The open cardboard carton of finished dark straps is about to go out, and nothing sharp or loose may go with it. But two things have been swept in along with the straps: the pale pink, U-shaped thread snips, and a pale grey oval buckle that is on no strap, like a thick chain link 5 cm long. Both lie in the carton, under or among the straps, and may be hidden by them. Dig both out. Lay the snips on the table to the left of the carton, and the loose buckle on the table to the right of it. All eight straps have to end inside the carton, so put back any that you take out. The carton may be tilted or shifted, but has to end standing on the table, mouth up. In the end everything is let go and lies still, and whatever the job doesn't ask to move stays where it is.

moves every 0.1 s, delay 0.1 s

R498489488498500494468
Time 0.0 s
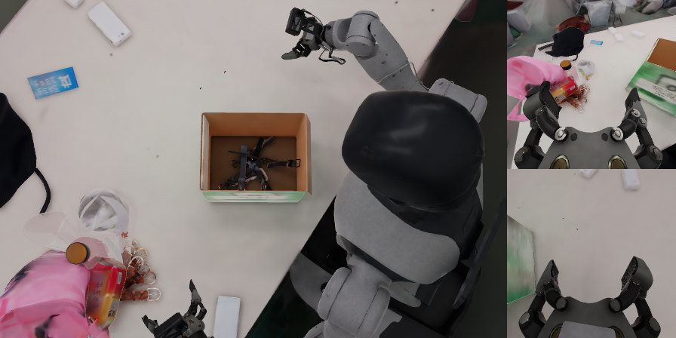C579 R517836411421557523528499596121e620830351 L443797229441525577580504560121e546822195

R497479476497500488469
R490459462497498485480
R489452454496498481500e508441609
R488446451497497479500e514383648
R500454455499497471500e495340640
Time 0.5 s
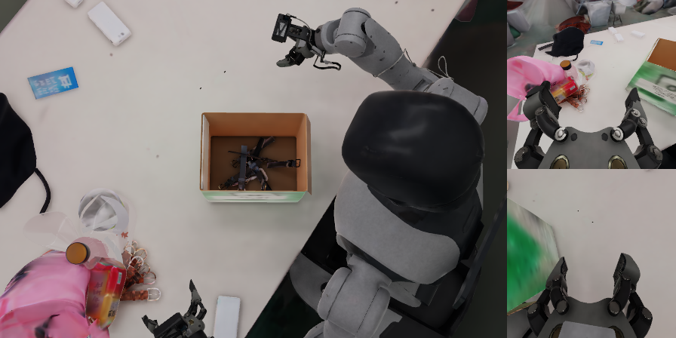C579 R511820390436576512525506597090e613817371 L443797229441525577580504560121e546822195

R507455456500500467500e467325603
R511453459499506465500e450322565
R510457452498511468500e441331537
R508459445499514469500e433341516
R503469439503517476500e432359500
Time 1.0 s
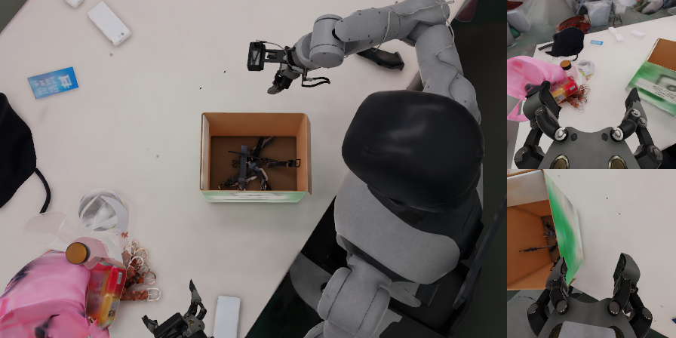C579 R506808362458591498514508599090e597773399 L443797229441525577580504560121e546822195

R496478437507520484500e444297461
R498485457510517489500e463324456
R495498467514521494500e464334434
R487505471517524499500e461353416
R483509472517524503500e459382410
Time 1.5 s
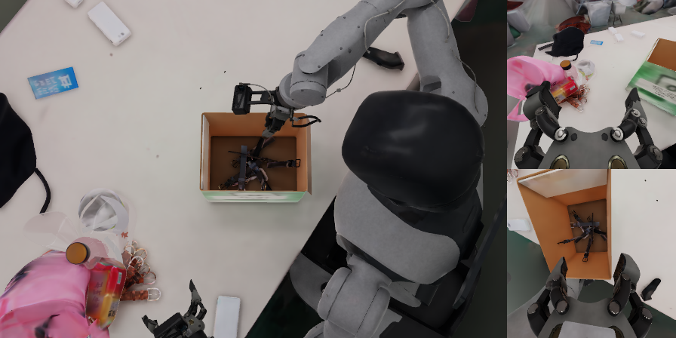C579 R502804331465594495517512598090e579736389 L443797229441525577580504560121e546822195

R480512472517522505500e458409409
R481511479516518506500e464435420
R485510483514513505500e472457434
R491506492509506503500e484478460
R497502498504500501500
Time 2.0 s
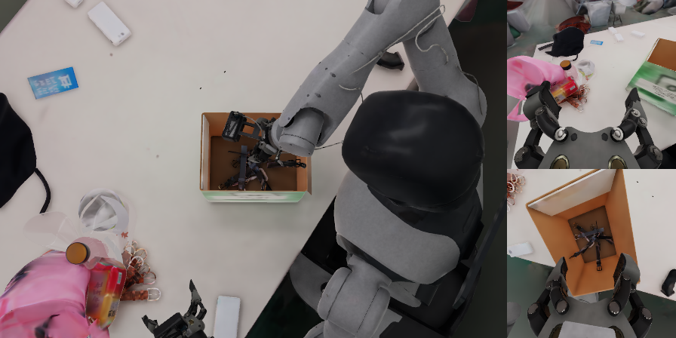C579 R496808322461591514534500594090e568715370 L443797229441525577580504560121e546822195

hold
hold
hold
R503515498499508498460
R506530495497516496460
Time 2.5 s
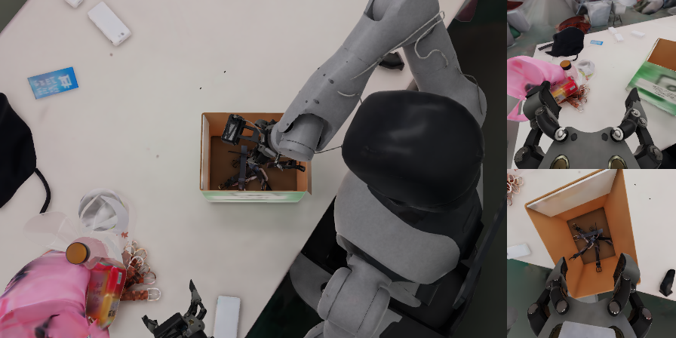C579 R496809323461591516539500592077e565715365 L443797229441525577580504560121e546822195

R512549489494522493460e471511476
R513559489493527491460e469508462
R513562493495529491460
R512562493495530491475
R514564492494529491492
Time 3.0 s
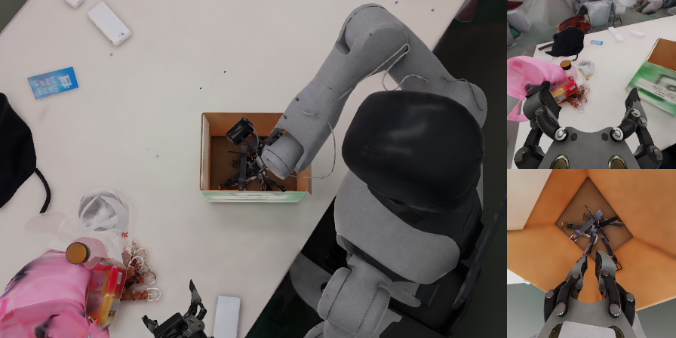C579 R502840318485597517582502557004e551725354 L443797229441525577580504560121e546822195

R513564492493528492500
R511558495494521493500
R509551498496515495500e484550513
R507542499497509497500e490547518
R507537497496506497500
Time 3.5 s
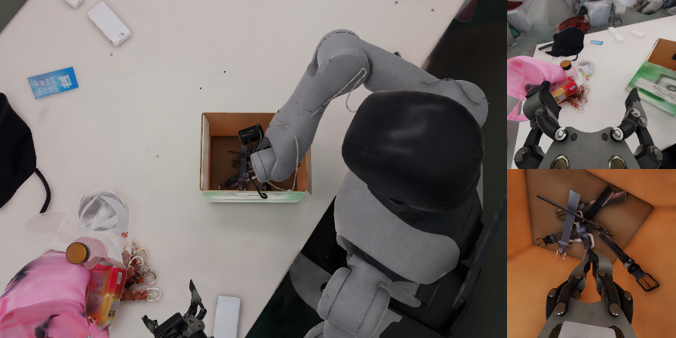C579 R505865317497599512595499531003e542742353 L443797229441525577580504560121e546822195

R503526498497503498500
R502519500
R502509500e500515507
R502504499e501510507
R501501498
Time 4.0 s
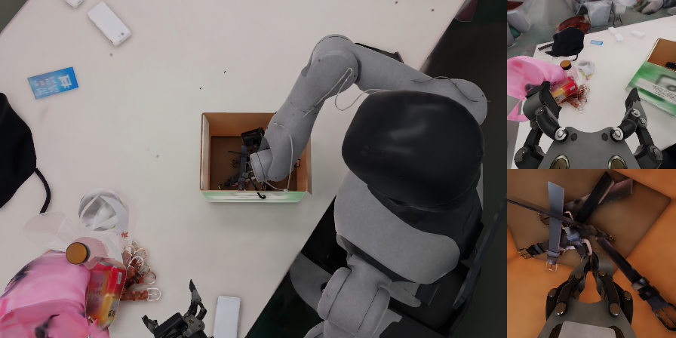C579 R506871317499599511596498529003e540751356 L443797229441525577580504560121e546822195

hold
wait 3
R501503499
R501505498499500500500
R501506498498499500500
R500507499
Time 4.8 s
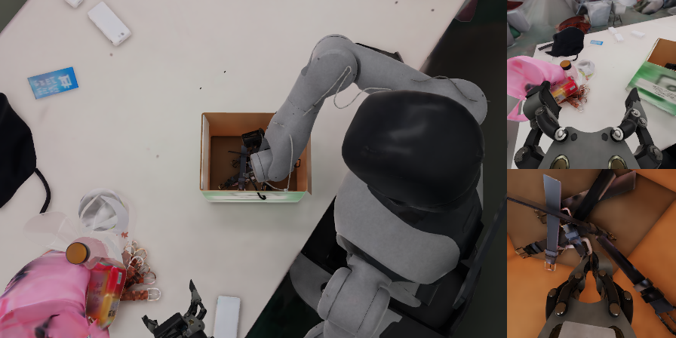C579 R506872315499600509595499530003e541753357 L443797229441525577580504560121e546822195

R501507501499499499500e501511506
R501507500e501511506
R501507499498500499500
R500507499
R500507500
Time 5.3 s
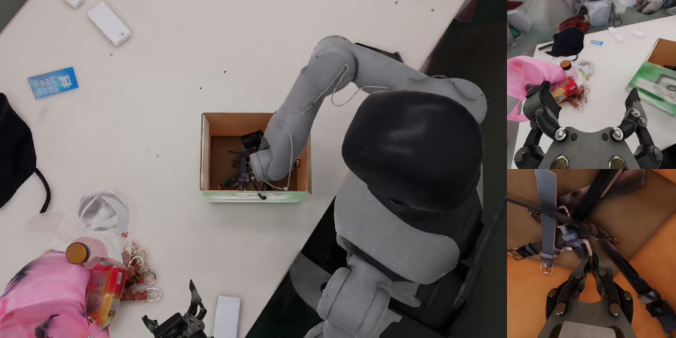C579 R506875315499600507595498531003e541757358 L443797229441525577580504560121e546822195

R501508500
R501508500
R501508500
R501507500
R501505500
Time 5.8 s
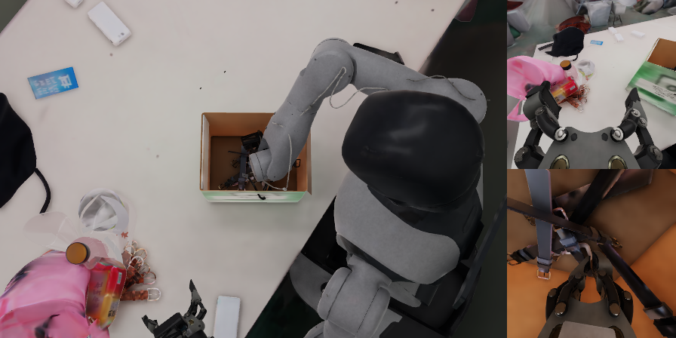C579 R506879315500600507595498531003e540760358 L443797229441525577580504560121e546822195

R501504500
R501503500
R501502500e501505503
Re501504503
hold
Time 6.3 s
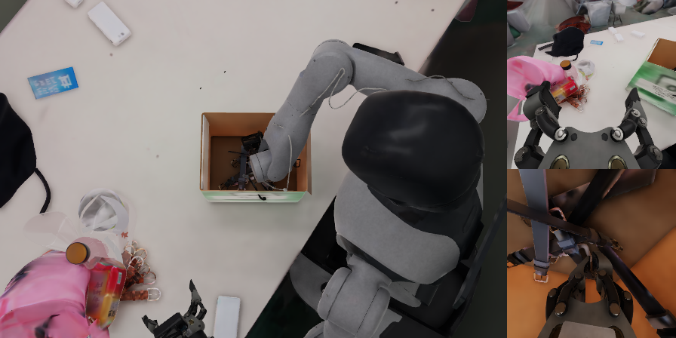C579 R506880315500600507595498531003e540761358 L443797229441525577580504560121e546822195

hold
hold
R497500499499498500507
R495499498498497500507
R493499498497496499522
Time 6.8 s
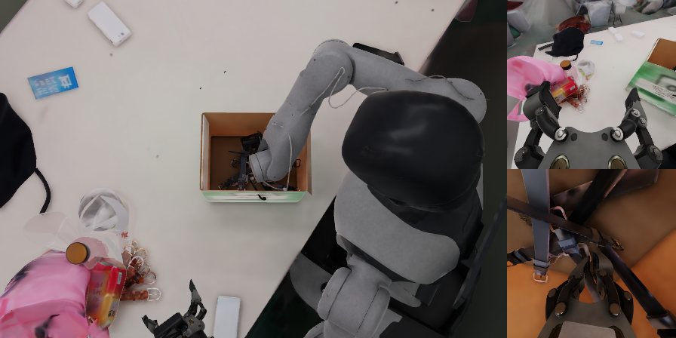C579 R505880315500600505594498535011e541762359 L443797229441525577580504560121e546822195

R492500497496495499519
R492500498496496500528
R494501498497497499519
R496502499499499500512
R497502499
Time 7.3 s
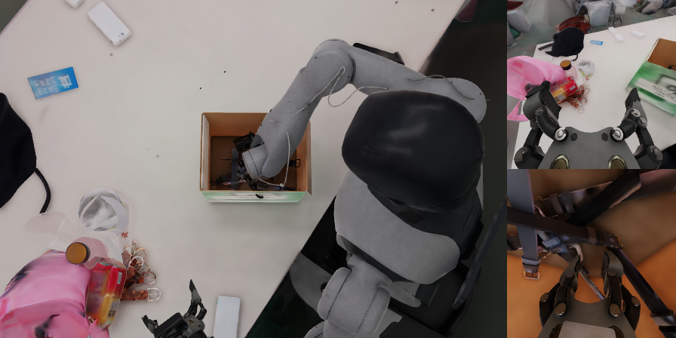C579 R503879314502600500592498540040e541762359 L443797229441525577580504560121e546822195

R499502499
hold
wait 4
R502502500
R505501499
R508500499500500500490
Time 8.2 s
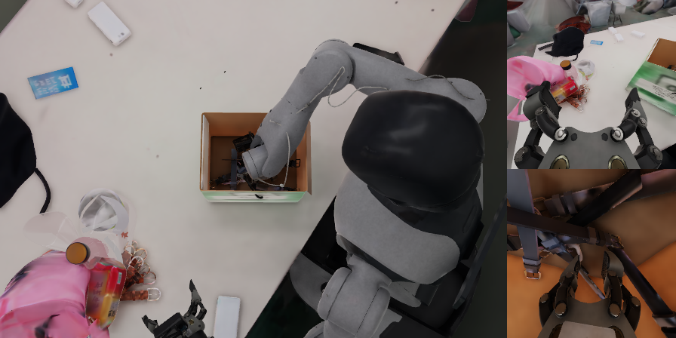C579 R503879314500600501592499540041e541762359 L443797229441525577580504560121e546822195

R510499499500500499489
R506500501500500499493
R504500502500500500488
R506501501500500500488
R505501502501500500492
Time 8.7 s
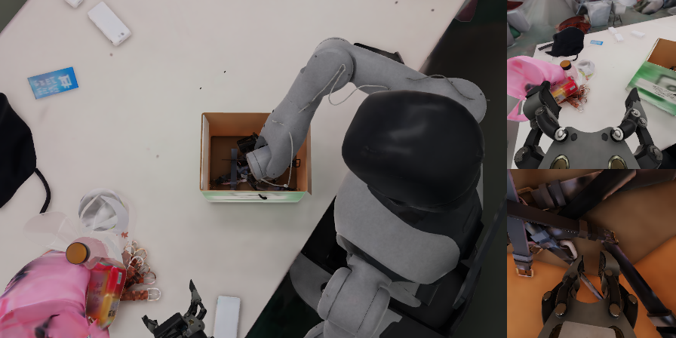C579 R506879313501600500592499540020e541762360 L443797229441525577580504560121e546822195

R504500502501500500489
R505500501500500500490
R503500501500500500493
R501500502e499495497
Re499495497
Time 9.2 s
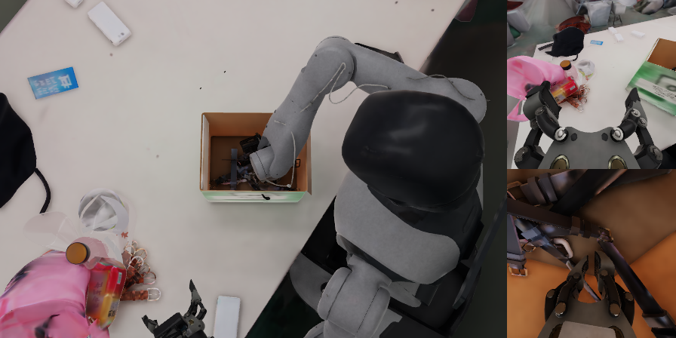C579 R508880313501600500592499540009e541761360 L443797229441525577580504560121e546822195

hold
hold
R500500500
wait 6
R495492499500500500540
R490485498500499500540
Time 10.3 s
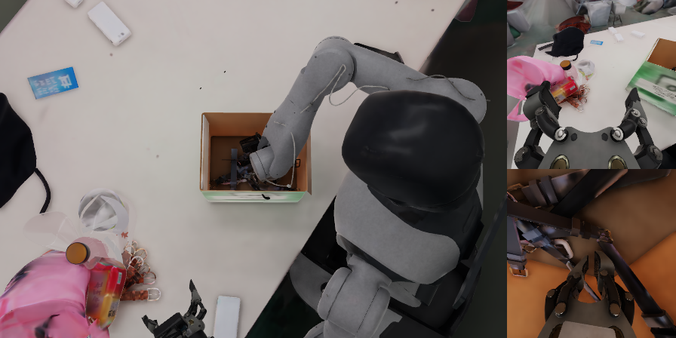C579 R508879313502600501592498540022e541760359 L443797229441525577580504560121e546822195

R477485494498492500530
R470489492497485499510
R473495494498486500500
R482500493498490500500
R492502495499495499500e496500489
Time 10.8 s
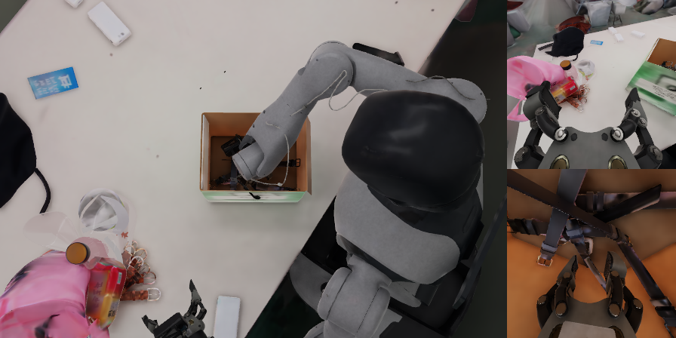C579 R497874311503600498582498557051e540759356 L443797229441525577580504560121e546822195

R497501497e497497492
hold
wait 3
R500502499
R500505500
R500507500
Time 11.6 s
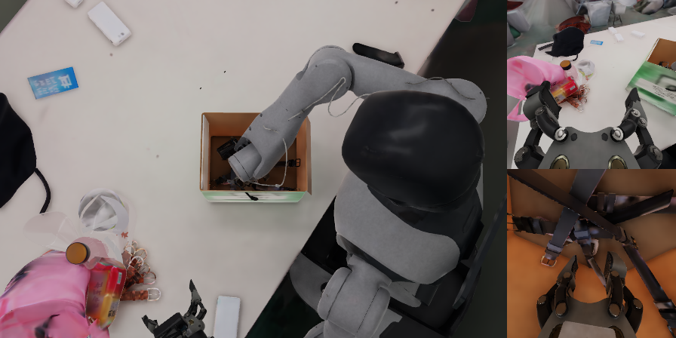C579 R495875311504600498582498558051e539760353 L443797229441525577580504560121e546822195

R500508500
R500508500e498499493
R501505500e498496493
R501504501500499501500
R499505501
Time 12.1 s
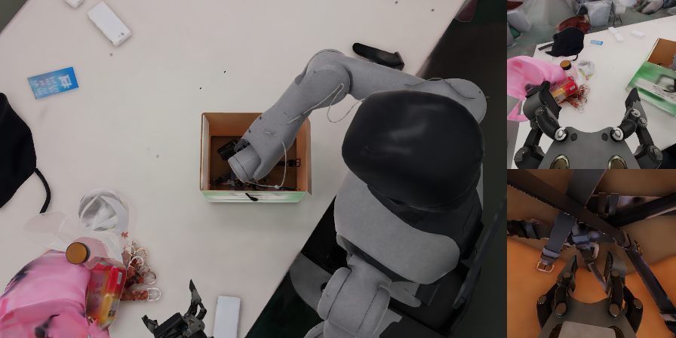C579 R495878310503600497581499558051e538761351 L443797229441525577580504560121e546822195

R501507502
R501505502
R501505501
R501507500
R501506500
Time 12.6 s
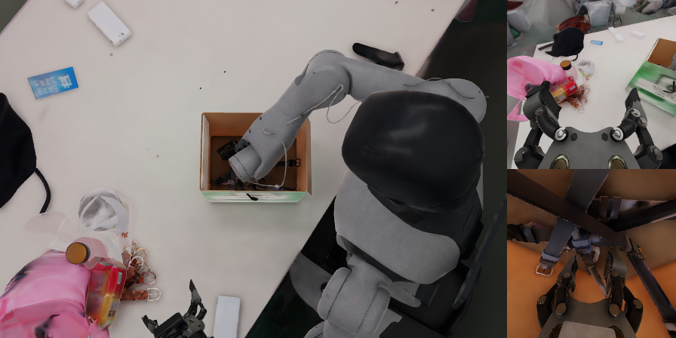C579 R495880311503600497581500558051e538762351 L443797229441525577580504560121e546822195

R502504500
R501503500
R501503500
R501502500
hold
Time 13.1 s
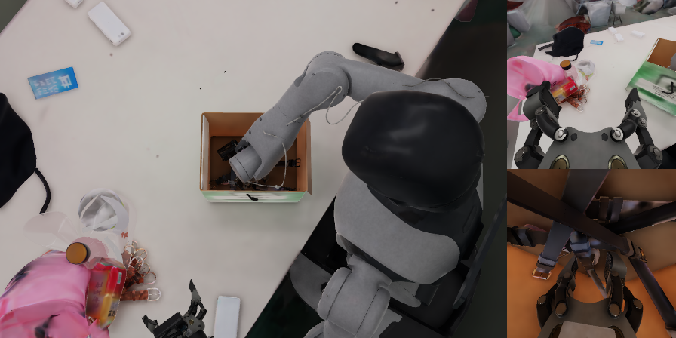C579 R495881311503600497581500558051e538763351 L443797229441525577580504560121e546822195

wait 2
R501501500500500500460
R501501500500500500460
R499501499500500500460
R500501499500500500472
R500501499500500500472
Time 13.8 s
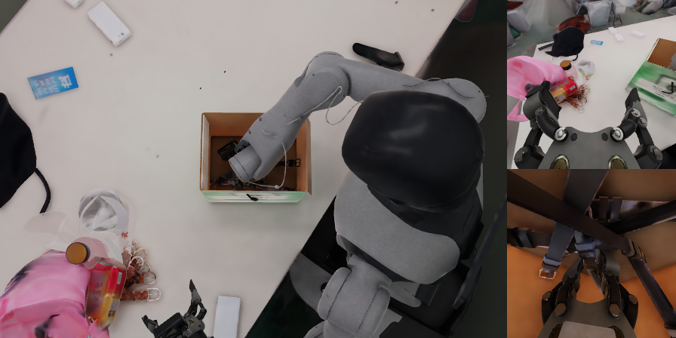C579 R495881311503600497581499558028e538763351 L443797229441525577580504560121e546822195

R501501500500500500472
hold
hold
R503496498496500497490
R505490495492500494490
R505481495489501492490
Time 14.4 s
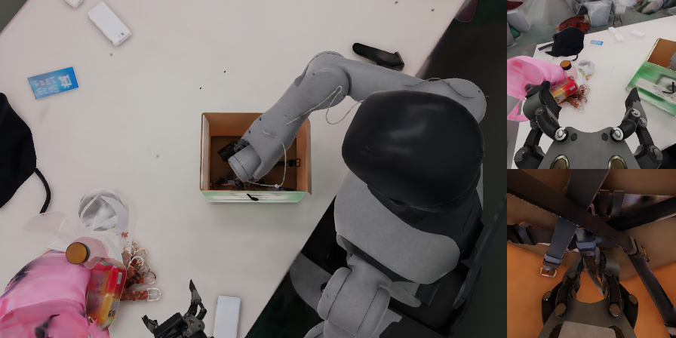C579 R497880309508599492581498559028e538762352 L443797229441525577580504560121e546822195

R504476493486501491490
R503474494486501490490
R503474494486501490490e501491502
R503474493485501490490e500491499
R504476496487500490490
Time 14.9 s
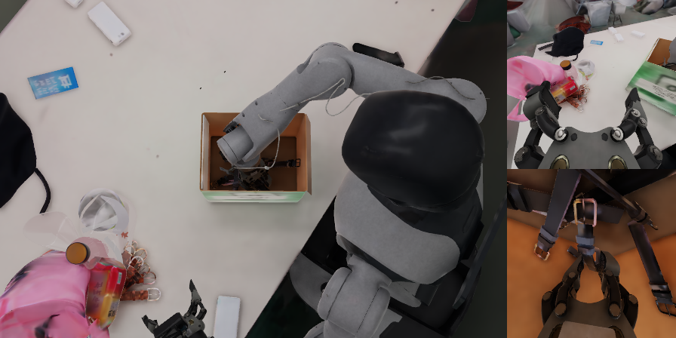C579 R502867304527590465581498559028e539760355 L443797229441525577580504560121e546822195

R504480497489501491490
R504483496490501492490
R503488498492501494490
R501492499495501497490e498496493
R501497500e498495493
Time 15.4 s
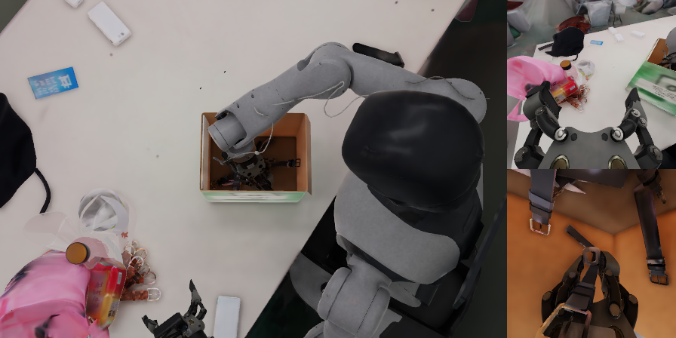C579 R504859302537579451581498559028e539760355 L443797229441525577580504560121e546822195

hold
hold
hold
hold
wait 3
R497499503500498499490
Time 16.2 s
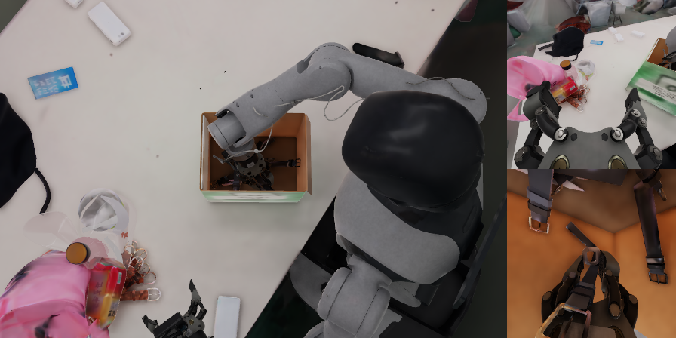C579 R504859302537579451581498559028e539760353 L443797229441525577580504560121e546822195

R495499507499495499490
R492499511499493499490
R491497513499493499490
R494488509499494499490
R498479505499495498490
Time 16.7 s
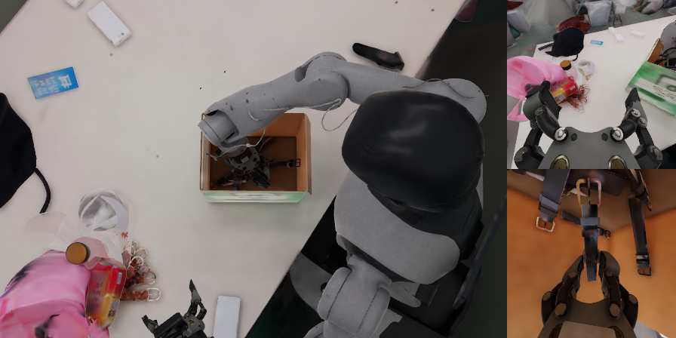C579 R502854306546576453573498568028e538761349 L443797229441525577580504560121e546822195

R500473502498496498490
R500472502498498499490
R502472501498498498490
R502471500498498498490
R501476500499498498490
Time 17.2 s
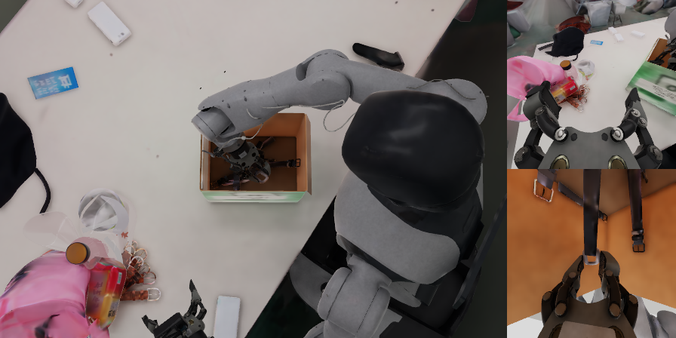C579 R503840306551571452570498571028e538755348 L443797229441525577580504560121e546822195

R502479500499498498490
R501486501e502493506
R500489500499499500490
R499493500
R499497501
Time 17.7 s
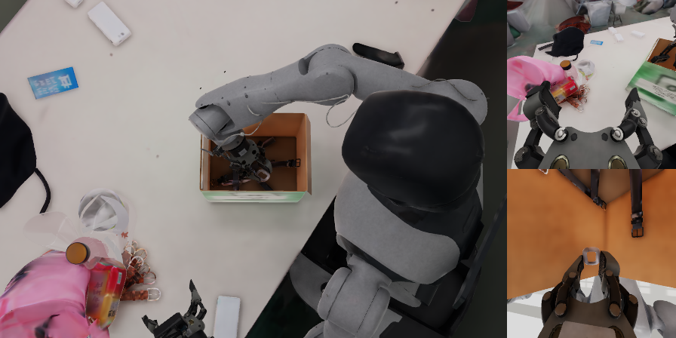C579 R503835305552571452569499573028e539750349 L443797229441525577580504560121e546822195

hold
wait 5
R502491501504497506490
R504482501509495513490
R504468502513492520490
R505461505516489523490
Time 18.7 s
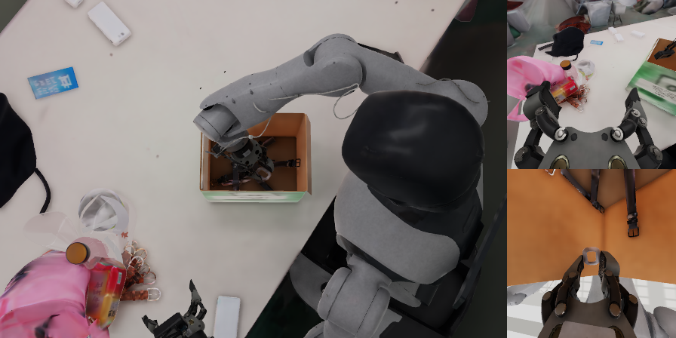C579 R504828307538587468562501578028e546734351 L443797229441525577580504560121e546822195

R504457512517487524490
R502458519517487525490
R500463536515488522490e544446494
R500467549513490518490e545456499
R500481563509495511490
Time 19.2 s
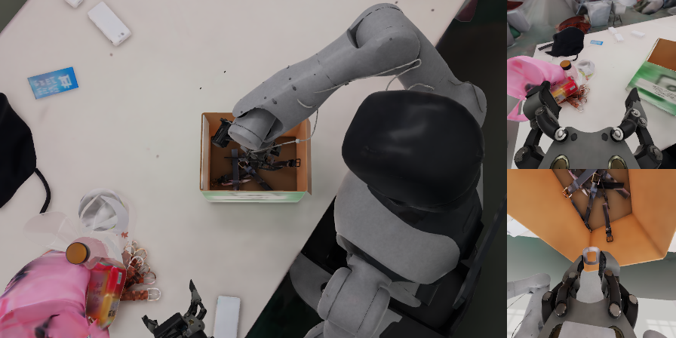C579 R504811324506600498544499590028e562711354 L443797229441525577580504560121e546822195

R501491565503499505490
R501498567
R500500566
R500502566500501500490e511512533
R501506566e509516535
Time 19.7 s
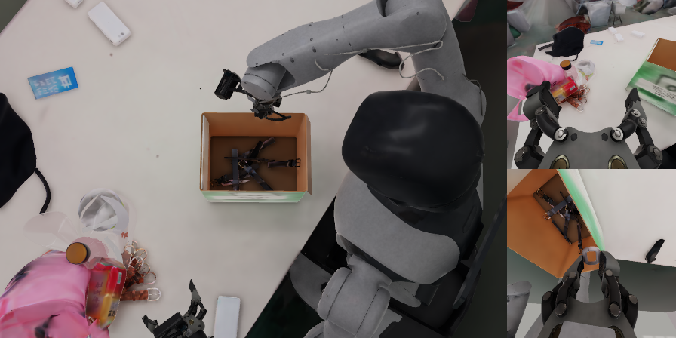C579 R504809354504600501542497591028e570709363 L443797229441525577580504560121e546822195

R501521558
R501534554
R503550537
R503560523
R504567508e483542523
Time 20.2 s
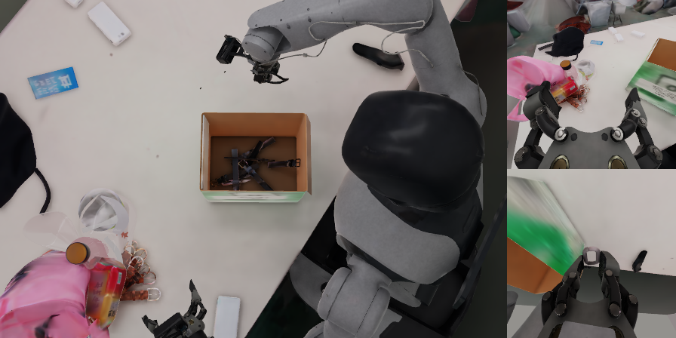C579 R504830377503600501543498590028e568723377 L443797229441525577580504560121e546822195

R503568503e484546522
R502569497
R503569498
R504568498
R504568497e485553505
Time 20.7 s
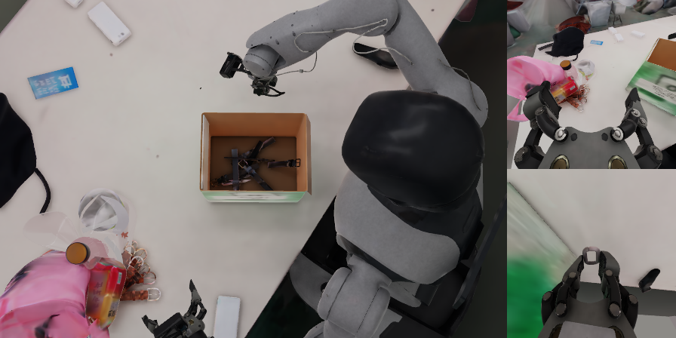C579 R504863377503600501543498590028e561743382 L443797229441525577580504560121e546822195

R504555498e491546504
R503541496
R501527499
R501521498
R500514498
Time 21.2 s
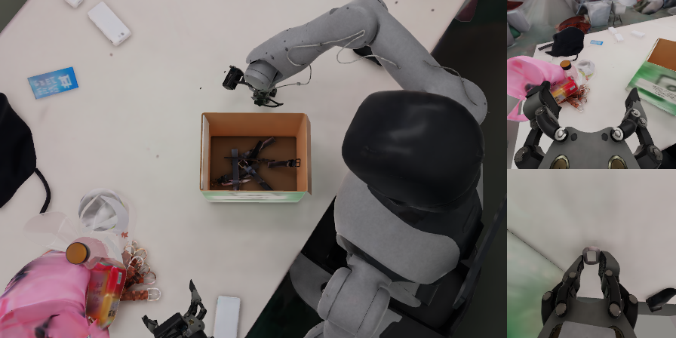C579 R505879377504600500544498590028e557756383 L443797229441525577580504560121e546822195

R500510499
R500506499
R500503499
hold
hold
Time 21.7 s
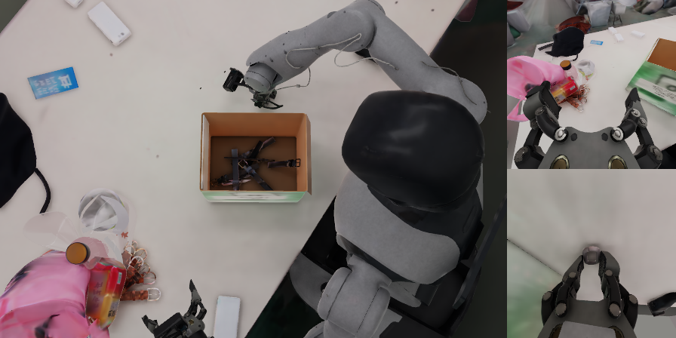C579 R504881377504600500544499590028e556758382 L443797229441525577580504560121e545821193

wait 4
R500501500500499500518 L506497511494507500469
R500500500500499500518 L512495521488513500469
R501488500500500500515 L519491533481520501480e485462446
R501476501 L524490540477525501500e475446438
R500459509 L526492543474528501500
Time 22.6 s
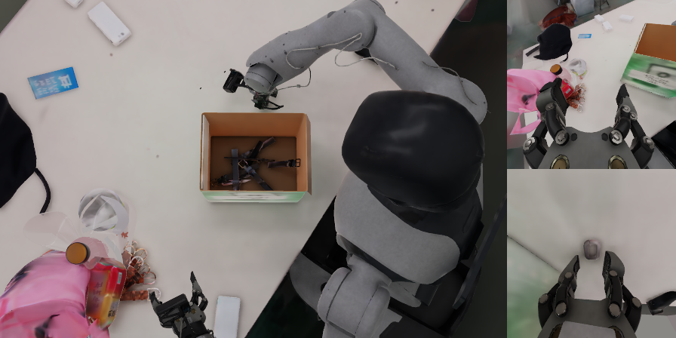C579 R505875376504600500543499590044e559754384 L451793243465547581594518530091e535803178

R501449516 L525493542474527501500
R501451526 L525491541475527501500e447419469
R502457531e524479514 L525490541475527501500e445404481
R503469526e520488512 L525494541475527501500
R501478517 L525494542475527501500
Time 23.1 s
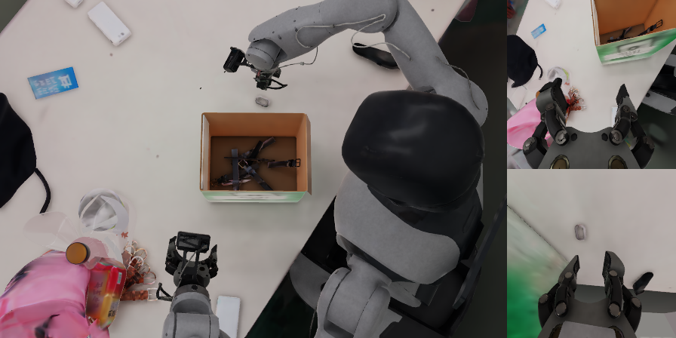C579 R507855387504600500543498590044e565743387 L464788266501578563594520473091e512761171

R500489508 L526500545477528501500
R500496504 L528506548478530502500
L530519550483526502500
L519515532493514500500
L507508508498504499500e489507508
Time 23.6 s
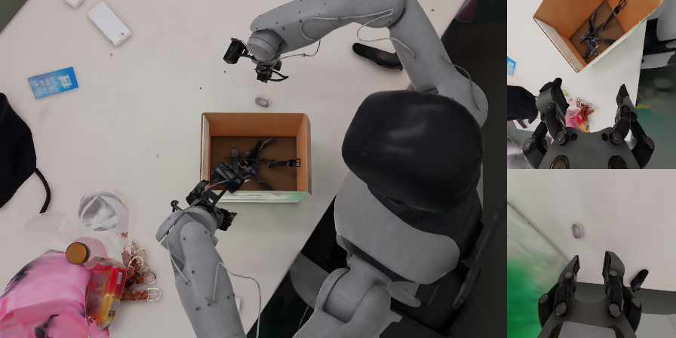C579 R507854389504600500543499590044e567742388 L477791286518591538577511437091e497724187

Le495511497
hold
hold
hold
hold
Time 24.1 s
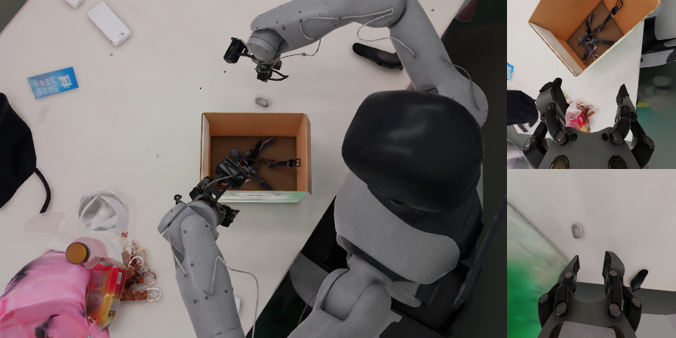C579 R507853389504600500543499590044e568742388 L476791285518591538577511437091e494724192

hold
L507506512499506499500
L514512524498512498500
L520519536496519498500
L513515524497514498500
L514520528494518499500e514452580
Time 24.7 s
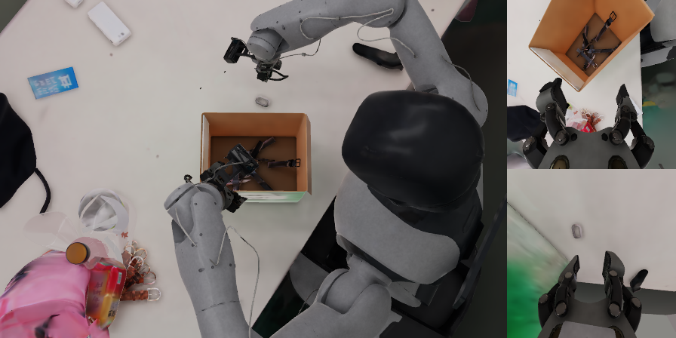C579 R507853389504600500543499590044e568742388 L484797298528590532563508422091e493716211

L519525538494522499500e506474590
L525529546494524498500
L522527541495521498500
L520522537496518499500
L514516526498512499500
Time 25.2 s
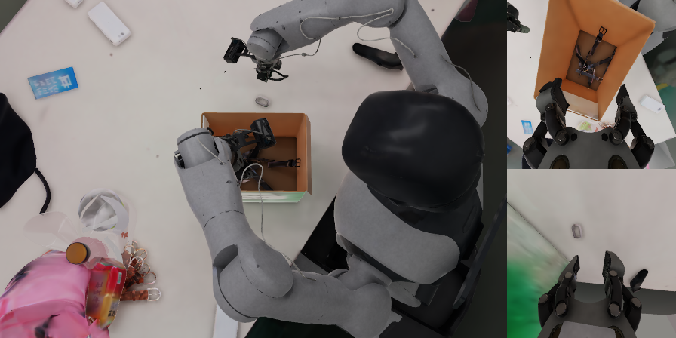C579 R507853389504600500543499590044e568742388 L495808318539591513531500405091e496710243

L510511519499509499500
L504505509499504500500e506503518
L502502503e506498509
hold
hold
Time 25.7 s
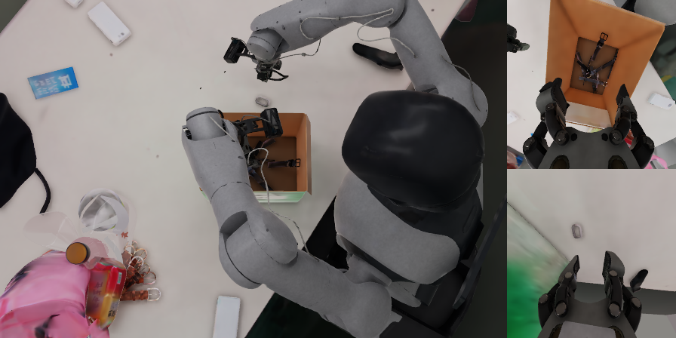C579 R507853389504600500543499590044e568742388 L497810321540591510526499403091e498712253

hold
hold
L494514497500500506460
L488528494499499512460
L483544488496498517462
L478553486495497521481e521499530
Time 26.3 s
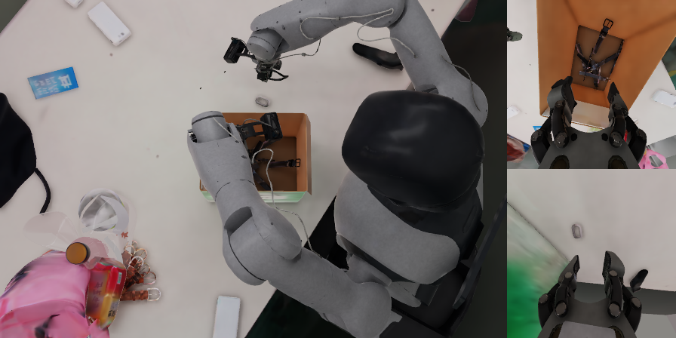C579 R507853389504600500543499590044e568742388 L491820320525596510528503404049e501713257

L477557483492496523492e520507535
L475556482491496523500
L478556485491497521500
L478558485491497519500
L482553489492498513500e480543514
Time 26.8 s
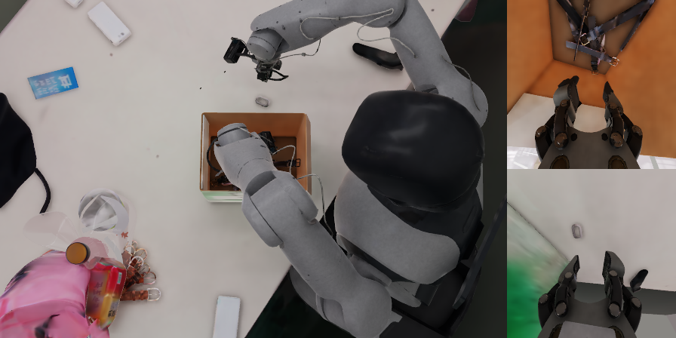C579 R507853389504600500543499590044e568742388 L477851313481598496533503406041e505723272

L485547490493499509500e470545502
L491540496497499503500
L494535498498500501500
L493524498
L495517498e484521492
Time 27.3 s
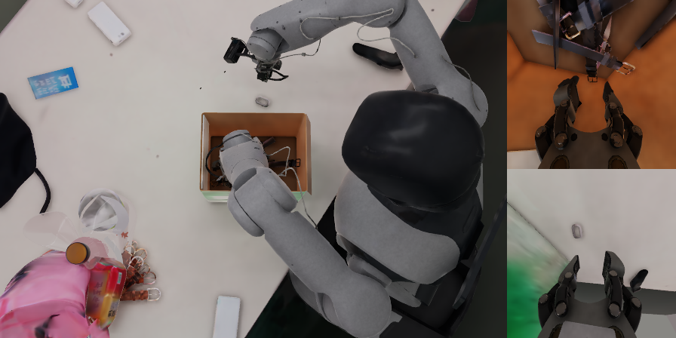C579 R507853389504600500543499590044e568742388 L472867310475596490534499406041e499738276

L497508499e486513490
L501504501
hold
hold
hold
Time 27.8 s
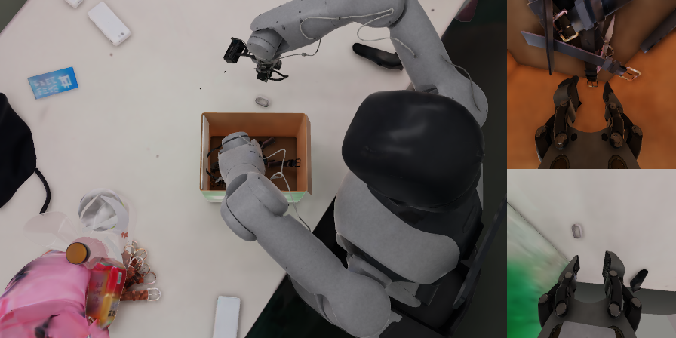C579 R507853389504600500543499590044e568742388 L471869310475596490534499406041e496743274

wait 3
L500505500499499500500
L500510499
L501514499
L500514499e493516497
L500511500e493514495
L501509500
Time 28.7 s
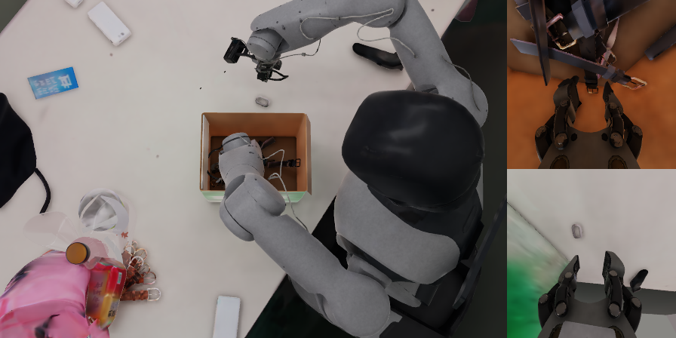C579 R507853389504600500543499590044e568742388 L471875310475596490535499406041e495746274

L501504500
hold
hold
hold
L500500500500500500460
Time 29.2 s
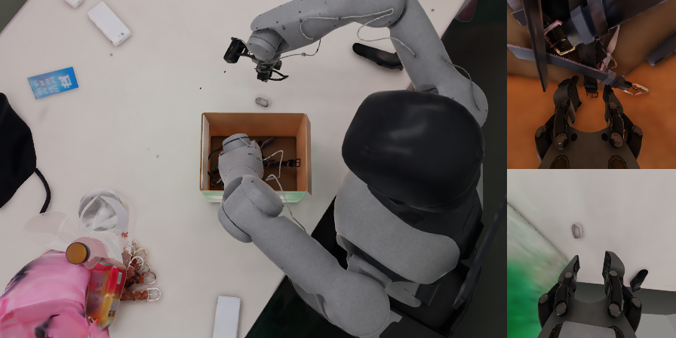C579 R507853389504600500543499590044e568742388 L471876310476596490535499406041e494748274

L499500500500500500460
L499500500500500500473
L500500500500500500483
L500500500500500500483
L500500500500500500483
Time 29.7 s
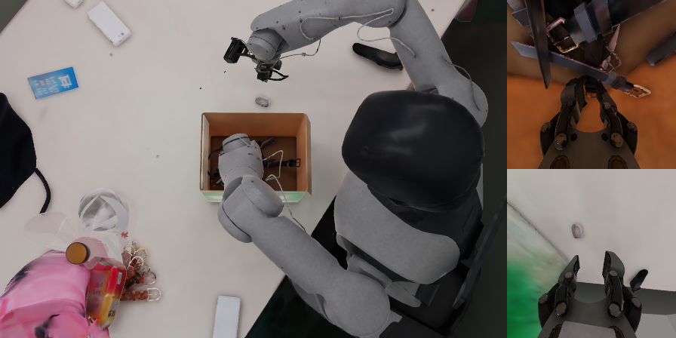C579 R507853389504600500543499590044e568742388 L471876310476596490535499406017e494748274

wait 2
L501498505501502497490
L502495511502504495490
L502497518503506492490
L504501522504508490490
L502505516503506493490
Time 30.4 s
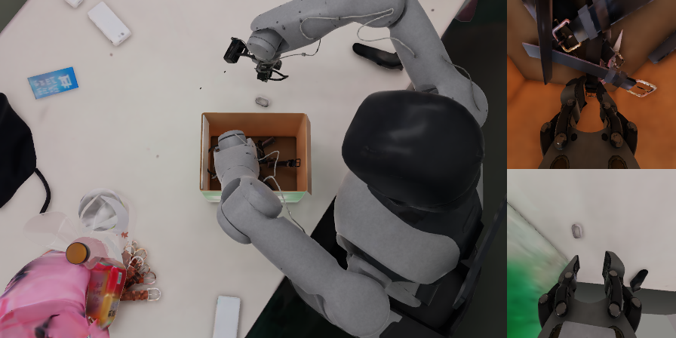C579 R507853389504600500543499590044e568742388 L473875317487599495525499403017e493750273

L502507510501503496490
L502507506
L502506504
L501504501
L501502500
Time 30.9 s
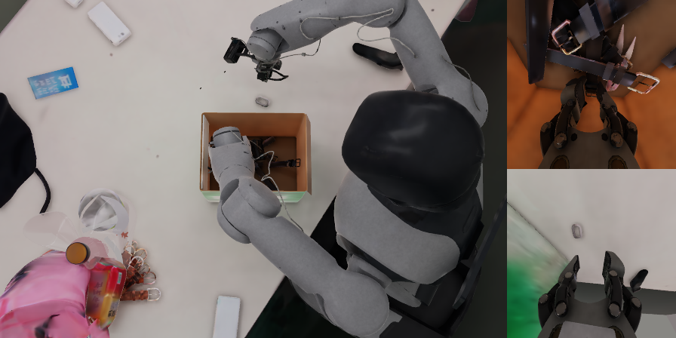C579 R507853389504600500543499590044e568742388 L473878319489599496523499403017e493753274

hold
hold
hold
L501500500500500500520
L501500500500500500520
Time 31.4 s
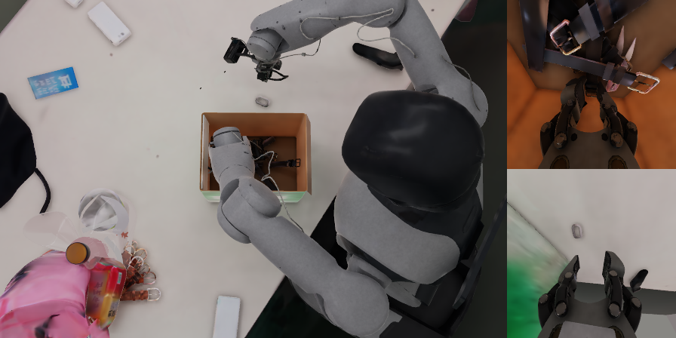C579 R507853389504600500543499590044e568742388 L473878319489599496523499403019e493753274

L501500500500500500517
hold
hold
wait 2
L501492501
L502484500
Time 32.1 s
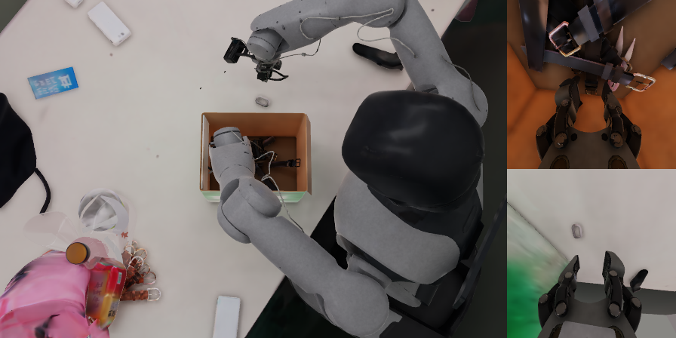C579 R507853389504600500543499590044e568742388 L474877319489599496523499403036e493751273

L501478493499501501500
L501477484497501501500
L500487480496501501500
L498497478496501501500
L498503481496501501500
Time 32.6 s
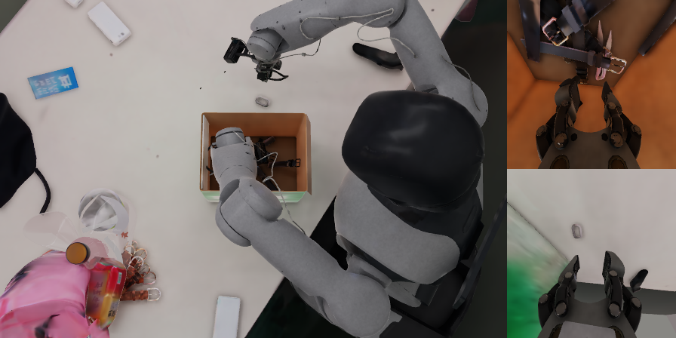C579 R507853389504600500543499590044e568742388 L474870311488599491521494402036e493744271

L497503486497501501500
L498501493
L498500496
L498500499
L498500499
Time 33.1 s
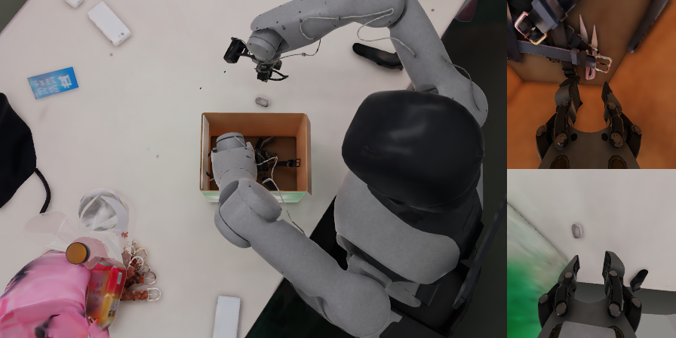C579 R507853389504600500543499590044e568742388 L474870309487599489520492402036e493743271

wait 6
L501502500
L501504500
L501506500
L501507500
L501506500
L501506501
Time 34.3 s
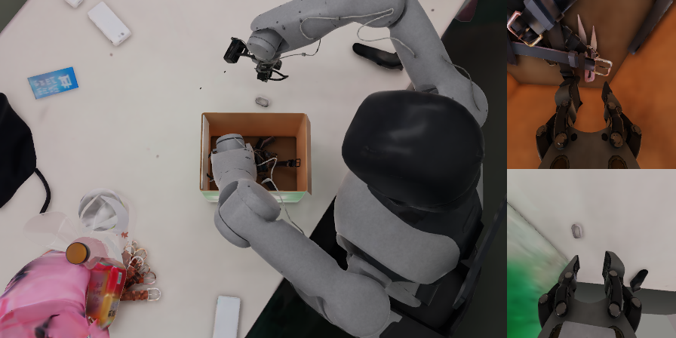C579 R507853389504600500543499590044e568742388 L474873308487599489521492403036e492746271

L501506501
L501506501
L501506501
L501507501
L501506501
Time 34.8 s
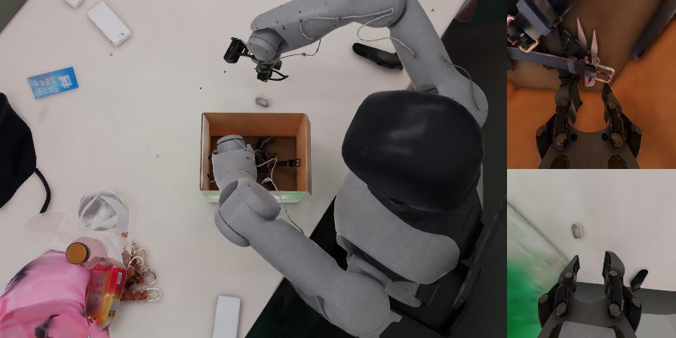C579 R507853389504600500543499590044e568742388 L474876309487599489521492403036e492748272

L500506501
L500506501
L500506500
L501506501
L501507501
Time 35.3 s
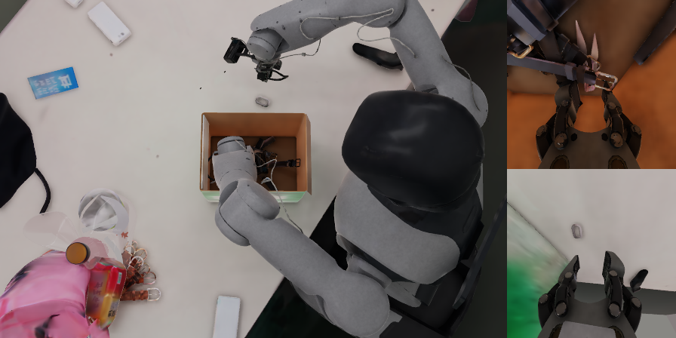C579 R507853389504600500543499590044e568742388 L474879308487599489521492403036e492750272

L501506501
L500504501
L500500500
hold
L500499500
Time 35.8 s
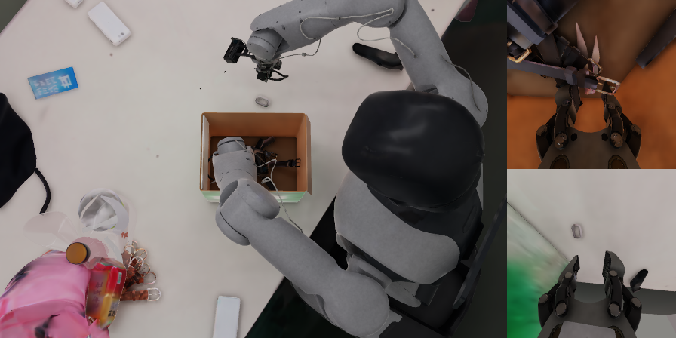C579 R507853389504600500543499590044e568742388 L474880309487599489521492402036e492751273

hold
hold
L500500500500500500464
L500500500500500500464
L500500500500500500476
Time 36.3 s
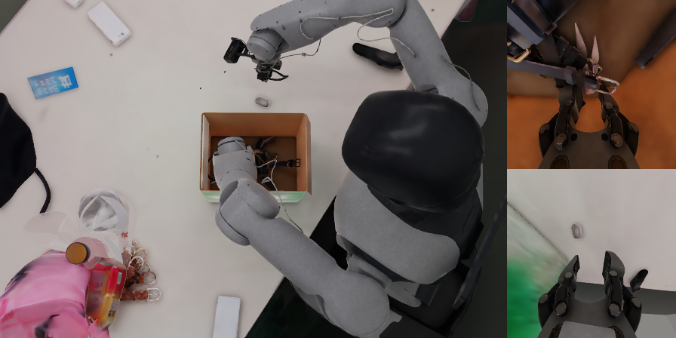C579 R507853389504600500543499590044e568742388 L474880308487599489521492402018e493751273

L500500500500500500483
L500500500500500500483
L500500500500500500483
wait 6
L499493500499500505490
L497487499498500511490
L497479501496500517490
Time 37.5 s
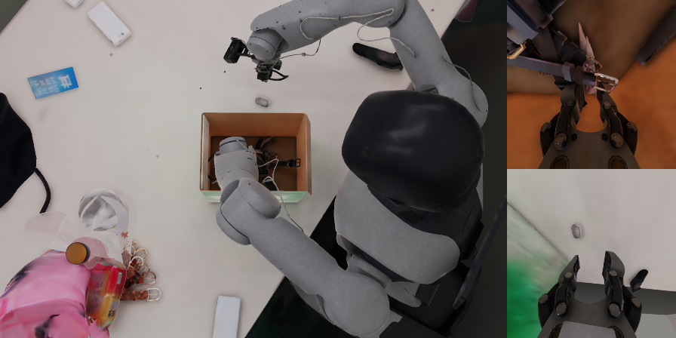C579 R507853389504600500543499590044e568742388 L472876308475596486522492403018e495749274

L497474500495500521490
L498472501496502522490e512490510
L498473500496502521490e508496506
L501478501497500517490
L500481501497500516490
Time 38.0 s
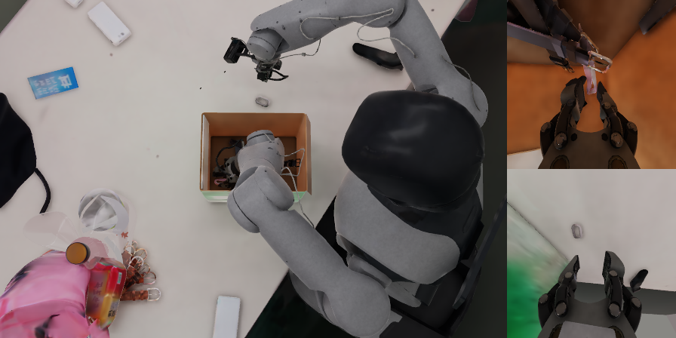C579 R507853389504600500543499590044e568742388 L470863307442579480525494403018e500745279

L500486501497501512490e499507501
L500491500498501508490e491510495
L503499500
L503501500
hold
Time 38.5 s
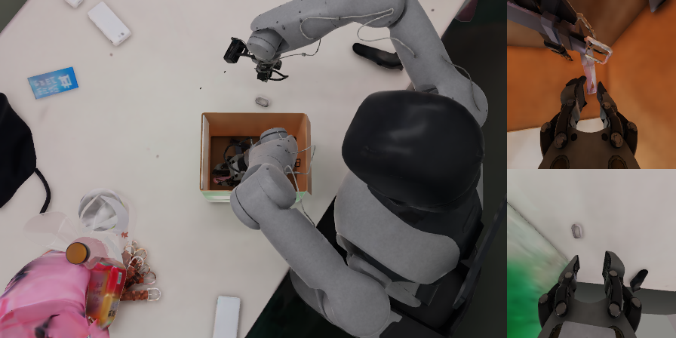C579 R507853389504600500543499590044e568742388 L469859307434572479525494403018e501746280

hold
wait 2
L501492501
L501484501
L501474500500501500490e490484486
L501469500e487482482
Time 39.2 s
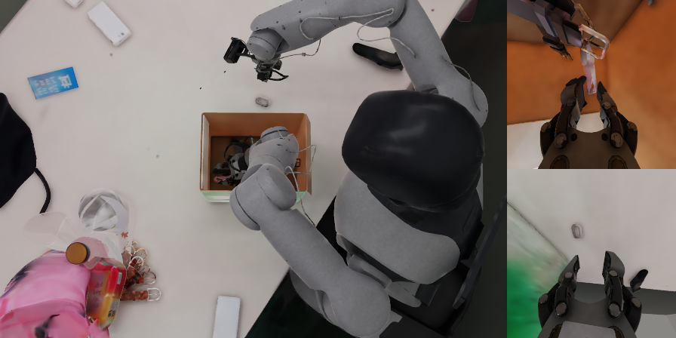C579 R507853389504600500543499590044e568742388 L470852307434572479524494403018e500741277

L502468501500502499490
L502467501
L501470500
L501474501500501500490
L501482501
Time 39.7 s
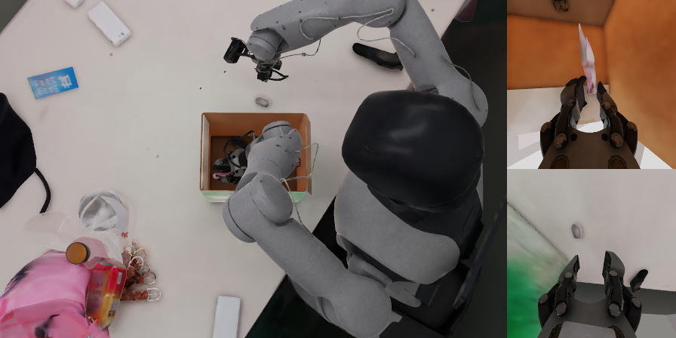C579 R507853389504600500543499590044e568742388 L470839307434573480522493403018e498732272

L500487500
L500494499
L500498500
hold
hold
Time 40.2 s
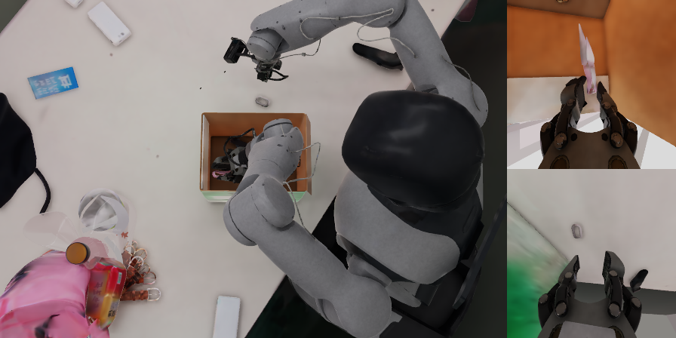C579 R507853389504600500543499590044e568742388 L471835307435574481520493402018e496726264

L502487500501504493490
L504475501503507485490
L502458502505509478490
L504450502505511473490
L501446490506511473490e512452440
L499446477505511475490
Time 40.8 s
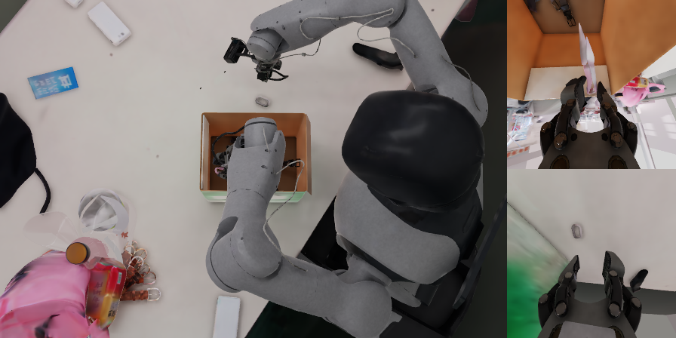C579 R507853389504600500543499590044e568742388 L474817307467594496500496400017e494714242

L498456450501510480490e527457441
L495460430499507483490e522468427
L494477417498504489490e519478425
L494494417498500495490e518488432
L497522438498498498490
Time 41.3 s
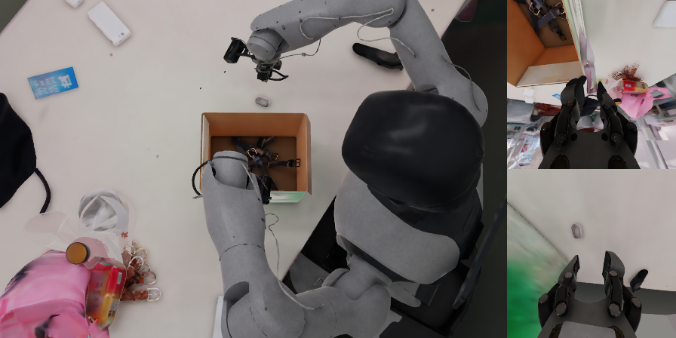C579 R507853389504600500543499590044e568742388 L471809277484599498491496400017e498705222

L498540455
L501555471498499499490e486511509
L502562486497499498490e480513532
L502565492496500499490
L502566495497499499490
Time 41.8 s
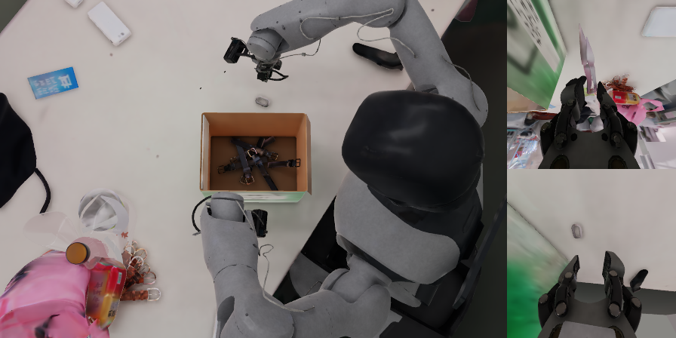C579 R507853389504600500543499590044e568742388 L470833268483598496492495400017e493712221

L504566496497499498490
L504566497
L504566497
L504567497
L503552497
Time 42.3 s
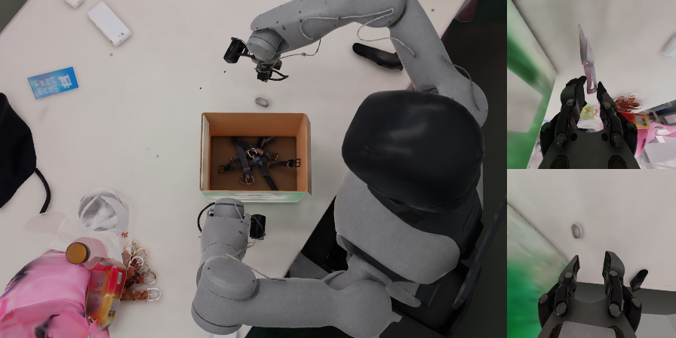C579 R507853389504600500543499590044e568742388 L470868268485599494493493401017e481732234

L503538497
L501525500
L501519500e496517503
L500513500e498512502
L500509500
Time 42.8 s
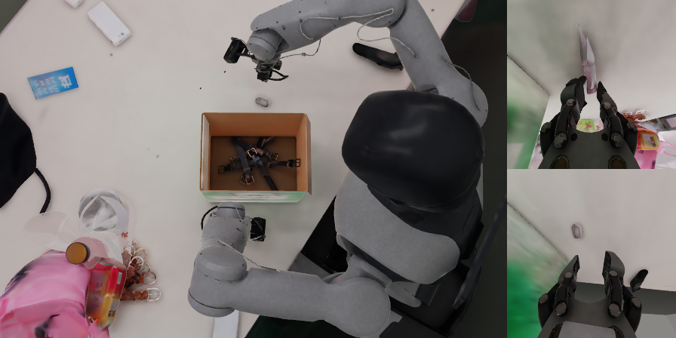C579 R507853389504600500543499590044e568742388 L471879267485599493493492401017e478743238

L500504500
hold
hold
hold
L500501500500500500528
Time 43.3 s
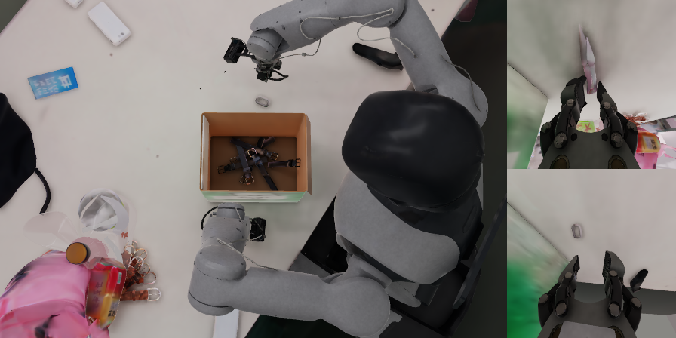C579 R507853389504600500543499590044e568742388 L471879267485599493493492401017e478745238

L500501500500500500528
L500500500500500500523
L499500500500500500506
hold
hold
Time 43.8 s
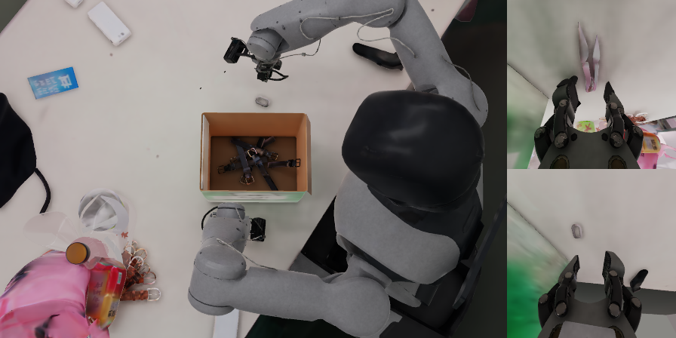C579 R507853389504600500543499590044e568742388 L471880267485599494493492401044e478743238

hold
L500488500
L500476500
L498460493
L497451485
L494452478
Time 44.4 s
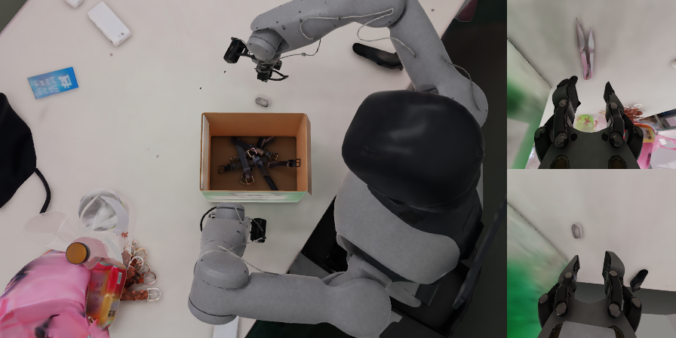C579 R507853389504600500543499590044e568742388 L470863263486599493492492401044e481733231

L494458474
L495470477
L496479484e510485474
L498490492e504495484
L500497498
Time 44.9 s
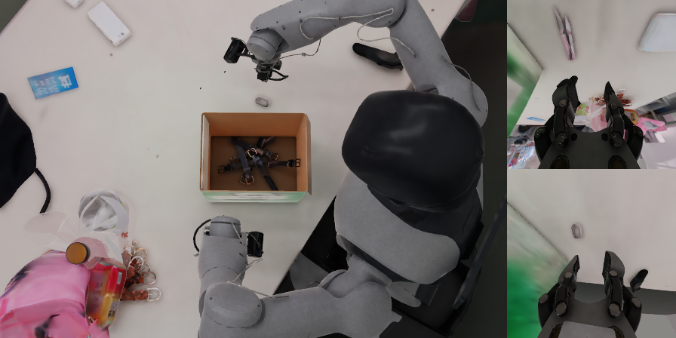C579 R507853389504600500543499590044e568742388 L469852255485599494493492401044e485722220

hold
hold
hold
hold
hold
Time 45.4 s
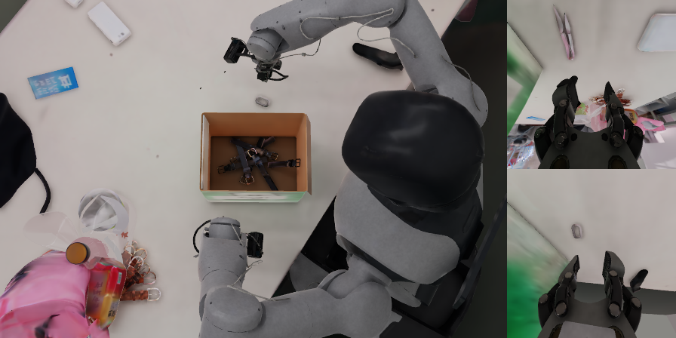C579 R507853389504600500543499590044e568742388 L469852255485599494493492401044e485722219

hold
hold
hold
hold
hold
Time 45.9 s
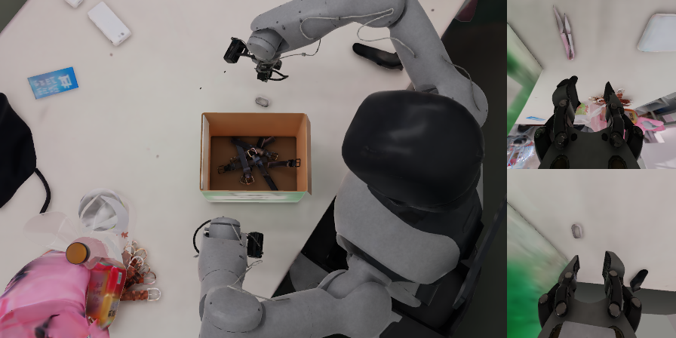C579 R507853389504600500543499590044e568742388 L469852255485599493493492401044e485722219

hold
hold
hold
hold
hold
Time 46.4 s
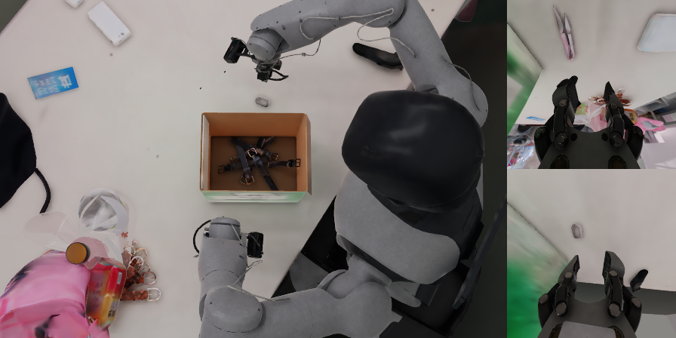C579 R507853389504600500543499590044e568742388 L469852255485599493493492401044e485722219

done
